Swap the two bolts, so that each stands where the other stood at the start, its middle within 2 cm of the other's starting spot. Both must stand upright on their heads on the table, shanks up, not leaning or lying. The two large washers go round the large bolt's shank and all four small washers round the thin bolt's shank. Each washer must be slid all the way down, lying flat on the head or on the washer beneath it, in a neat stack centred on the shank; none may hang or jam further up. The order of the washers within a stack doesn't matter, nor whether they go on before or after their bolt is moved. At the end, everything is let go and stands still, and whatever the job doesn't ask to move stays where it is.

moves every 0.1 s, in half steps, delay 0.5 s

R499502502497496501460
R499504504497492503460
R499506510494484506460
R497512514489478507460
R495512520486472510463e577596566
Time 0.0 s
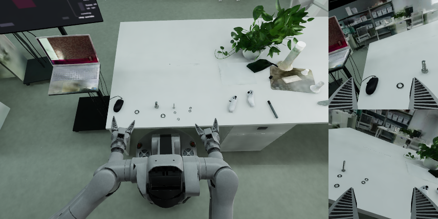C560 R560774384498541591594469516110e539734225 L429764386498533594595530492119e379707243

R494512523485468512487
R495512526486468510500
R497512527488468511500
R498512525486466510500
R501514523486466510500
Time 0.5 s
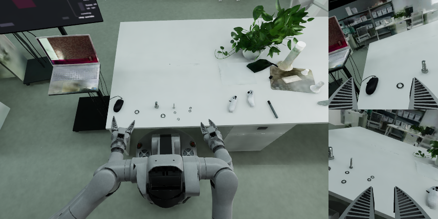C560 R560778385479549585591478535029e550746235 L429764386498533594595530492119e379707243

R498512525485468508500
R495514526484472503500
R490512524487478496500e601474564
R483510520488484492500e589466549
R485516514487486487500
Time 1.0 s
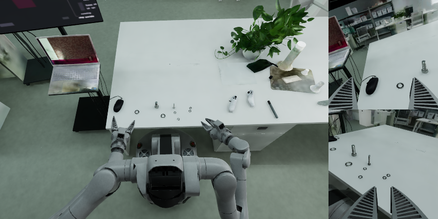C560 R558782390451556567578493562029e575758256 L429764386498533594595530492119e379707243

R490510509492492491500
R488506511495494490500
R478510507493494489500e540476537
R478506514492494485500e547470550
R479510512491492484500
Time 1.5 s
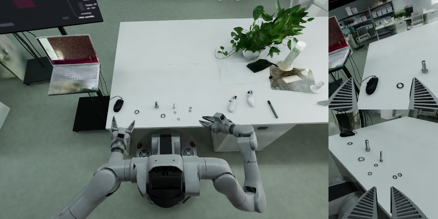C560 R555786394444565551566498575029e594755272 L429764386498533594595530492119e379707243

R487502513496494488500
R489500513498496489500
R480506510494494487500
R476504515492492485500
R480500521494494485500
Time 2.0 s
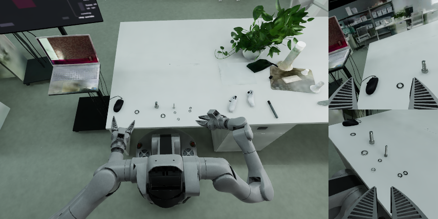C560 R549789395447573544562498578029e602751282 L429764386498533594595530492119e379707243

R492496518498496489500
R490496518498496489500e516472558
R482504515494496487500
R488500523495496484500
R487494527497494484500
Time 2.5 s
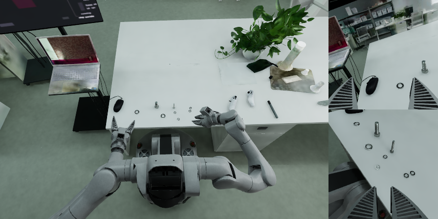C560 R544792397453581536557497582029e607747296 L429764386498533594595530492119e379707243

R491488527499496489500
R498488531500498487500e523428569
R492498525496496486500
R499482546501496484500
R490478547501496484500e496418594
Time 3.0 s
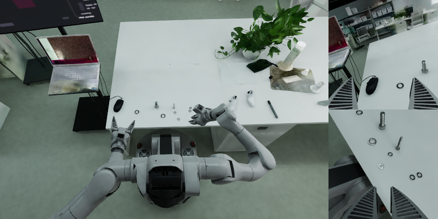C560 R537795397460588526551497586029e610739314 L429764386498533594595530492119e379707243

R496472549504498489500e493436570
R490466556506498489500
R477484537499496489500
R474482540500494487500
R474484540501492485500
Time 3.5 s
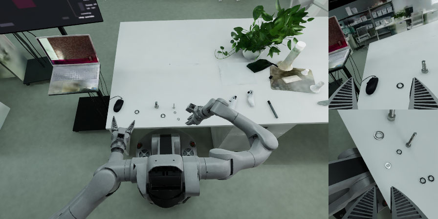C560 R533799397470594517547499588029e610725331 L429764386498533594595530492119e379707243

R479484531501494490500
R477486530499496491500
R479502518494494487500
R473496525496492486500
R470496519496492488500
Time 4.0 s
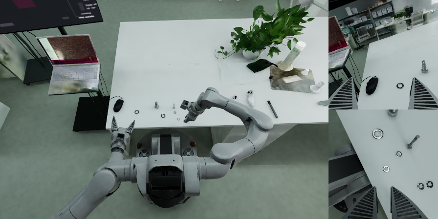C560 R529799402480597512542498591029e604713348 L429764386498533594595530492119e379707243

R478496516497494490500
R483502513496496492500e460466531
R486508510496496492500e461466529
R478502516498496493500
R479502512497496495500
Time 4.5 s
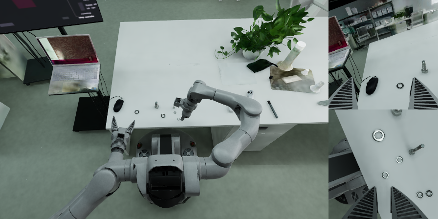C560 R524801405488599506538499593029e594706359 L429764386498533594595530492119e379707243

R485508506496496494500
R490508505498496493500e466466518
R492502504e478458514
R487492519
R493500515502500501500
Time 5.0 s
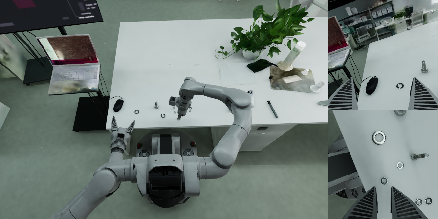C560 R520803407495600502534500594029e584699366 L429764386498533594595530492119e379707243

R496508505
R495510503499500497500e483470507
R496512501e480464508
R487498519
R491502514
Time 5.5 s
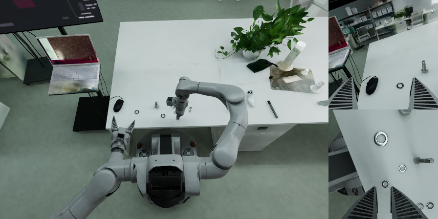C560 R519804407498600501533500594029e579694369 L429764386498533594595530492119e379707243

R496508505500498500500
R499508504e485476506
R498510499e486472504
R490498511
R493502508
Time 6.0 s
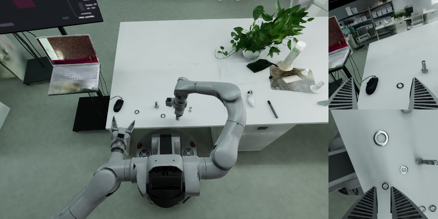C560 R518807408499600500533500594029e576691370 L429764386498533594595530492119e379707243

R499506504
R499506502
R499506502e493492502
Re493490502
R496496507
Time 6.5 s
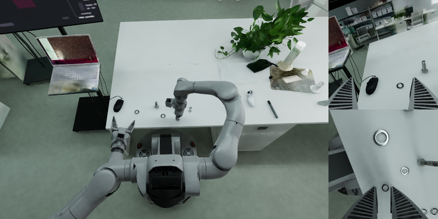C560 R518809408500600499532501595029e575688370 L429764386498533594595530492119e379707243

R497496503
hold
hold
hold
hold
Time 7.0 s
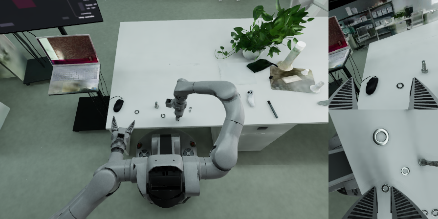C560 R518810408500600500532501595029e574686371 L429764386498533594595530492119e379707243

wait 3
Re485472501
Re473446504
R492490512e461432502
R496494507e466448501
R500496506
R508500503
R508502501
hold
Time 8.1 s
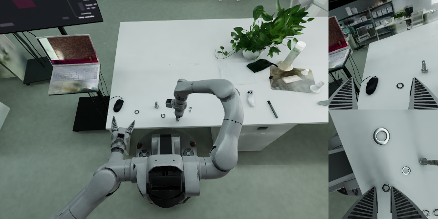C560 R518810407499600499532501595029e572681371 L429764386498533594595530492119e379707243

hold
hold
hold
hold
hold
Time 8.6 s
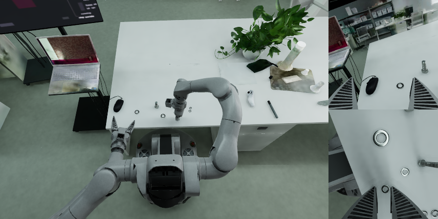C560 R518810408499600500532500595029e569677371 L429764386498533594595530492119e379707243

hold
R501504503499500497495
R503506503499500497495
R506510500499500497495
R511514499
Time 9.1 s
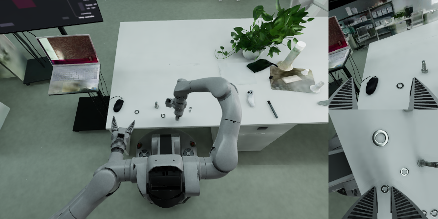C560 R518809408499600500532500595028e568676371 L429764386498533594595530492119e379707243

R511514499
R507512498
R503512497
R503512499
R503510499
R503508499
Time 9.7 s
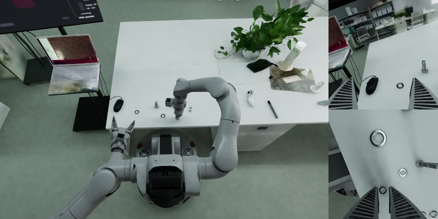C560 R518811409500600499533500595023e567676371 L429764386498533594595530492119e379707243

R503508499
R502508501
R502508501
R502508501
R504508501
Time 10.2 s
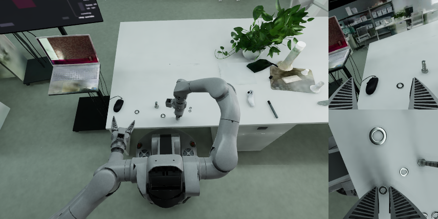C560 R518812409500600499533501595023e567678371 L429764386498533594595530492119e379707243

R504508501
R504508501
R504506501
R504506501
R502506501
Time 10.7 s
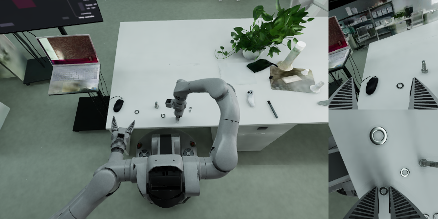C560 R518813409500600499533501595023e567678371 L429764386498533594595530492119e379707243

R502506501
R504506501
R504506501
R502506501
R502506501
R502504501
R502504501
R502506501
R502506501
R502506501
R502504501
R502502501
R502502501501500498495
R502504501501500498495
R503504499500500500494
R503504497500500500495
R503504497
hold
R503502499500500500507
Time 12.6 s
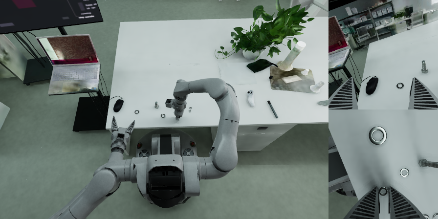C560 R518813409500600499533501595017e567678371 L429764386498533594595530492119e379707243

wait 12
R499490502
R499480504
R497470508
R497468509
R497468516
R497470522
R496472524
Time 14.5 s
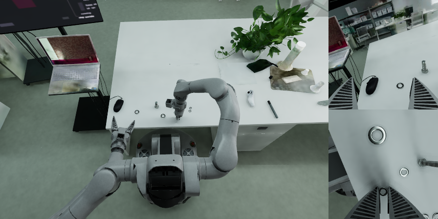C560 R518812409500600499533501594017e567677371 L429764386498533594595530492119e379707243

R494472523
R494470523
R495474521
R494476523
R494478525
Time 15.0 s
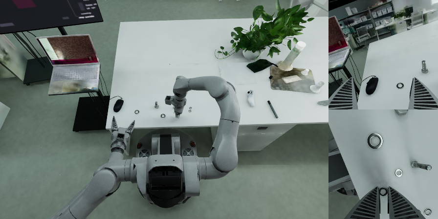C560 R517806412500600499533501594017e566675371 L429764386498533594595530492119e379707243

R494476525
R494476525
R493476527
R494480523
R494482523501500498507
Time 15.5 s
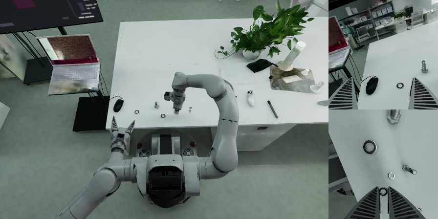C560 R516801417500600499533501594017e563673371 L429764386498533594595530492119e379707243

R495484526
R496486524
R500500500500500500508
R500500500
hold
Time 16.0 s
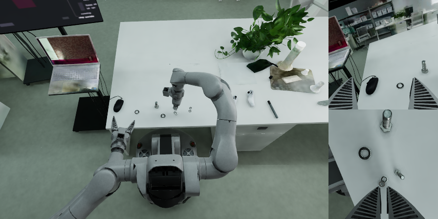C560 R513796423500600499533501595012e560673372 L429764386498533594595530492119e379707243

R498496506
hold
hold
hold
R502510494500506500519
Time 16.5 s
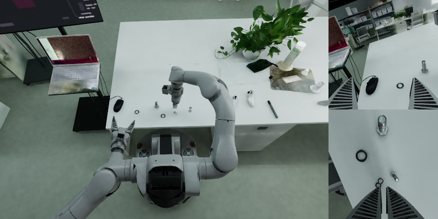C560 R513795425500600499533500595010e558673372 L429764386498533594595530492119e379707243

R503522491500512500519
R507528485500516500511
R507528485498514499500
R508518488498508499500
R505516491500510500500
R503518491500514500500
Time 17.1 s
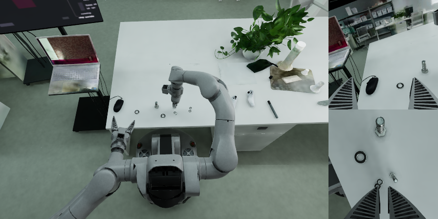C560 R513798424500600500537500593027e558675372 L429764386498533594595530492119e379707243

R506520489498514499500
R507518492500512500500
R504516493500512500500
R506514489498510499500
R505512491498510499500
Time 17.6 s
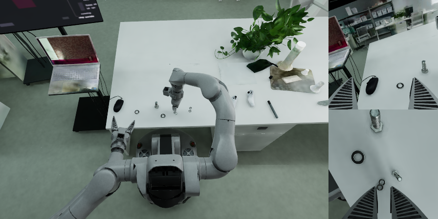C560 R514802422500600500546500589028e559678373 L429764386498533594595530492119e379707243

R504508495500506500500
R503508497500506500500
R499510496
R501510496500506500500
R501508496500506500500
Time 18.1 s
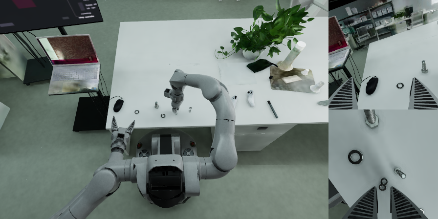C560 R515806421500600499554501584028e560681373 L429764386498533594595530492119e379707243

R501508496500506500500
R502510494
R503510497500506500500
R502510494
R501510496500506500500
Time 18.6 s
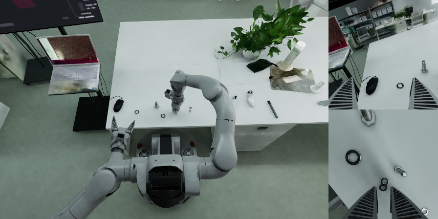C560 R515808420500600500558500582028e561683373 L429764386498533594595530492119e379707243

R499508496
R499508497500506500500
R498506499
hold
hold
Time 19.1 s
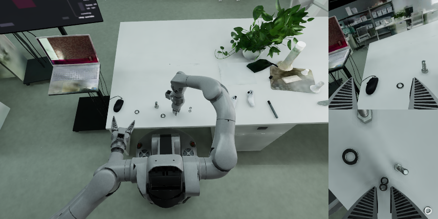C560 R516811419500600500561500579028e561684373 L429764386498533594595530492119e379707243

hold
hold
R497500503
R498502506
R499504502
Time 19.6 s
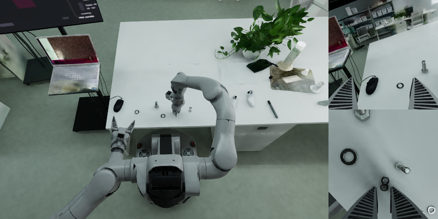C560 R516812419500600500563500578028e561685373 L429764386498533594595530492119e379707243

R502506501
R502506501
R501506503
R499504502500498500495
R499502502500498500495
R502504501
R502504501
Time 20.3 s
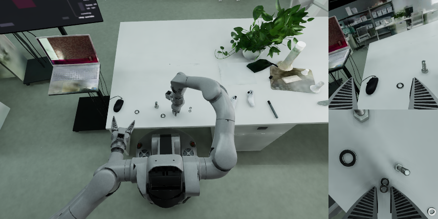C560 R516813419500600499563500578028e561686373 L429764386498533594595530492119e379707243

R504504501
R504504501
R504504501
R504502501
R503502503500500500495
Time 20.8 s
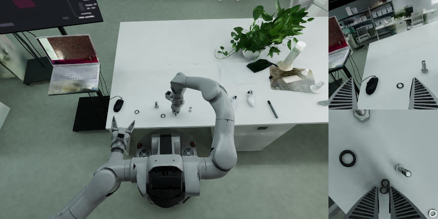C560 R515813419500600499563501578023e561686373 L429764386498533594595530492119e379707243

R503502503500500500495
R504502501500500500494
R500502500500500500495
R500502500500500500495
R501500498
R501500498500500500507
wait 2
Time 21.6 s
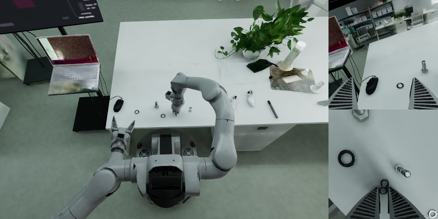C560 R515814420500600499563500578017e561687373 L429764386498533594595530492119e379707243

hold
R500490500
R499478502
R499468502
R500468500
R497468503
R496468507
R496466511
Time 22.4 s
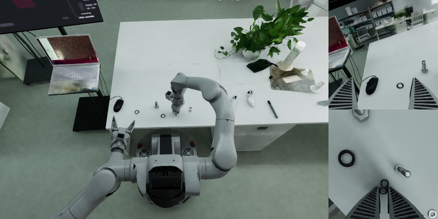C560 R516812420500600500562500578017e561685373 L429764386498533594595530492119e379707243

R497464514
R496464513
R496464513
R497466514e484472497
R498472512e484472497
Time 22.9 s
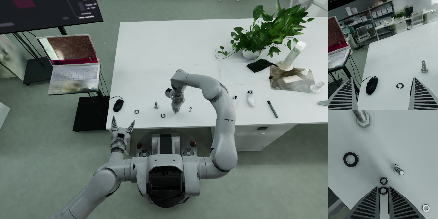C560 R515806421500600499563501578017e560682373 L429764386498533594595530492119e379707243

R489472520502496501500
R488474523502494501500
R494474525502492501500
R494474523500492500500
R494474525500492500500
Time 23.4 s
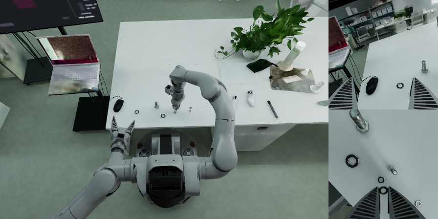C560 R515800423500600499563501578017e558678373 L429764386498533594595530492119e379707243

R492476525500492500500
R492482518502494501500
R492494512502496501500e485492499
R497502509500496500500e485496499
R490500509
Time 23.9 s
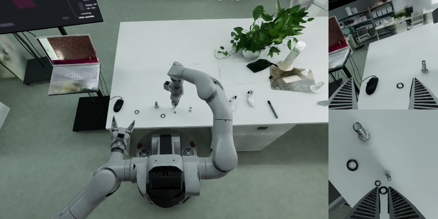C560 R513794429500600499557501582017e554677373 L429764386498533594595530492119e379707243

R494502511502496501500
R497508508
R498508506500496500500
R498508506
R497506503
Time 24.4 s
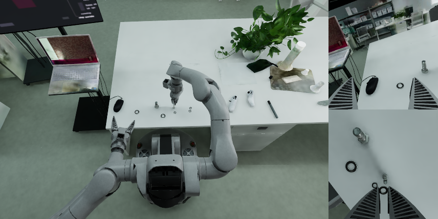C560 R512793432500600499554501584017e550677373 L429764386498533594595530492119e379707243

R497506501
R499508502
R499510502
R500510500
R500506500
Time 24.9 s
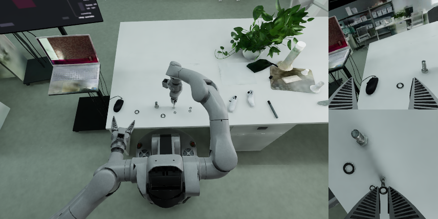C560 R511795433500600500552500585017e549678373 L429764386498533594595530492119e379707243

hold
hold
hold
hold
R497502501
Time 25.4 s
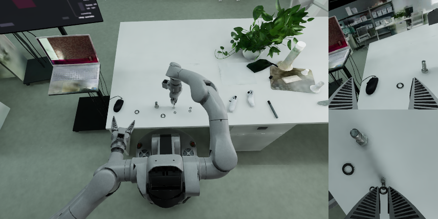C560 R511797433500600499552501586017e549680373 L429764386498533594595530492119e379707243

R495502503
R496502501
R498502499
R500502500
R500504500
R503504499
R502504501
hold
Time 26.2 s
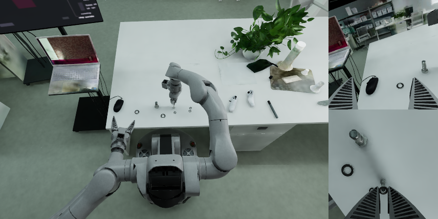C560 R511797434500600500552500585017e548680373 L429764386498533594595530492119e379707243

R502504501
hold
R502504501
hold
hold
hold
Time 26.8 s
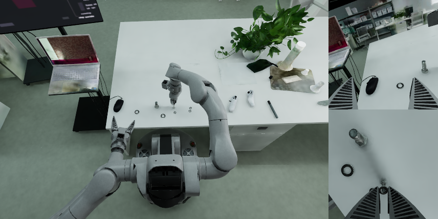C560 R511798433500600499552501585017e548681373 L429764386498533594595530492119e379707243

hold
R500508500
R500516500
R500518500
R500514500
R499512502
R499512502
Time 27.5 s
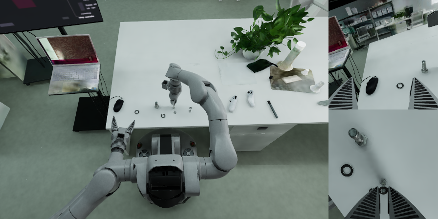C560 R511800433500600500552500586017e548682373 L429764386498533594595530492119e379707243

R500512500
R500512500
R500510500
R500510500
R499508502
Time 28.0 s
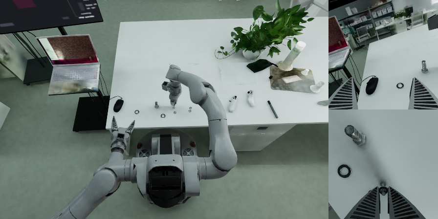C560 R511803433500600499552501585017e548684374 L429764386498533594595530492119e379707243

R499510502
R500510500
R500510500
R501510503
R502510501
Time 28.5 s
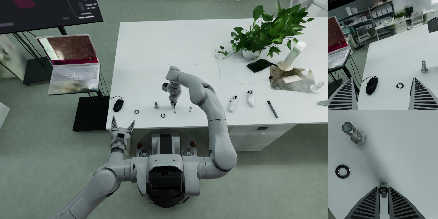C560 R511805433500600500552500585017e548686374 L429764386498533594595530492119e379707243

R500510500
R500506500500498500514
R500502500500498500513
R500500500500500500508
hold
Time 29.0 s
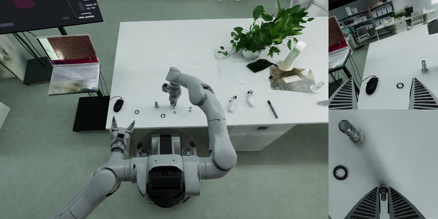C560 R511808433500600500552501585017e548688374 L429764386498533594595530492119e379707243

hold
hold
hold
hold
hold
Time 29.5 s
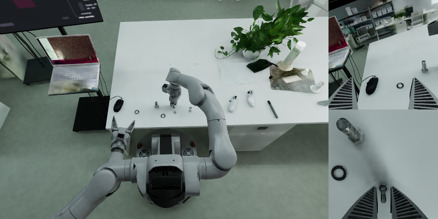C560 R511809434500600500551500586028e548688374 L429764386498533594595530492119e379707243

hold
R501488498
R501476498
R499466502
R499472502
R497474501
R498470499
R498466499
R500464500
R498466499
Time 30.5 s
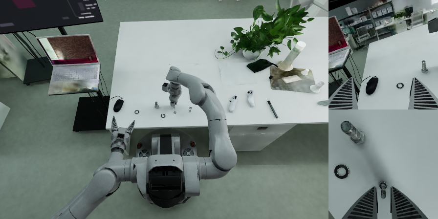C560 R511805434500600500551500586028e548685374 L429764386498533594595530492119e379707243

R499466497500498500500
R501466492500496500500
R501466492500494500500
R502466494
R500466494500496500500
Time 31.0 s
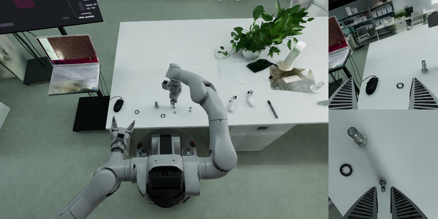C560 R511797433500600500551500586028e549680373 L429764386498533594595530492119e379707243

R499474496
R502490488503494499500
R503504478503492499500
R502506475500492500500
R501502485
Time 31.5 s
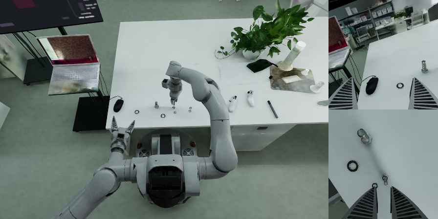C560 R511791431500600499549501587028e551674372 L429764386498533594595530492119e379707243

R498510493501496503500
R497520495501494503500
R498526493502492501500
R498530493500492500500
R501530492500494500500
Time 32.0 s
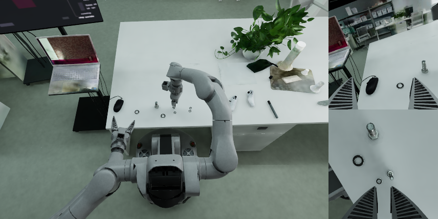C560 R513792426501600499545501589028e553671371 L429764386498533594595530492119e379707243

R501530492500494500500
R502528494500494500500
R501528496
R503526499500494500500
R501522498
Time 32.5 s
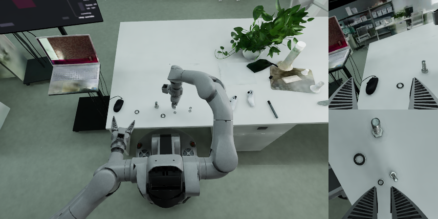C560 R512797424500600499540500591028e555672372 L429764386498533594595530492119e379707243

R499520496
R499518497500496500500
R500518500
R500516500
R502514501500496500500
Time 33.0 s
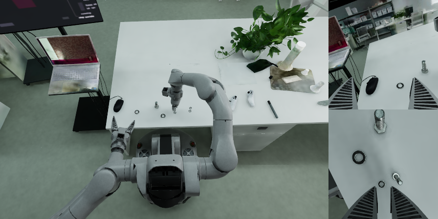C560 R513803424500600499537501593028e555675372 L429764386498533594595530492119e379707243

R501512503
R499512502
R499512502
R500512500502496501500
R499508502
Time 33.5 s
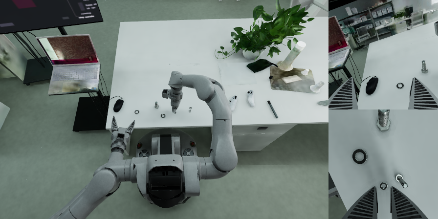C560 R513807423500600499535501594028e555677373 L429764386498533594595530492119e379707243

R502508501
R501510503
R501512503
R501512503
R501512504501498498500
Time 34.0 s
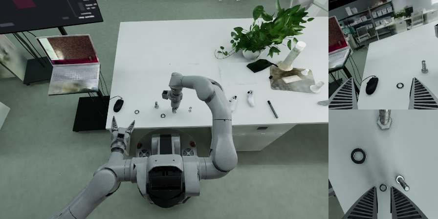C560 R512809423500600499534501594028e555679373 L429764386498533594595530492119e379707243

R501508504
R500504500
hold
hold
hold
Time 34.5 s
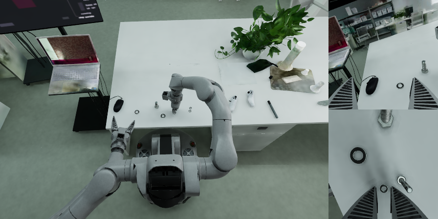C560 R513811423500600499533501594028e555680373 L429764386498533594595530492119e379707243

R502504501
R500508500
R500508500
R499506502
R499504504502498501495
R499502504502498501495
R501502503500500500495
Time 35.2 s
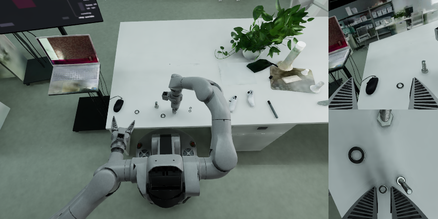C560 R513812423501600499533501594029e555681373 L429764386498533594595530492119e379707243

R501502504
R499504502
hold
hold
hold
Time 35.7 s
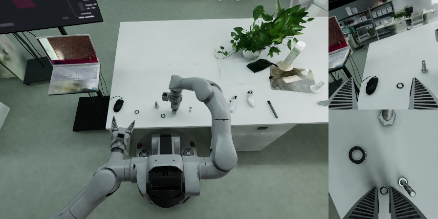C560 R513813423500600499532500595023e555681373 L429764386498533594595530492119e379707243

R502502501500500500495
R500502500500500500495
R500502500500500500494
R500502500500500500494
R500502500500500500495
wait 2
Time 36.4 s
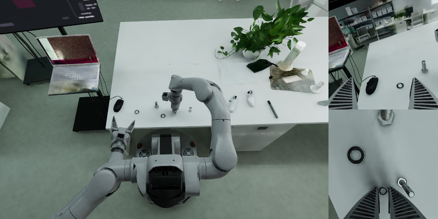C560 R513814423501600499532500595019e555682373 L429764386498533594595530492119e379707243

R500502500500500500507
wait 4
R500490500
R500478500
R499470502
R501466504
R499466504
R499464504
R499464504
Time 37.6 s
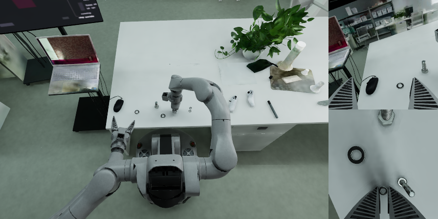C560 R513812423501600499532500595017e555681373 L429764386498533594595530492119e379707243

R499464504
R499464504
R498464506
R499464508
R498464512
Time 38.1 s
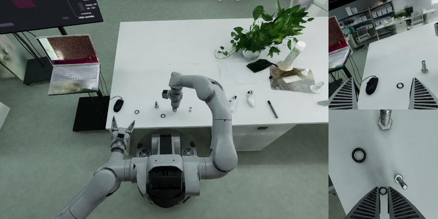C560 R513805423500600499532501595017e555676372 L429764386498533594595530492119e379707243

R497464514
R497466514
R497466514
R497466516
R497464516
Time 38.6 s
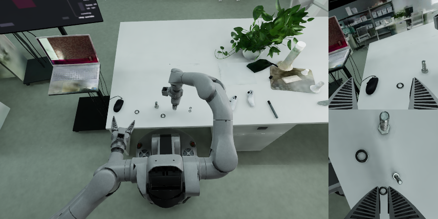C560 R513798424500600499532501595017e555672372 L429764386498533594595530492119e379707243

R499476510
R501488517
R499494523
R497498522
R496500518
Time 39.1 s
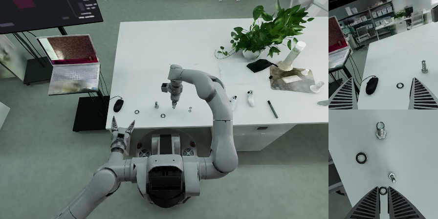C560 R511791427500600499532501595017e553670371 L429764386498533594595530492119e379707243

R495500515
R495506509
R496512505
R499514504
R499514504
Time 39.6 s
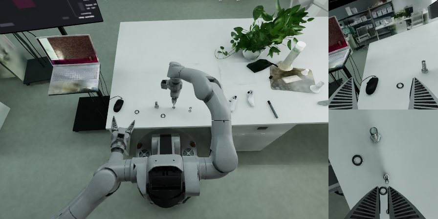C560 R511789431501600499532500595017e551671371 L429764386498533594595530492119e379707243

R499512504
R499510504
R499510504
R501510504
R500510506
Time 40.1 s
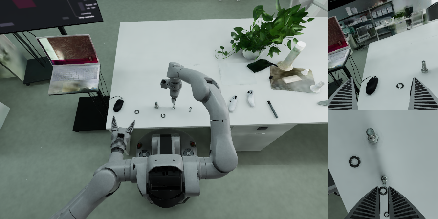C560 R511792433501600499532501595017e550674372 L429764386498533594595530492119e379707243

R500510506
R499506504
R499506504
R499508504
R501510504
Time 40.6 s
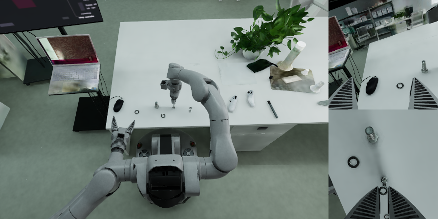C560 R511794433501600499532501595017e550676372 L429764386498533594595530492119e379707243

R499510504
R499506504
hold
hold
hold
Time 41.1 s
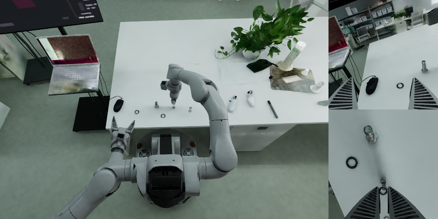C560 R511796433501600499532501595017e549677373 L429764386498533594595530492119e379707243

hold
hold
hold
R500502500
hold
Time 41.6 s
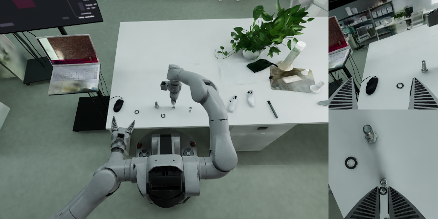C560 R511797434501600499532501595017e549678373 L429764386498533594595530492119e379707243

R501504498
R500504500
R499504497
R501504498
R501504498
R501504498
R500504500
R501506498
R499504497
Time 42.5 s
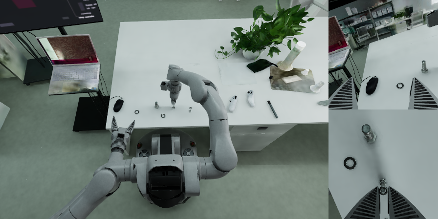C560 R511798434501600499532500595017e549679373 L429764386498533594595530492119e379707243

hold
hold
hold
R499510497
R499516497
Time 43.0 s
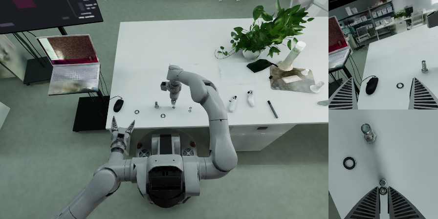C560 R511799434501600500532500595017e549679373 L429764386498533594595530492119e379707243

R498518499
R500514500
R500514500
R499512502
R499512502
R500510500
R502510501
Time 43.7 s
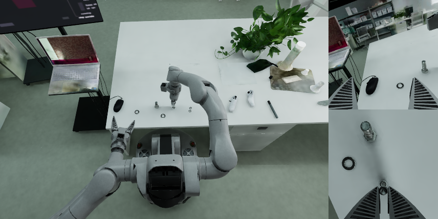C560 R511802433501600499532500595017e549681373 L429764386498533594595530492119e379707243

R502510501
R501510503
R499510502
R500510500
R502510501
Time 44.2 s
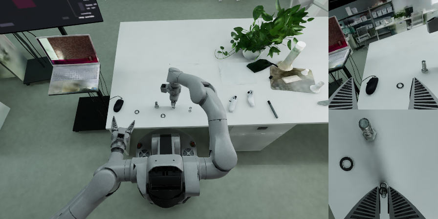C560 R510804433501600499532501595017e549683373 L429764386498533594595530492119e379707243

R501510503
R501510503
R499510502
R499506502502500501514
R501502503502500501513
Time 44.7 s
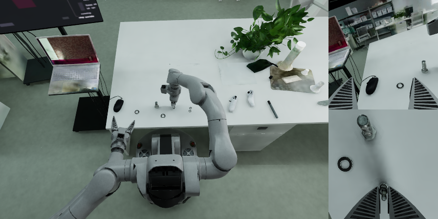C560 R511807433500600499532501595017e548685374 L429764386498533594595530492119e379707243

R499498497499500502508
R496494501
R496494501
R497494501
R497496501
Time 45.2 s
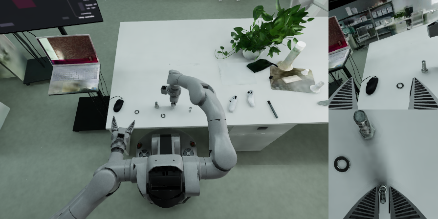C560 R511809433501600500532500595028e549686374 L429764386498533594595530492119e379707243

hold
hold
hold
R500488500
R500476500
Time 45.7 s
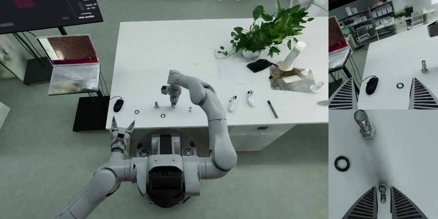C560 R511809433500600500532500595028e549686374 L429764386498533594595530492119e379707243

R501470498
R501478498
R503478497
R504474495
R503470497
R503470497
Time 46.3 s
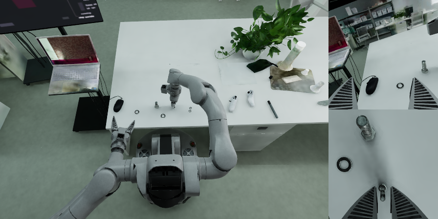C560 R510805434499600500532500595028e549684374 L429764386498533594595530492119e379707243

R503472497
R516480495499492497500
R526488492499484497500
R532492492500480500500
R521494494500488500500
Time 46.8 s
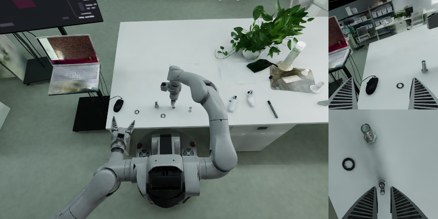C560 R510798434499600500532500595028e551678373 L429764386498533594595530492119e379707243

R522498497500486500500
R529504495501478498500
R535506491500474500500
R522504493500484500500
R522506493498482499500
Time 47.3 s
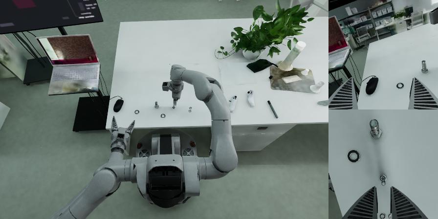C560 R514795433500600500522500598028e554673372 L429764386498533594595530492119e379707243

R527508494500474500500
R529510491500474500500
R528510493500474500500
R529510495500472500500
R526510492498474499500
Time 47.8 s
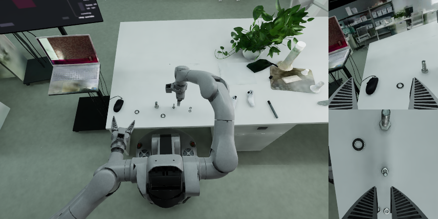C560 R520796431500600500501500600028e560669371 L429764386498533594595530492119e379707243

R525510489498474499500
R527512490500472500500
R524512491500476500500
R523512495500474500500
R525516494500470500500
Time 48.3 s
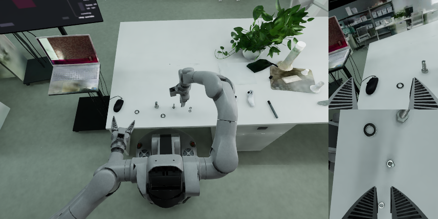C560 R527798430500600500477500597028e565668369 L429764386498533594595530492119e379707243

R522516493500474500500e528514497
R520516492500478500500e528518497
R521520488497480501500
R519520487497478501500
R518518491498482499500
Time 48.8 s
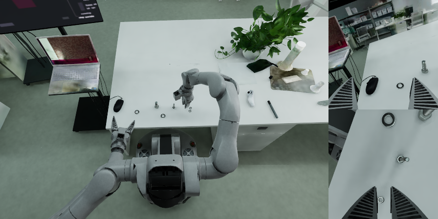C560 R533801429501600501454500589028e570668368 L429764386498533594595530492119e379707243

R515518494500486500500
R514518496500488500500
R513518494498488499500e517520499
R512516496498488499500e519522500
R513518492497490501500
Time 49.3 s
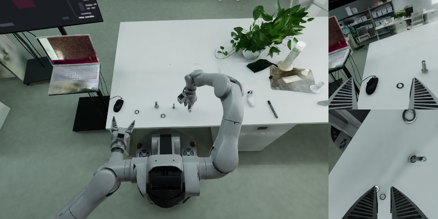C560 R536803428500600500439500580028e574670368 L429764386498533594595530492119e379707243

R511516493500492500500
R508514494500492500500
R508512494500494500500
R506512496500494500500
R506514496498494499500
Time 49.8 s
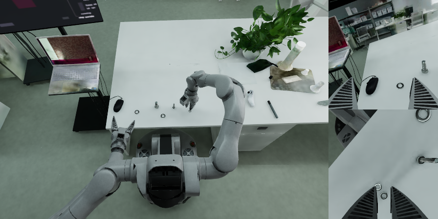C560 R539806427500600500431500572028e577673368 L429764386498533594595530492119e379707243

R506516494498494499500e510520501
R508518496500494500500e511520499
R508518494500494500500
R504518493498494499500
R504516493498494499500
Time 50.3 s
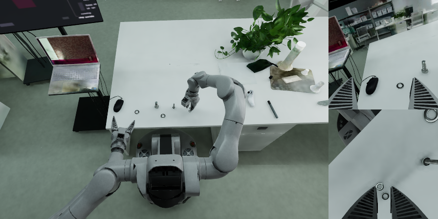C560 R540808427500600500427500568028e578674368 L429764386498533594595530492119e379707243

R506516496498494499500
R506512496
R503510497
R503508497
R503506497
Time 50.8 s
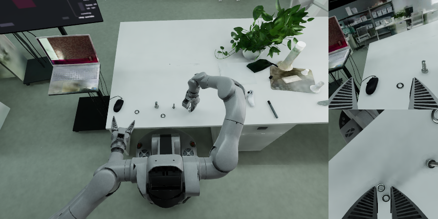C560 R541810427500600500423500564028e579677368 L429764386498533594595530492119e379707243

R503506497
R503506497
R503504497
R501502498
hold
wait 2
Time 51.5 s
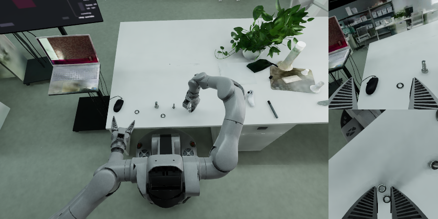C560 R541811427500600500422500563028e579678368 L429764386498533594595530492119e379707243

hold
R501502496
R502502494
R503502497
R503502503
R504502508
R504502506
R503502505503500499495
R503502505503500499495
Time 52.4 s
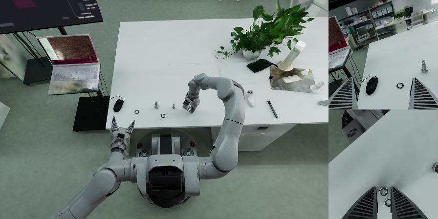C560 R541813425500600499422501562028e579678368 L429764386498533594595530492119e379707243

R503500505503500499495e507508498
R502502507e509510499
R504504501
R504504501
R504502501
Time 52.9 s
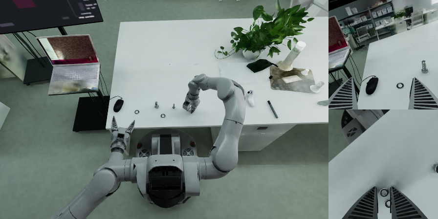C560 R541813425500600500421500562024e579679368 L429764386498533594595530492119e379707243

R504502501
R504502501500502500495
R504502501500502500495
R502502501500502500494
R501500503500502500495
R501498503500502500495
hold
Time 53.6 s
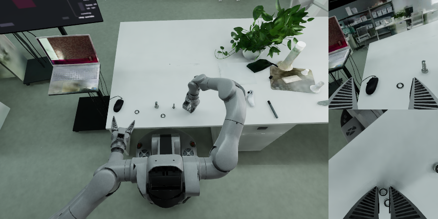C560 R541813425500600500422500562020e580679368 L429764386498533594595530492119e379707243

R499500502500502500507
hold
hold
hold
R497488503500506500500
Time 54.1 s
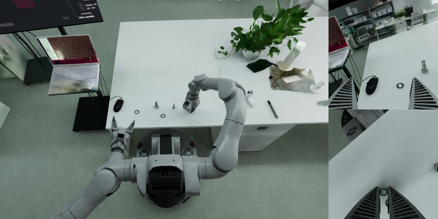C560 R542813425500600500422500562017e580679368 L429764386498533594595530492119e379707243

R492476504500512500500
R489468507502514501500
R490468509503512499500
R489470509501514498500
R482472509500516500500
R482472511502516501500
R482472511503518499500
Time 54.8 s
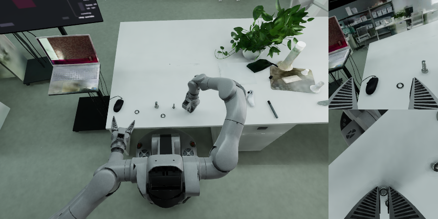C560 R540810425500600500427500568017e580678367 L429764386498533594595530492119e379707243

R484476509501514498500
R482478509501516498500
R480478510502520501500
R478476509502520501500
R480476510501520498500
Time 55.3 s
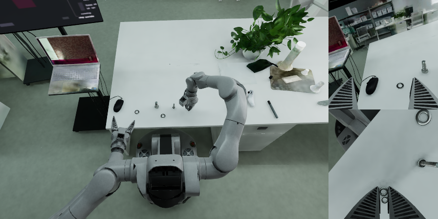C560 R536805426500600500436500577017e579675367 L429764386498533594595530492119e379707243

R478478509501520498500
R477478511501520498500
R477478511500520500500
R479480512502520501500
R480484510501520498500
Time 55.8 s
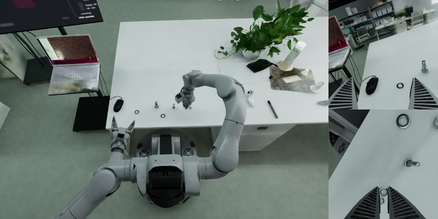C560 R530801427500600499450501587017e575673368 L429764386498533594595530492119e379707243

R475484511501520498500
R474484508500520500500
R477486507500520500500
R477488507501518498500
R477492505501516498500
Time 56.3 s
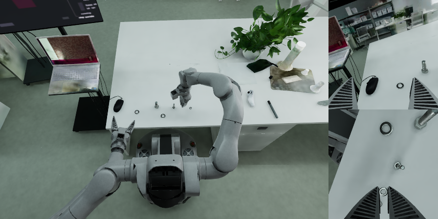C560 R525797429500600500464500593017e571673369 L429764386498533594595530492119e379707243

R477492505500516500500
R481492506500514500500
R484494505500512500500
R482494502498510499500
R487496502500508500500
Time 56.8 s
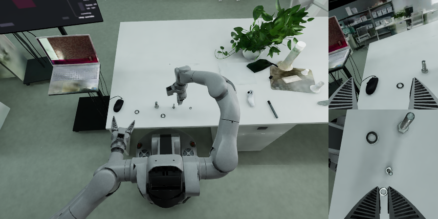C560 R518794431500600500481500598017e565673371 L429764386498533594595530492119e379707243

R487500502500508500500
R489502502500508500500
R489504502500506500500
R489504501500506500500
R489502502500506500500
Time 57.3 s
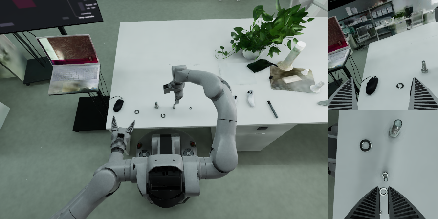C560 R514793432500600500488500599017e561675372 L429764386498533594595530492119e379707243

R490502503500506500500
R490502503500506500500
R489504501500506500500
R489502501500506500500
R493504502
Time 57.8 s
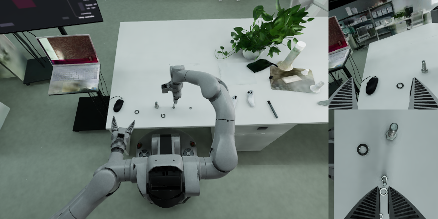C560 R512794433501600500494500600017e558677372 L429764386498533594595530492119e379707243

R497508501
R497510501
R499508502
R499506502
hold
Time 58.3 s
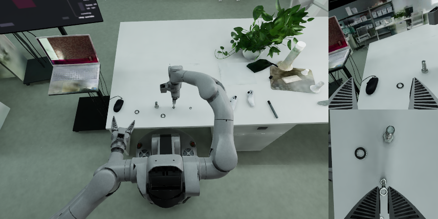C560 R510795433501600500497500600017e556678373 L429764386498533594595530492119e379707243

hold
hold
hold
hold
hold
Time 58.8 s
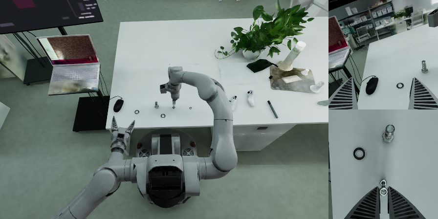C560 R510797433501600500498500600017e556680373 L429764386498533594595530492119e379707243

hold
R499500497
R499502497
R499504496
R501504498
R499506496
R499506497
R501504498
R501504498
R501504498
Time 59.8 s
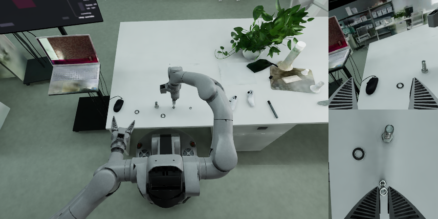C560 R510797434501600500498500600017e556680373 L429764386498533594595530492119e379707243

R501506498
hold
hold
hold
hold
R500492500
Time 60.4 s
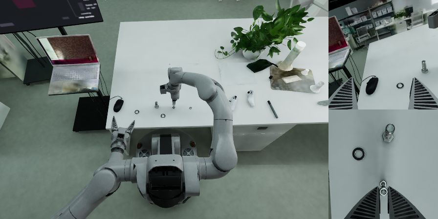C560 R510798433501600500498500600017e556680373 L429764386498533594595530492119e379707243

R500482500
R500480500
R500484500
R501494498
R499502497
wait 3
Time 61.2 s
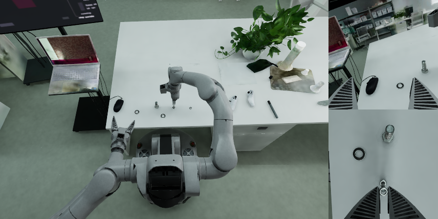C560 R510796433501600500498500600017e556680373 L429764386498533594595530492119e379707243

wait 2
R500502500
R500506500
R500506500
R499504502
R501502503
R501502503
R501504503
hold
R500504500
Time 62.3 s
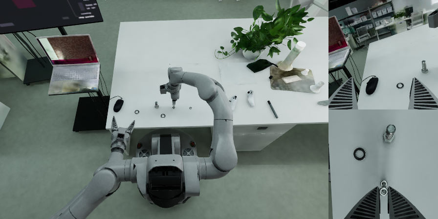C560 R510797433501600500498500600017e556680373 L429764386498533594595530492119e379707243

R501504503
hold
hold
hold
hold
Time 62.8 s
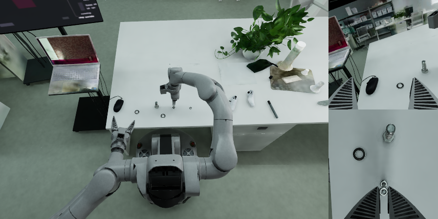C560 R510798433501600500498500600017e556681373 L429764386498533594595530492119e379707243

hold
R500508500
R500516500
R502518501
R502514501
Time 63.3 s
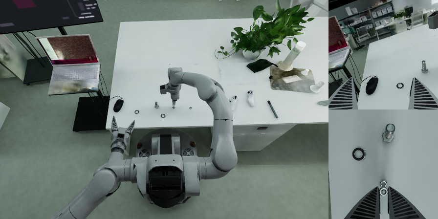C560 R510798433500600500498500600017e556681373 L429764386498533594595530492119e379707243

R501514503
R501514503
R501512503
R501510503
R501510503
R502512501
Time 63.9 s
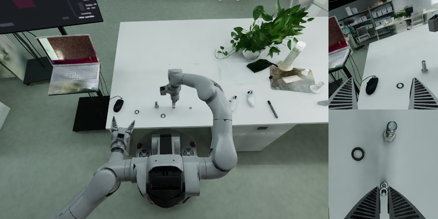C560 R510802433500600500498500600017e556683374 L429764386498533594595530492119e379707243

R502510501
R502510501
R501510503
R501510503
R501510503
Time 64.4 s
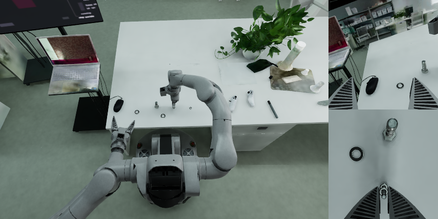C560 R510805433501600500498500600017e555685374 L429764386498533594595530492119e379707243

R501510503
R501510503
R501506503499500502514
R502504501499500502513
R502500501500500500508
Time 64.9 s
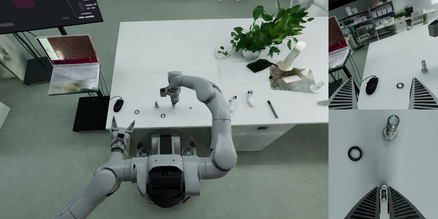C560 R510807433501600500498500600017e555687374 L429764386498533594595530492119e379707243

hold
hold
hold
hold
hold
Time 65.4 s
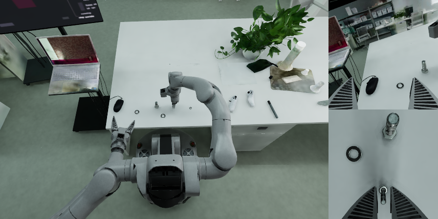C560 R510808433500600500498500600028e555687374 L429764386498533594595530492119e379707243

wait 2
R502488501
R502476501
R501468503
R501474503
R499474502
R498470499
R496466501
R496464501
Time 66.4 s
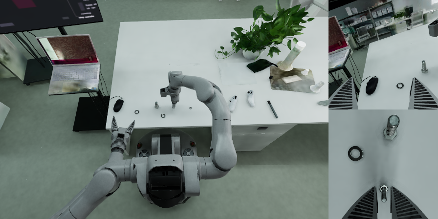C560 R510805433500600500497500600028e555686374 L429764386498533594595530492119e379707243

R496466501
R506474500499504502500
R517484499499506502500
R526488498500508500500
R521490501500506500500
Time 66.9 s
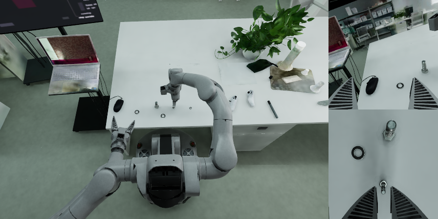C560 R511799433501600500497500600028e557681373 L429764386498533594595530492119e379707243

R520496503500506500500
R525502500500508500500
R530504500502508501500
R529504501502508501500
R529504501500510500500
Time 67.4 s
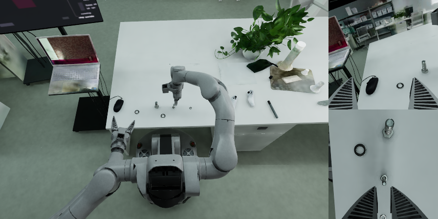C560 R515795433500600499501501600028e560678373 L429764386498533594595530492119e379707243

R529504501500510500500
R527504501499508502500
R527506501499508502500
R525508500502510501500
R525510500502510501500
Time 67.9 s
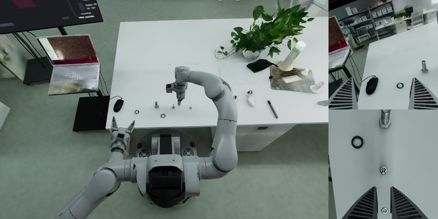C560 R521797433501600499507500600028e564677372 L429764386498533594595530492119e379707243

R528510499500510500500
R527510501500510500500
R528514499500510500500
R528516497499510502500
R518510498497506501500
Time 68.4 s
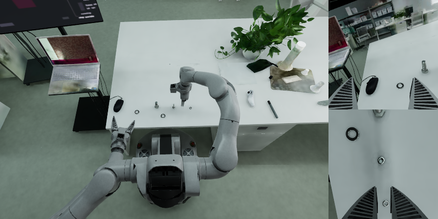C560 R528799432500600500514500599028e568678371 L429764386498533594595530492119e379707243

R516512497498506499500
R515516499500506500500
R520518498500508500500
R518516496500508500500
R516516497500506500500
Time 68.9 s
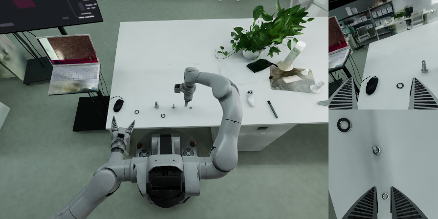C560 R535801433500600499521501598028e572679370 L429764386498533594595530492119e379707243

R514514496499506502500
R513514498
R511512499500504500500
R508510501500504500500
R508510501
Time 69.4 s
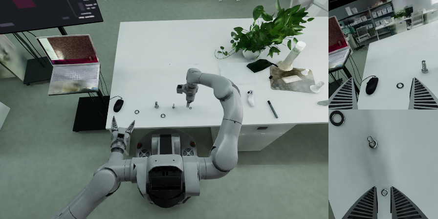C560 R539805433500600500526500597028e574681370 L429764386498533594595530492119e379707243

R511510499500506500500
R506506500
R504506501
R504508501
R504512501
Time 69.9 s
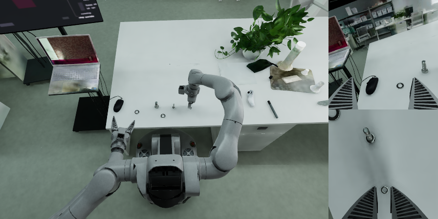C560 R541807432500600500528500596028e575682370 L429764386498533594595530492119e379707243

R504512501500504500500
R501512503
R500510500
R500510500
R502510501499504502500
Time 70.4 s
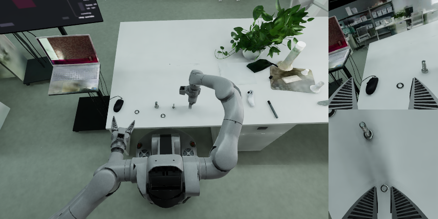C560 R542809432500600499530500595028e576683370 L429764386498533594595530492119e379707243

R502510501
R499506502
R496502501
R496500501
R496500501
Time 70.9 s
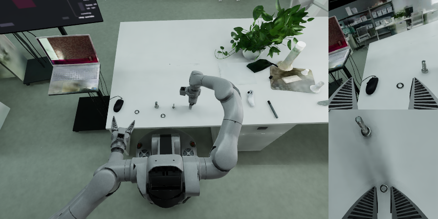C560 R543811432501600499532501595028e575685370 L429764386498533594595530492119e379707243

R496500501
R496500501
R496500501
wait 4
R499504502
R499506504
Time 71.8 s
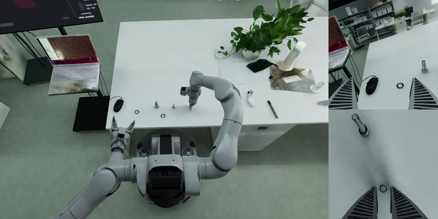C560 R544812432500600499533501595028e576686370 L429764386498533594595530492119e379707243

R499506504
R500506500
R500504500500500500495
R502502501500500500495
R501502503503500499495
hold
R503502499
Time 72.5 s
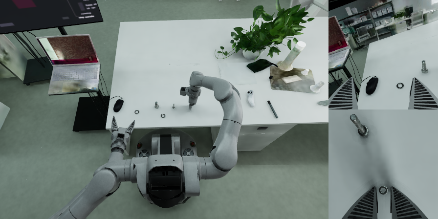C560 R543813432500600499533501595028e575687370 L429764386498533594595530492119e379707243

hold
hold
hold
R503502499498500499495
R503502499498500499495
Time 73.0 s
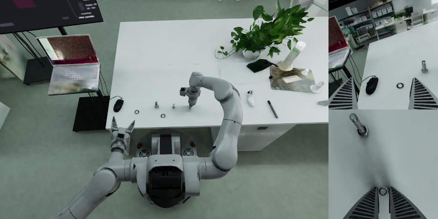C560 R543813433500600500532500595022e575687370 L429764386498533594595530492119e379707243

R504502501500500500494
R503502499500500500495
hold
hold
R503502499501500498507
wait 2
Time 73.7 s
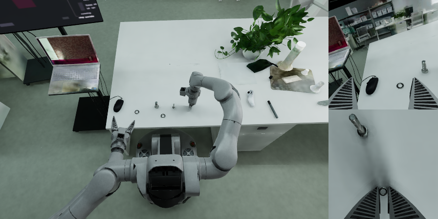C560 R543813433499600500533500594017e575687370 L429764386498533594595530492119e379707243

hold
hold
hold
hold
hold
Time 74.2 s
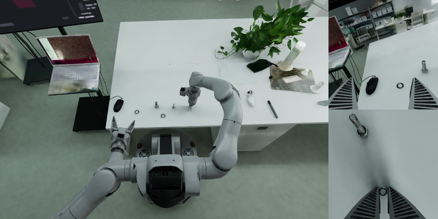C560 R543813433500600500533500595017e575687370 L429764386498533594595530492119e379707243

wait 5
R498490499
R494478498
R492470499
R493470502
R489474502
R482474502
R480474502
R480472502
R480472502
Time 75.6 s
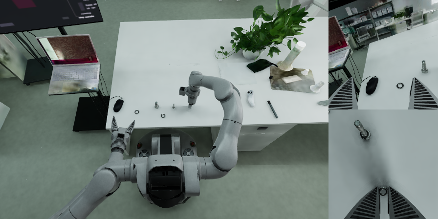C560 R541810432500600500532500595017e574685370 L429764386498533594595530492119e379707243

R480474502
R480474502
R486480504
R486482504
R480480502
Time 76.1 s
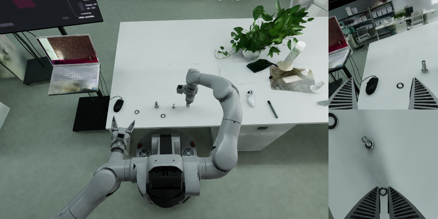C560 R536805433500600500532500595017e572682371 L429764386498533594595530492119e379707243

R476478502
R476480502
R476480502
R476478502
R476478502
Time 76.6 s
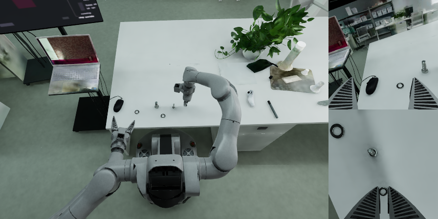C560 R531801433500600500532500595017e569680371 L429764386498533594595530492119e379707243

R482482502
R482486502
R478486503
R474486502
R475488500
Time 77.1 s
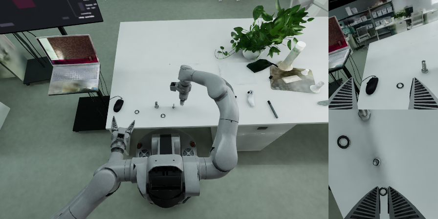C560 R524797433500600500532500595017e565679372 L429764386498533594595530492119e379707243

R477492499
R479494499
R482494498
R484494497
R486494497
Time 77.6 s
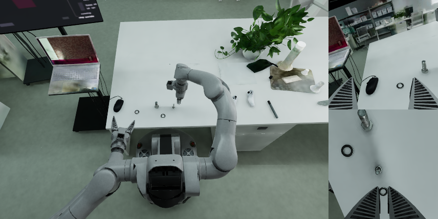C560 R518794434500600501532499595017e560679373 L429764386498533594595530492119e379707243

R490494499
R491500497
R491504497
R492504497
R494504500
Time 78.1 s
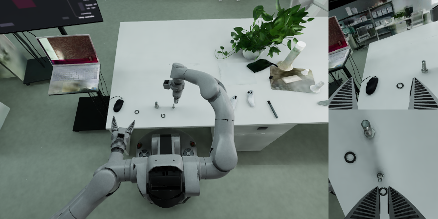C560 R514793434500600501532499595017e557679373 L429764386498533594595530492119e379707243

R494504500
R492504499
R492504499
R492504497
R495504496
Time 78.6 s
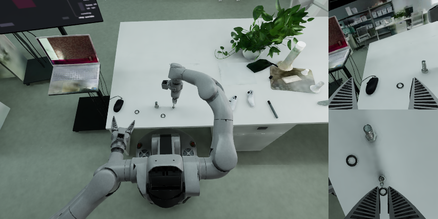C560 R512794434500600500532500595017e555681373 L429764386498533594595530492119e379707243

R499504497
R502508501
R502508501
R502510501
R501506503
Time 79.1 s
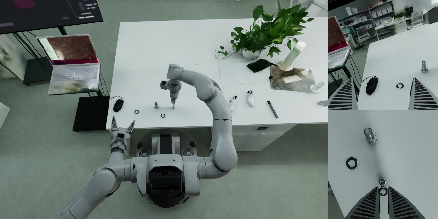C560 R510795433500600500532500595017e553682373 L429764386498533594595530492119e379707243

hold
hold
hold
hold
hold
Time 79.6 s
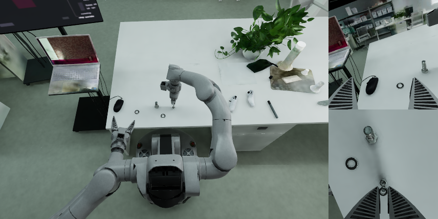C560 R510797433500600500533500595017e553683374 L429764386498533594595530492119e379707243

hold
R501502498
R501504498
R501504498
R500504500
R500504500
R500504500
hold
R499504502
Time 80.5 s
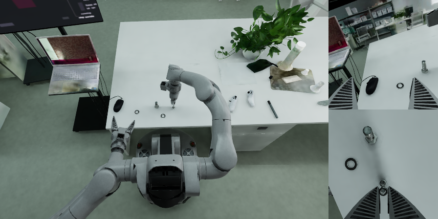C560 R510797433500600500533500594017e553684374 L429764386498533594595530492119e379707243

R499504502
R499504502
hold
hold
hold
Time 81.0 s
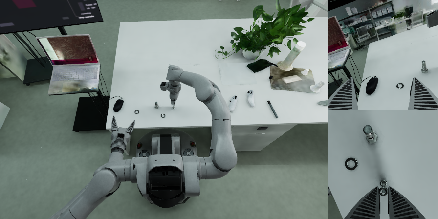C560 R510798433500600500533500594017e553684374 L429764386498533594595530492119e379707243

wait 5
R500508500
R500516500
R501518498
R501516498
R500514500
R500514500
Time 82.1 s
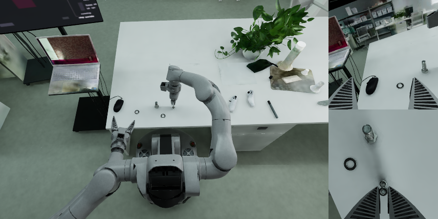C560 R510799433500600500533500594017e552685374 L429764386498533594595530492119e379707243

R503512499
R504512499
R503512499
R502512501
R502510501
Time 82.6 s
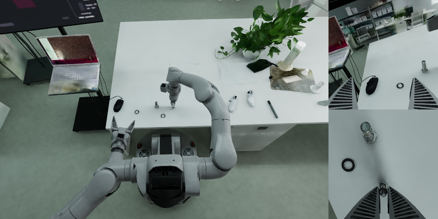C560 R510803433500600500533500594017e552687374 L429764386498533594595530492119e379707243

R504510499
R504510501
R504510501
R504510501
R504512499
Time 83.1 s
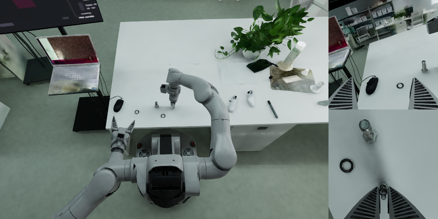C560 R509805433500600500533500594017e552689374 L429764386498533594595530492119e379707243

R504512501
R504506501500498500528
R504502501500498500528
R503500497498500499517
R503500497
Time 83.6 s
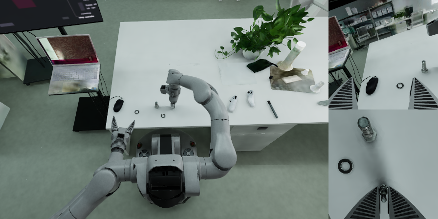C560 R510808433500600500533500594017e552691374 L429764386498533594595530492119e379707243

R504500499
R504502499
R503500499
hold
hold
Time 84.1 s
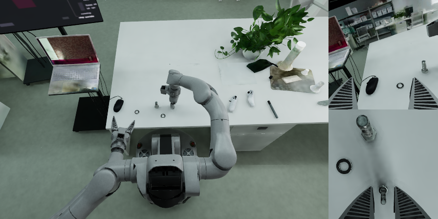C560 R509808433500600500532500595044e552691374 L429764386498533594595530492119e379707243

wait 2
R500496500503500510500
R498492499506500519500
R497484503511500531500
R496480505513500536500
R498478506512502538500
R496478505512502538500
R496480505511502531500
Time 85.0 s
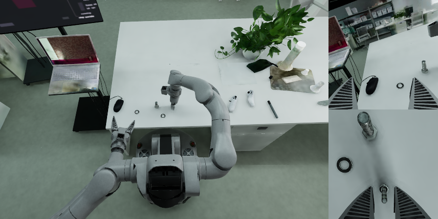C560 R510809433492600502532501595044e562690372 L429764386498533594595530492119e379707243

R501484504509502524500
R498488506506502515500
R501494504503502505500
R497496503
R495496503
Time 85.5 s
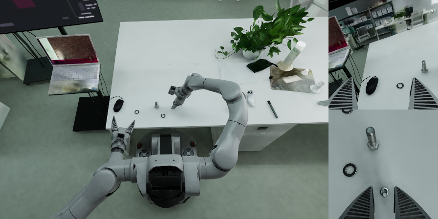C560 R509806433466593510532501595044e583688367 L429764386498533594595530492119e379707243

R496496501
R497496501
R497496501
R497498501
R497498501
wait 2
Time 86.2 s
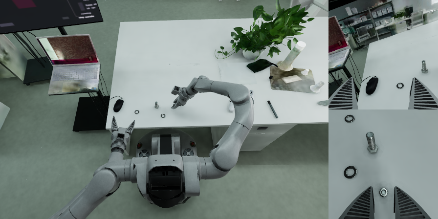C560 R510804433461591513532501595044e589689364 L429764386498533594595530492119e379707243

R500500500501500503494
R500500500500500500494
R499500502500500500488
R502500501500500500488
R503500499500500500488
R501502498500500500489
R500500500500498500493
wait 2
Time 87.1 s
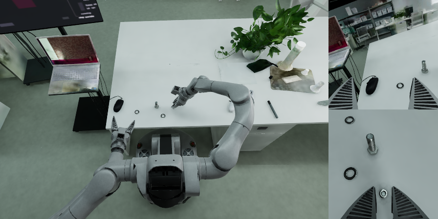C560 R509804434460591513533500595025e589689364 L429764386498533594595530492119e379707243

hold
hold
R500502500500500500494
R500502500500500500494
R500502500500500500492
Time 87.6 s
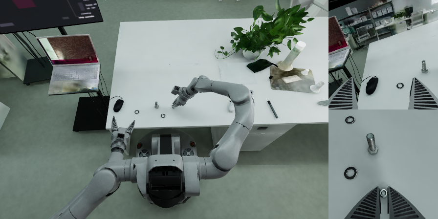C560 R509804433460591513532500595016e589689364 L429764386498533594595530492119e379707243

R501502498500500500494
R501502498500500500495
R501500498500500500495
R501500498500500500495
R500500500500500500504
hold
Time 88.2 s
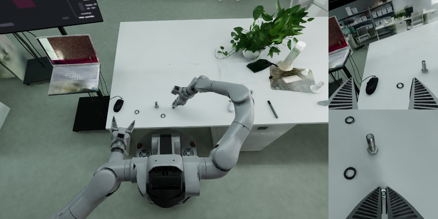C560 R509804434460591513532500595008e589689364 L429764386498533594595530492119e379707243

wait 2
R508492496 L504502501497502501460
R514482490 L507504504496502501460
R518474491 L511504506495504503460
R517474493 L509502505497504503472e504518499
R520482490 L511506506495504503481e507522498
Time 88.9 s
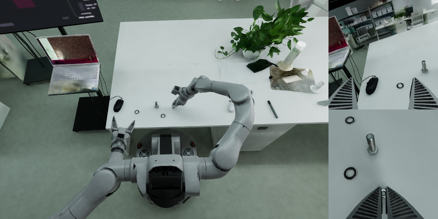C560 R509804433460591513532500595008e590688363 L429764386498533594595530492109e379708243

R526490486 L510506508495502503500
R529492484 L512504508495504503500
R526492486 L515504507495504503500
R523490487 L513504506495504503500
R522490484 L513504506495506503500
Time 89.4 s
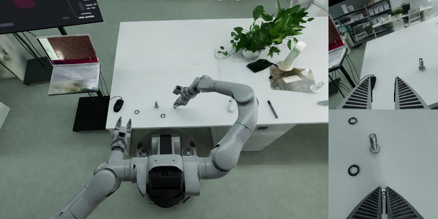C560 R513800430460591513532500595008e594685360 L431766387500537593594532488045e379710245

R522490486 L512504508494506504500
R518490489 L513504506495504503500
R518492489 L511500510497504503500
R519494487 L512504508494504504500
R522494486 L514504509494506504500e480508546
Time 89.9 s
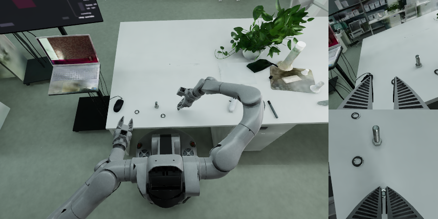C560 R520799426460591513532500595008e599684356 L434768388502542591593533482045e378714248

R522494486 L514502513494506504500e479502550
R522494486 L515506511492506506500
R522494486 L513502513494506506500
R522494486 L512500515496506505500
R516494489 L511502512496504505500e487498544
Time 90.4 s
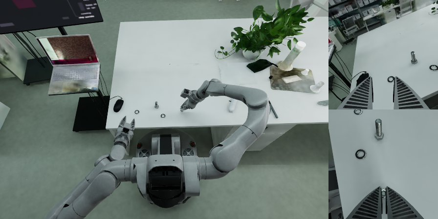C560 R526799423460591513532500595008e603683352 L437769390504547588591534478045e376718254

R516494489 L513508513492506506500e483498562
R519496487 L518510515489508507500
R519496487 L519506519491508508500
R519496487 L519502523493510508500
R516494489 L516502522493508508500
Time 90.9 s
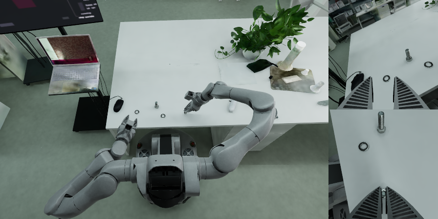C560 R532799419460591513532500595008e608683347 L441772391507553585589535471045e372719267

R508494494 L514502522491508508500e486444584
R500494500 L517500525491508508500e490434585
R497496501 L517502525493508508500
R497496501 L512492532495508509500
R497496501 L511492529496506507500
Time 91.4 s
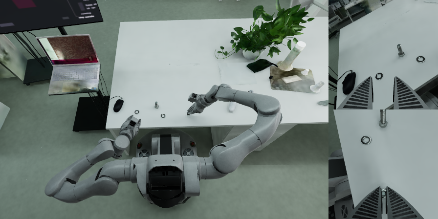C560 R537800415460591513532500595008e611683343 L447777393510562577585535461045e369716285

L507480541497506508500e507500561
L516482539496508505500e507500561
L522480541498508506500
L520480541498506506500
L517480537498506506500
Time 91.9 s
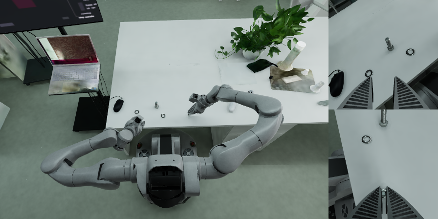C560 R537799415460591513532500595008e612683341 L452782394512572568580533450045e368704305

L518478540497506508500
L523486533495506509500e522446577
L523478544497506508500
L526474549498506506500
L524480540496508505500
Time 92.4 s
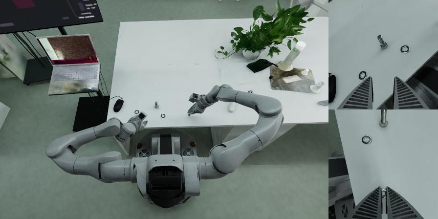C560 R537799415460591513532500595008e612683341 L457785397514579560575531442045e371700321

L524496523492508506500
L525510515490510505500
L525512515489510507500
L524514510487510506500e540468550
L524510510490508505500e538458544
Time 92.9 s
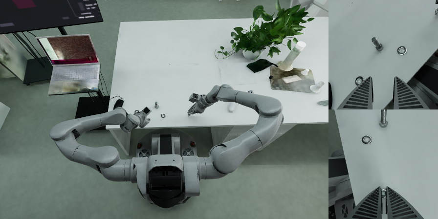C560 R537799415460591513532500595008e612683341 L463786403513585552569530434045e378691339

L524494529494508504500
L527500526492508506500
L525510515487508506500
L527514509487510506500e550466538
L522512510490510505500e548458533
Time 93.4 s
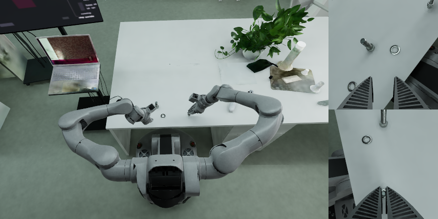C560 R537799415460591513532500595008e612683341 L468791404512590541562525426045e385688349

L523498525492508504500
L524502523492508506500
L522512516489508507500
L525512513489510507500e564472530
L523510512489508507500e561466525
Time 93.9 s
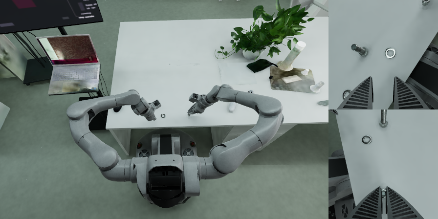C560 R537799415460591513532500595008e612683341 L474794407511595530555519419045e397681359

L526502522492508506500
L523508518490508505500
L523514512487510506500e568480519
L523516508487510506500e577474516
L525504519492508506500
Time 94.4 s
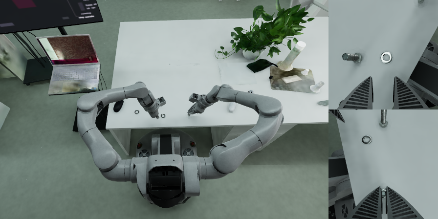C560 R537799415460591513532500595008e612683341 L480797411508598520549514414045e411676365

L524506517494506504500
L516514510494506504500
L513516506492506504500e561480502
L511516504492504504500e564476498
L521500520499504502500
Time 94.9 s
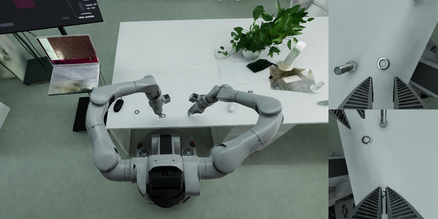C560 R537799415460591513532500595008e612683341 L485799413505599510542507410045e425673369

L516502514499504502500
L508506507497504501500
L507508504e537488496
L505510504e536488493
L513502511500502500500
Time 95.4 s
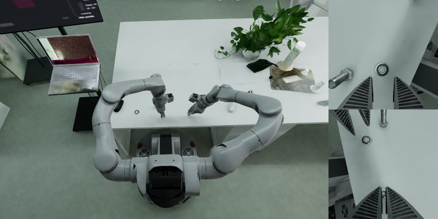C560 R537799415460591513532500595008e612683341 L488803415501600503539502408045e439670369

L509504505
L504508506
L501512503
L501512503497502501500
L502512501e525500496
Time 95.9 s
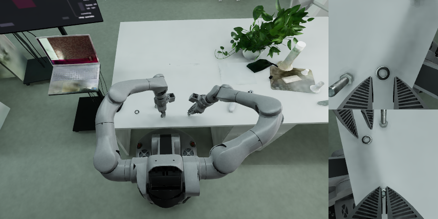C560 R537799415460591513532500595008e612683341 L489805415501600501537501407045e445669369

L506510502e523498495
L509504503
L506506502
L502510501
L501512498
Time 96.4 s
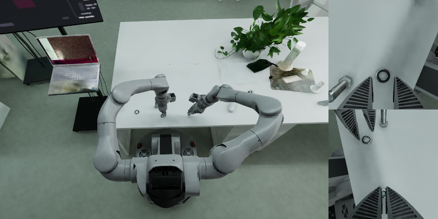C560 R537799415460591513532500595008e612683341 L489808416499600500537500407045e448670369

L501508498
L500504500
hold
hold
Le524484491
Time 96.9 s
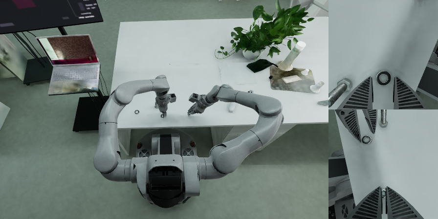C560 R537799415460591513532500595008e612683341 L490809416500600500536500407045e452671368

Le549472481
L510490508
L506492508
L501498503
L494502500
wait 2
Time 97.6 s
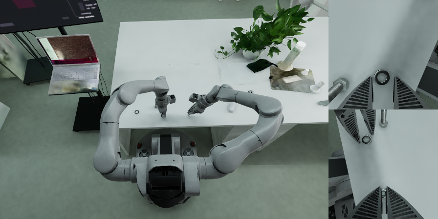C560 R537799415460591513532500595008e612683341 L490810416500600500536500407045e455669367

hold
hold
hold
hold
L496508499500500500496
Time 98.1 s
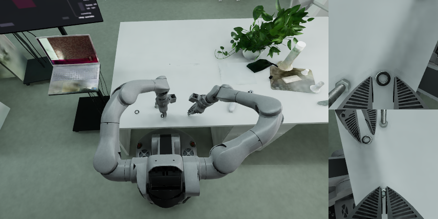C560 R537799415460591513532500595008e612683341 L490810416500600500536500407045e457668366

L496512499
L496514499
L497512497
L496512499
L498510499
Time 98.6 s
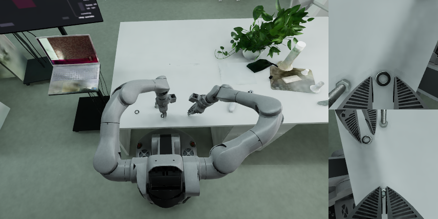C560 R537799415460591513532500595008e612683341 L490810416500600500536500407044e457668366

L498510499
L497508501
L497508501
L497506501
L497506501
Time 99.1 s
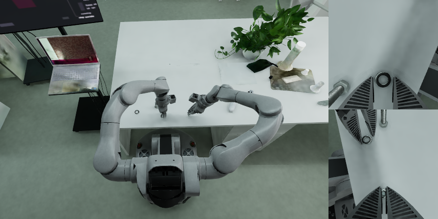C560 R537799415460591513532500595008e612683341 L490812416500600500536500407041e457670367

L497506501
L497506501
L496506501
L496506501
L497504501
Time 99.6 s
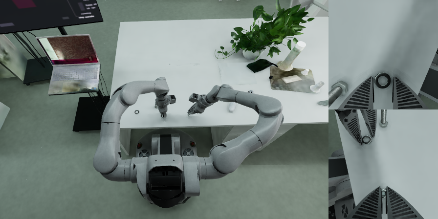C560 R537799415460591513532500595008e612683341 L490813416500600500537500407041e457670367

L498504499
L498504499
L498504499
L498504499
L497504501
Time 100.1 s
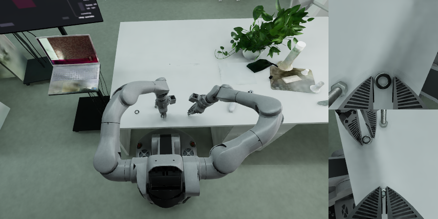C560 R537799415460591513532500595008e612683341 L490814416500600500537500407041e457671367

L497504501
L498504499
L498504499
L498504499
L498504499
L497504501
L497504501
L498502499
L498500499
L498500499500502500495
L498500499500502500495
L498500499500502500494
L499500497499500502494
L499500497499500502494
L499500497500500500494
L499502497500500500495
L500500500500500500495
L500500500500500500507
hold
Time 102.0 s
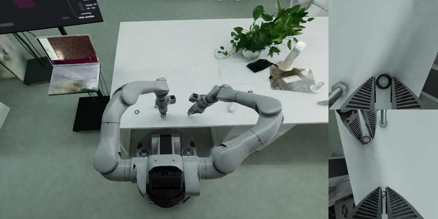C560 R537799415460591513532500595008e612683341 L490814416500600500536500407033e457671367

hold
hold
L497478503
L496456507
L488432523
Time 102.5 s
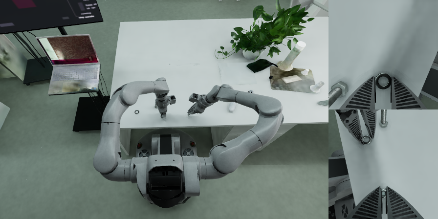C560 R537799415460591513532500595008e612683341 L490814416500600500536500407033e457670367

L481422536
L472426552
L466432558
L467448559
L475464555
L481474544
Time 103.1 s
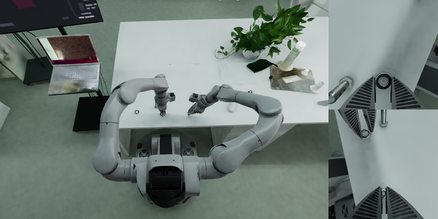C560 R537799415460591513532500595008e612683341 L487802419500600499536499407033e456665366

L488484530
L490500524
L491510520
L492514518
L493512515
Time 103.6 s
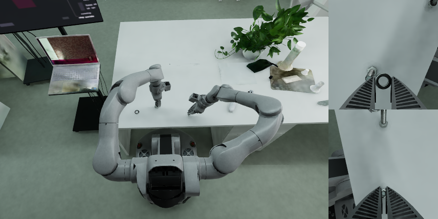C560 R537799415460591513532500595008e612683341 L480792431500600500536500407033e457663365

L494508513
L496506507
L499508504
L499510504
L499510504
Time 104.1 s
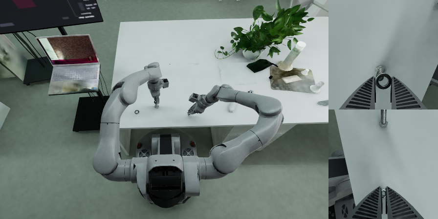C560 R537799415460591513532500595008e612683341 L478793435500600500536500407033e458667366

L499510504
L499508504
L499504504
L499502504
L499500504
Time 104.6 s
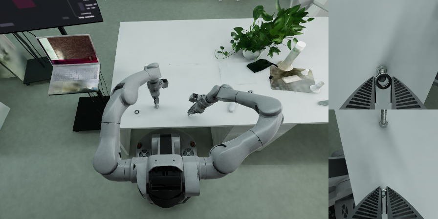C560 R537799415460591513532500595008e612683341 L477795436500600500536500407033e458669366

hold
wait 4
L499502502
L501504503
L502506501
L500506500
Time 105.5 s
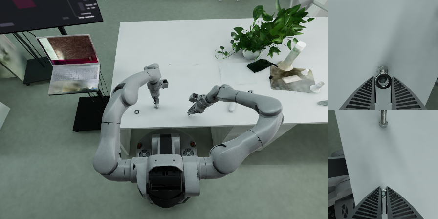C560 R537799415460591513532500595008e612683341 L477796436500600500536500407033e459670366

L500506500
L501506498
L501506498
L501506498
L500506500
hold
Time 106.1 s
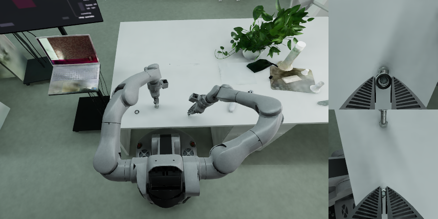C560 R537799415460591513532500595008e612683341 L477797437500600500536500407033e459671366

hold
hold
hold
L501512498
L501524498
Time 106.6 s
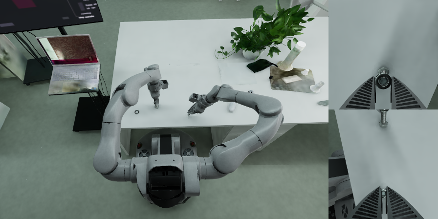C560 R537799415460591513532500595008e612683341 L477798437500600500536500407033e459672367

L500528500
L500526500
L500522500
L500514500
L500512500
L499510502
L500512500
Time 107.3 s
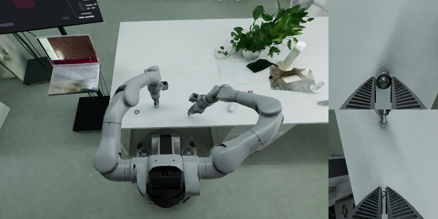C560 R537799415460591513532500595008e612683341 L477803436500600500536500407033e459674367

L500512500
L500512500
L500508500
L499504502500500500514
L499500502500500500514
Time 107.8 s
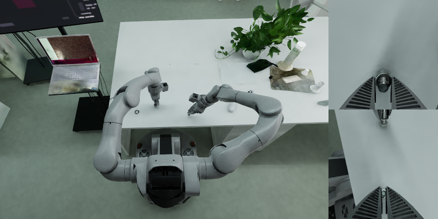C560 R537799415460591513532500595008e612683341 L477806436500600500536500407033e460677368

L500500500500500500509
hold
hold
hold
hold
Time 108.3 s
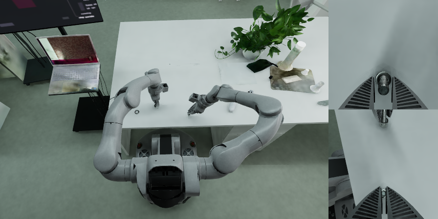C560 R537799415460591513532500595008e612683341 L477807437500600500536500407045e460678368

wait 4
L502480501
L502460501
L501440498
L501430498
L479448493
L458472486
L439494479
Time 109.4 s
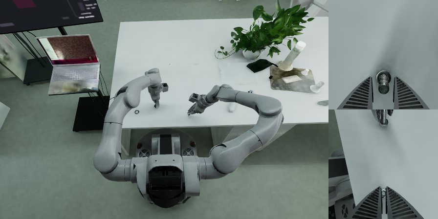C560 R537799415460591513532500595008e612683341 L477803437500600500535500406045e458674367

L433506479
L429514478
L456508485
L459512484
L447520482
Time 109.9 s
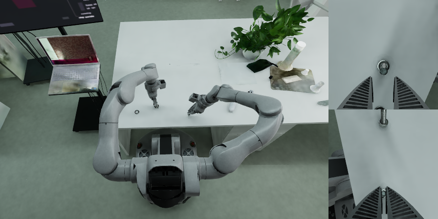C560 R537799415460591513532500595008e612683341 L468795434499600500535501406045e451665366

L434526478
L456516487
L461520489
L459526490
L456528487
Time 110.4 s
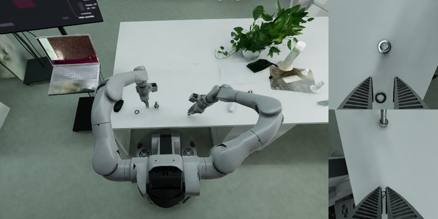C560 R537799415460591513532500595008e612683341 L456799429500600500536500407045e441661366

L467526487
L472522488
L484514492
L489514494
L491518497
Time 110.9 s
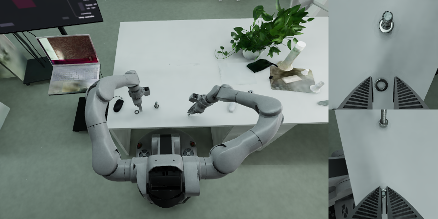C560 R537799415460591513532500595008e612683341 L444805426500600500536500407045e433661366

L491518497
L492516497
L492512499
L492512499
L492512499
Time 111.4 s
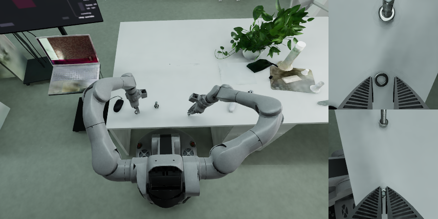C560 R537799415460591513532500595008e612683341 L441808425500600500536500407045e430662366

L492512499
L494508500
L496504501
L496504501
L496504501
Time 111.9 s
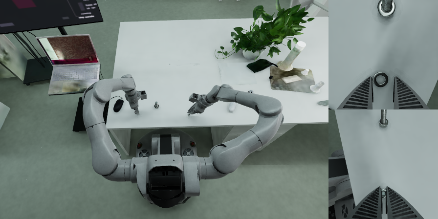C560 R537799415460591513532500595008e612683341 L440811424500600500536500407045e429664367

hold
hold
hold
L498500506
L499500510
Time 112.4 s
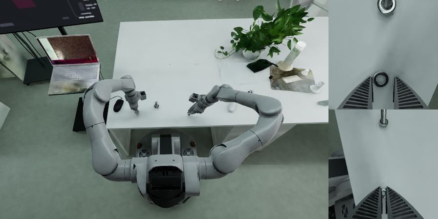C560 R537799415460591513532500595008e612683341 L439812424500600500536500407045e429665367

L500500506
L502502501
L503506499
L501508498
L501508498
L503504499499500502495
L503504499499500502495
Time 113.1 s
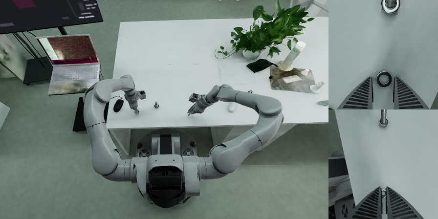C560 R537799415460591513532500595008e612683341 L439812426500600500536500407045e430666368

hold
hold
L501500498500498500495
L501500498500498500495
L503500499500500500494
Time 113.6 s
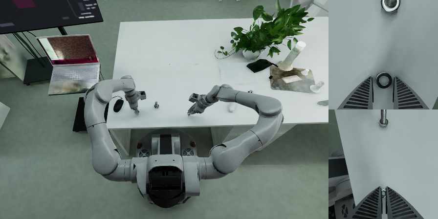C560 R537799415460591513532500595008e612683341 L439814426499600500535500407040e430666368

L503500499500500500494
L503500499500500500495
L503500499500500500494
L503500499500500500495
L503500499500500500495
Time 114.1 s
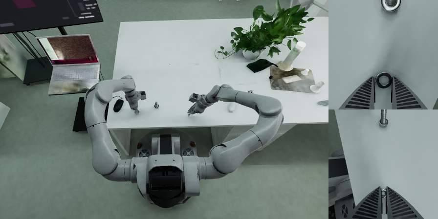C560 R537799415460591513532500595008e612683341 L439814426499600500536501407035e430667368

L503500499500500500507
hold
hold
hold
L512478502
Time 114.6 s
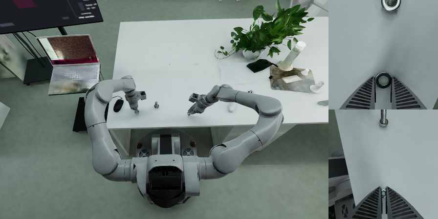C560 R537799415460591513532500595008e612683341 L439814426499600500536501407033e430666368

L521456505
L557434513
L581424521
L583438524
L571454520
L566464516
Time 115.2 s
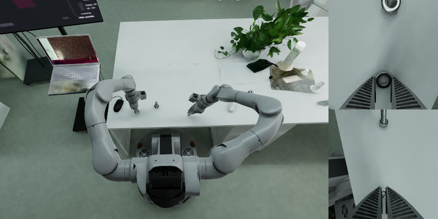C560 R537799415460591513532500595008e612683341 L442809426499600500536501407033e434664367

L547476510
L550482508
L560482510
L564482511
L552488507
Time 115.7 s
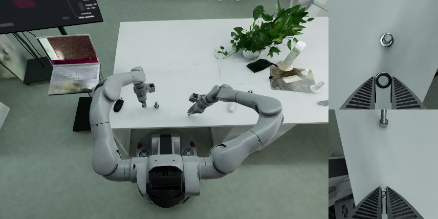C560 R537799415460591513532500595008e612683341 L458797432499600501536501407033e443661366

L533494503
L527502503
L527506503
L527508503
L521508501
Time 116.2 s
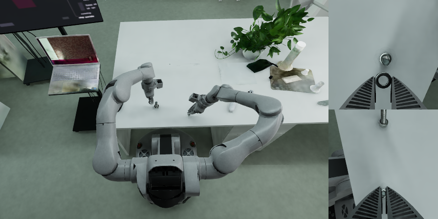C560 R537799415460591513532500595008e612683341 L471792435499600501536501407033e453664366

L517506499
L513504498
L509506499
L505510497
L501512496
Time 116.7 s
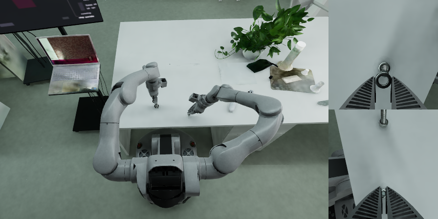C560 R537799415460591513532500595008e612683341 L475793437499600501536501407033e458667366

L501510498
L503506499
L503504499
hold
hold
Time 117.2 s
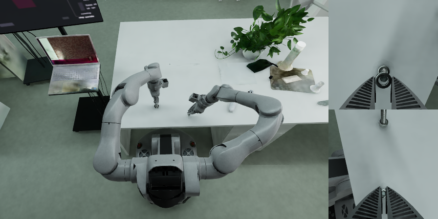C560 R537799415460591513532500595008e612683341 L477795437499600500536501407033e459669366

hold
hold
hold
hold
hold
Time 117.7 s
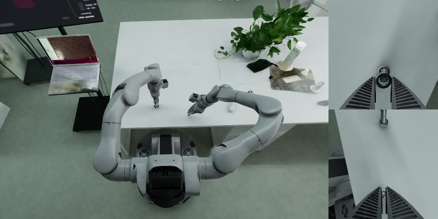C560 R537799415460591513532500595008e612683341 L477796436499600500536501407033e459670366

hold
hold
L500504500
L500506500
L500504500
L499502502
L499504502
L500506500
L501506503
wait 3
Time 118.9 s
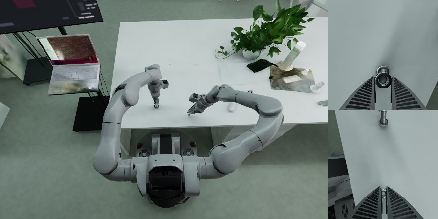C560 R537799415460591513532500595008e612683341 L477797436499600500536501407033e459671366

hold
hold
hold
hold
L498512499
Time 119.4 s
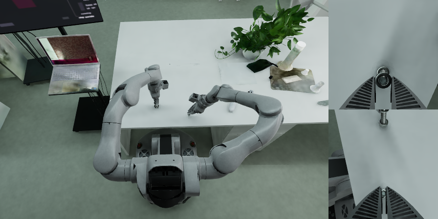C560 R537799415460591513532500595008e612683341 L477798436499600500536501407033e460672367

L498524499
L498530499
L498526499
L498522499
L499516502
L499514502
L498512499
L498512499
L497512501
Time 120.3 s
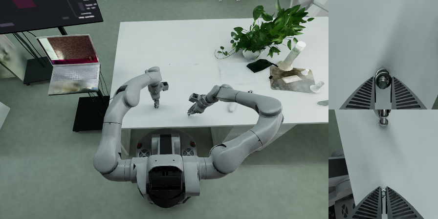C560 R537799415460591513532500595008e612683341 L477804436499600500536500407033e460675367

L497512501
L496508501
L495504503500500500525
L497502501500500500525
L496502501500500500515
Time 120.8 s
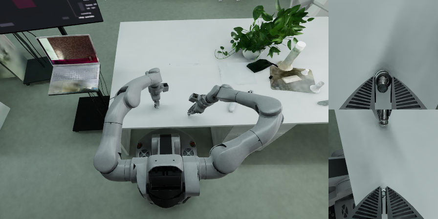C560 R537799415460591513532500595008e612683341 L478806436500600500536500407033e460677367

hold
hold
hold
hold
hold
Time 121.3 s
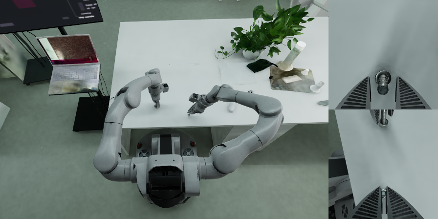C560 R537799415460591513532500595008e612683341 L478807436500600500536500407056e459677368

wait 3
L502496501505500491500
L504492501508500482500
L504482499510498470500
L504480501512498464500
L504480501511498461500
L506480500511498461500
L504482501511498468500
L499486502508498475500
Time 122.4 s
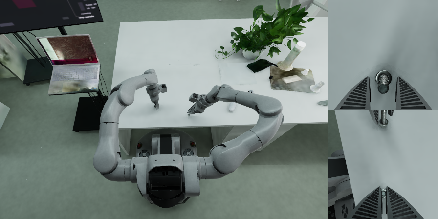C560 R537799415460591513532500595008e612683341 L477807436513599507535502406057e445671368

L501490503504498487500
L499494502
hold
hold
hold
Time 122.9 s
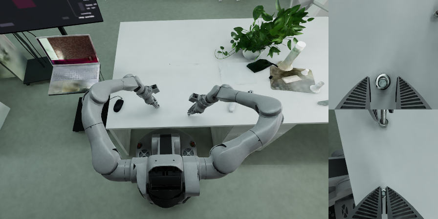C560 R537799415460591513532500595008e612683341 L479803436538592515536500407057e424666367

hold
L502498501500500500494
L502500501500500500494
L502500501500500500488
L502500501500500500488
L500500500500500500488
L500500500500500500488
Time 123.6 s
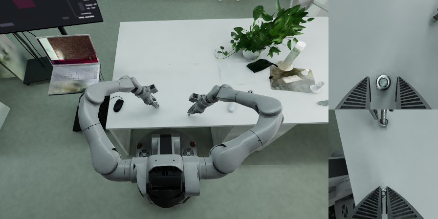C560 R537799415460591513532500595008e612683341 L478803437539591515536500407055e420666366

L500500500500500500490
L500500500500500500495
hold
hold
hold
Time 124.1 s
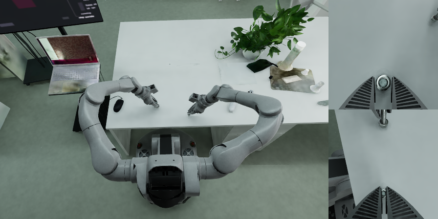C560 R537799415460591513532500595008e612683341 L478803437539591515536500407030e421666366

L500500500500500500494
L500500500500500500494
L500500500500500500488
L500500500500500500490
L500500500500500500494
L500500500500500500494
L500500500500500500494
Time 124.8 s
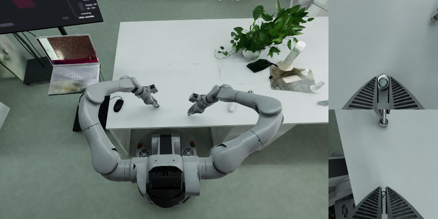C560 R537799415460591513532500595008e612683341 L478803437539591515536500407019e421666366

L500500500500500500504
hold
hold
L511484499
L519466500
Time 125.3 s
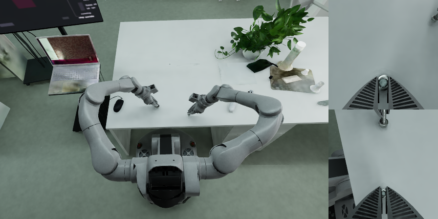C560 R537799415460591513532500595008e612683341 L478803437539591515536500407018e421666366

L545464498
L563472494
L560482491
L560490491
L566496493
L564500492
L556512490
L551516492
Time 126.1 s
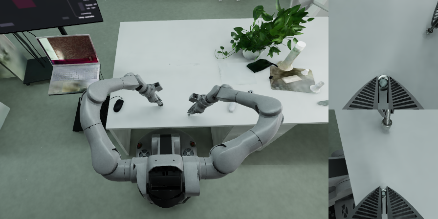C560 R537799415460591513532500595008e612683341 L491796436539591516536500407018e426663366

L545516492
L536514493
L523510493
L515514494
L511516498
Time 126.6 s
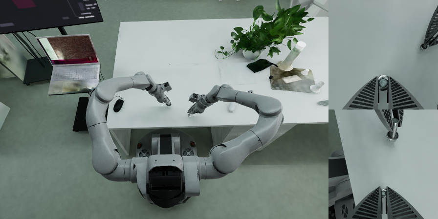C560 R537799415460591513532500595008e612683341 L505796435539591516536501407018e434664367

L510518495
L510514497
L510510497
L509508499
L507508498
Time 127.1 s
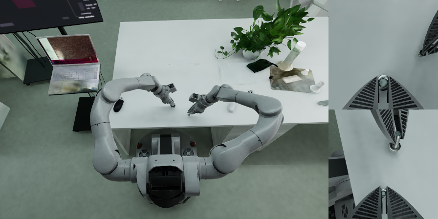C560 R537799415460591513532500595008e612683341 L510800435539591516536501407018e439667368

L505508497
L504506499
L503506499
L503504499501500498540
L503502499500500500540
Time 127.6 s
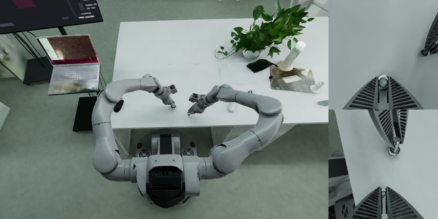C560 R537799415460591513532500595008e612683341 L511802434539591516536501407018e440668369

L501502498500500500525
L499502497498500499505
L499504497
L499502497
hold
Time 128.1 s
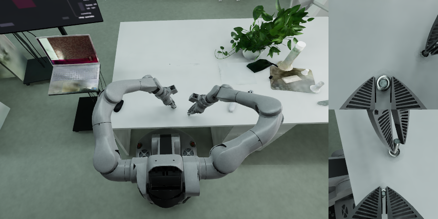C560 R537799415460591513532500595008e612683341 L512803435539591516536501407053e440669369

hold
hold
hold
hold
L499488502
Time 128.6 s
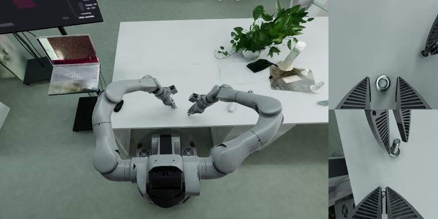C560 R537799415460591513532500595008e612683341 L512803434539591515536500407056e440669369

L499476502
L500470500
L503474497
L496476494
L487476494
L483474494
L481476494
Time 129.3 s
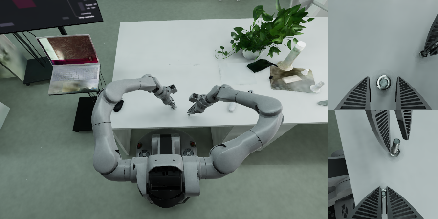C560 R537799415460591513532500595008e612683341 L511799435539591516536500407057e439667369

L479476493
L479476493
L485484495
R492500499 L481490494
R485500501 L475492492
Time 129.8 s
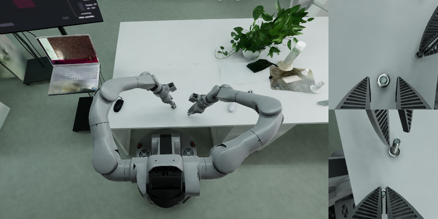C560 R537799415460591513532500595008e612683341 L509794434540590516536500407057e436663367

R481500500 L471488492
R482502496 L471486492
R482502496 L473486493
R482502498 L472486495
R482502498 L472486495
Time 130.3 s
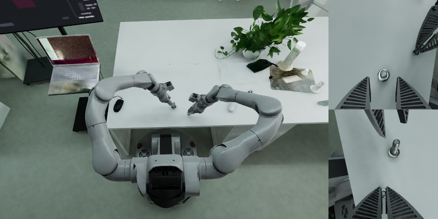C560 R536798416460590514532500595008e612683342 L504790432540591515537500407057e432659365

R484504497 L479490495
R480504497 L480490495
R475502500 L477492494
R472502501 L472492495
R474504502 L471490492
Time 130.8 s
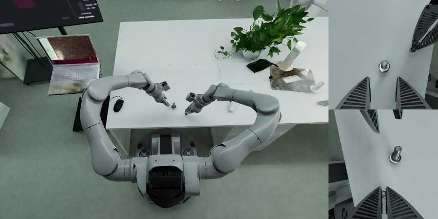C560 R531798416460590514532500595008e610682345 L497787430539591515537500407057e426656363

R474504502 L473490493
R474504502 L473490493
R473502504 L472490495
R480504502 L479492495
R480504504 L479494495
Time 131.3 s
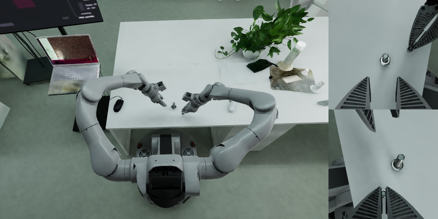C560 R525797417459590513532500595008e607682348 L491785428539591515537500407057e421654361

R477504505 L475494494
R475502506 L473492493
R475504506 L473492493
R475504506 L473494493
R475504506 L473494493
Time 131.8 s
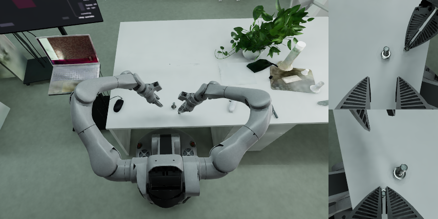C560 R519797418459590513532500595008e603681352 L485784427539591515537500407057e416652358

R473504506 L473492493
R480504504 L479492495
R480504504 L479494495
R477504507 L475496494
R474504508 L473496493
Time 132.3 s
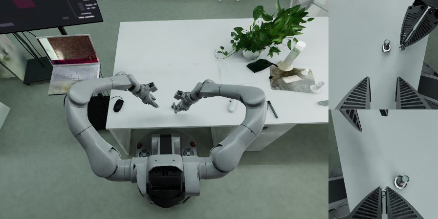C560 R512797420459590513532500595008e599682356 L477783425539591515537500407057e411650355

R476504509 L473494493
R476504509 L473494493
R474504508 L473494493
R474504508 L473494493
R479504506 L479494495
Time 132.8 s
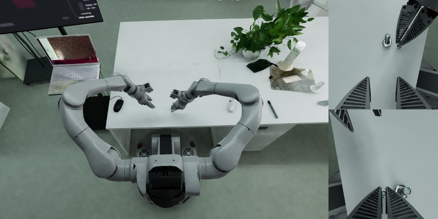C560 R505797422459590513532500595008e594682360 L471782423539591515537500407057e407649352

R480506508 L479494495
R478506509 L475496494
R474506508 L473496493
R474506508 L473496493
R475506511 L473496493
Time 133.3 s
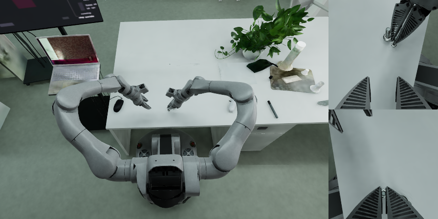C560 R499797424460590513532500595008e589683364 L464781421539591515537500407057e402649349

R475506511 L473496493
R474506508 L475496494
R478506503 L480496495
R477506505 L480496495
R476508509 L479496493
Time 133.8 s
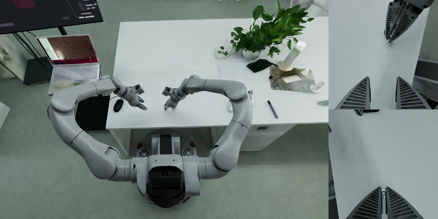C560 R493797428460590514532500595008e583684367 L457781419539591515537500407057e398649346

R474510508 L477496492
R477510507 L479496495
R479508506 L482498496
R482508504 L484498497
R482508504 L485498495e477512486
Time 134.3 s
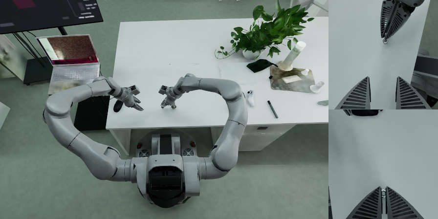C560 R487797431460590514532500595008e578685369 L451780418539591515537500407057e395649342

R482508502 L487498496e477514486
R485506501 L487502494
R487506500 L487502494
R489508501 L489502496
R492510499 L491500497
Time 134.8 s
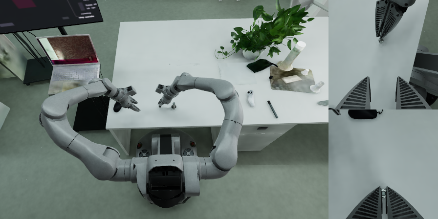C560 R482799434460591514532500595008e572688371 L446779417539591516536500407057e391650340

R492510499 L492500497
R492510499 L494500498
R492510499 L494500498e488510492
R491510501 L494500498e486512491
R491508501 L493504496
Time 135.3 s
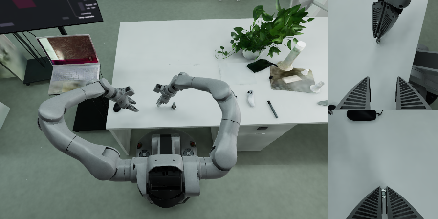C560 R479800435460591514532500595008e569689372 L444780416540591515537500407057e388651337

R491508501 L494504494
R491508501 L495502496
R491508501 L495502496
R494508500 L494502498
R494508498
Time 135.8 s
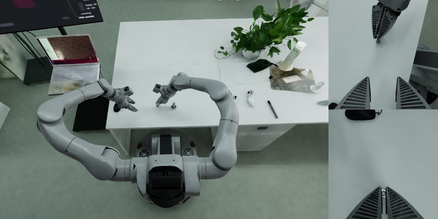C560 R478802436460591513532500595008e567691373 L442779416540590516537500407057e387652336

R496506499
R496506499
R496506499500500500537
R498504499500500500537
R498502499500500500523
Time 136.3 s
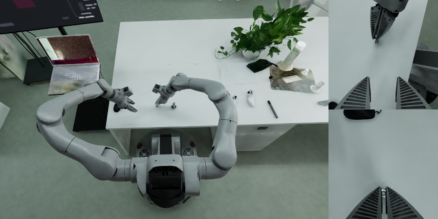C560 R477803437460591513532500595008e565692373 L442780415540590515536500407057e386653336

hold
hold
hold
hold
hold
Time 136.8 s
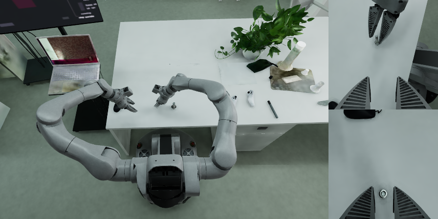C560 R477804436460591513532500595043e565692373 L442780415540591515536500407057e386653336

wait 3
R500488500
R500476500
R502468501
R503474499
R504474495
R506470494
R508466494
R507466492
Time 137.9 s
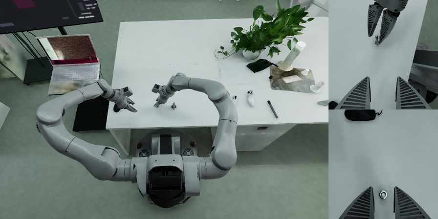C560 R477801437460591514532500595043e565691373 L442780415540591515536500407057e386653336

R507466492
R508468494
R508468494
R504478493
R510480489
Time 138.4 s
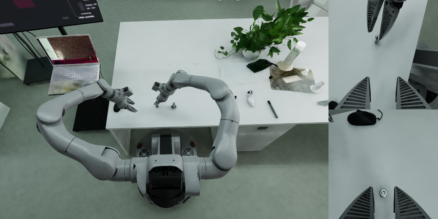C560 R478794435460591513532500595043e567686372 L442780415540591515536500407057e386653336

R516480484
R520476486
R520476484
R520476484
R520478484
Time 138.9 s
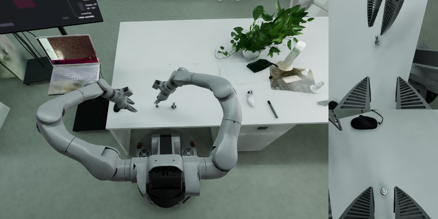C560 R479788434460591513532500595043e570682371 L442780415539591515536500407057e386653336

R522480484
R518488489
R513494494
R511498493
R513498492
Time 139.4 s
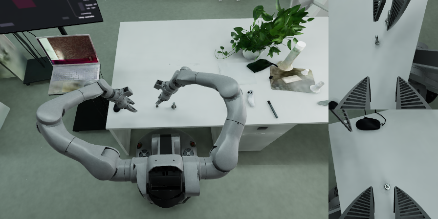C560 R482783430460590513532500595043e574678370 L442780415539591515536500407057e386653336

R514498490
R514498490
R513498492
R513498492
R513498492
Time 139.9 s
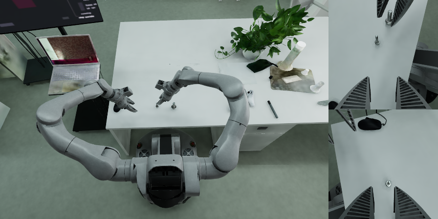C560 R484781428460590513532500595043e577676368 L442780415539591515536500407057e386653336

R514498490
R513498492
R510500495
R508500496
R506500496
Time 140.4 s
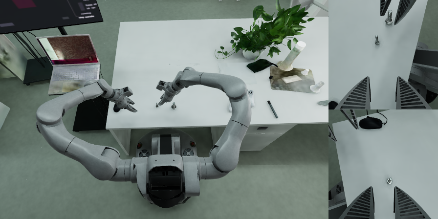C560 R486781426460590513532500595043e579675367 L442780415539591515536500407057e386653336

R505500497
R504500499
hold
hold
hold
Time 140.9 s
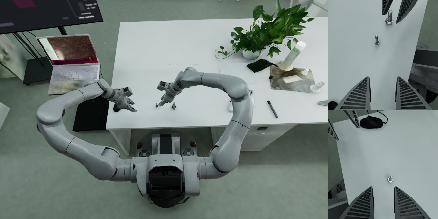C560 R487781425460591513532500595043e581675367 L442780415539591515536500407057e386653336

hold
hold
hold
hold
hold
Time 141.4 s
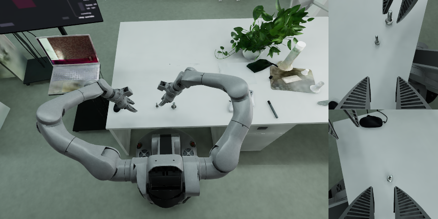C560 R487781426460591513532500595043e581675366 L442780415539591515536500407057e386653336

hold
hold
hold
hold
hold
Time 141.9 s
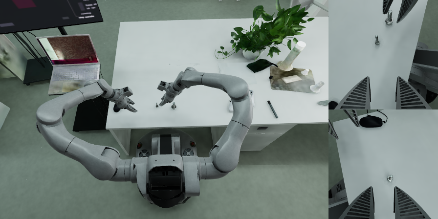C560 R487781425460591513532500595043e581675366 L442780415539591515536500407057e386653336

hold
hold
hold
hold
hold
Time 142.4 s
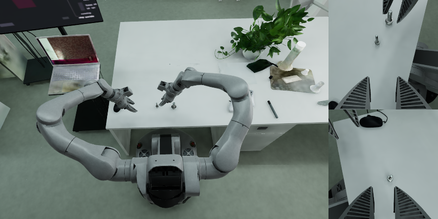C560 R487781425460591513532500595043e581675366 L442780415539591515536500407057e386653336

done
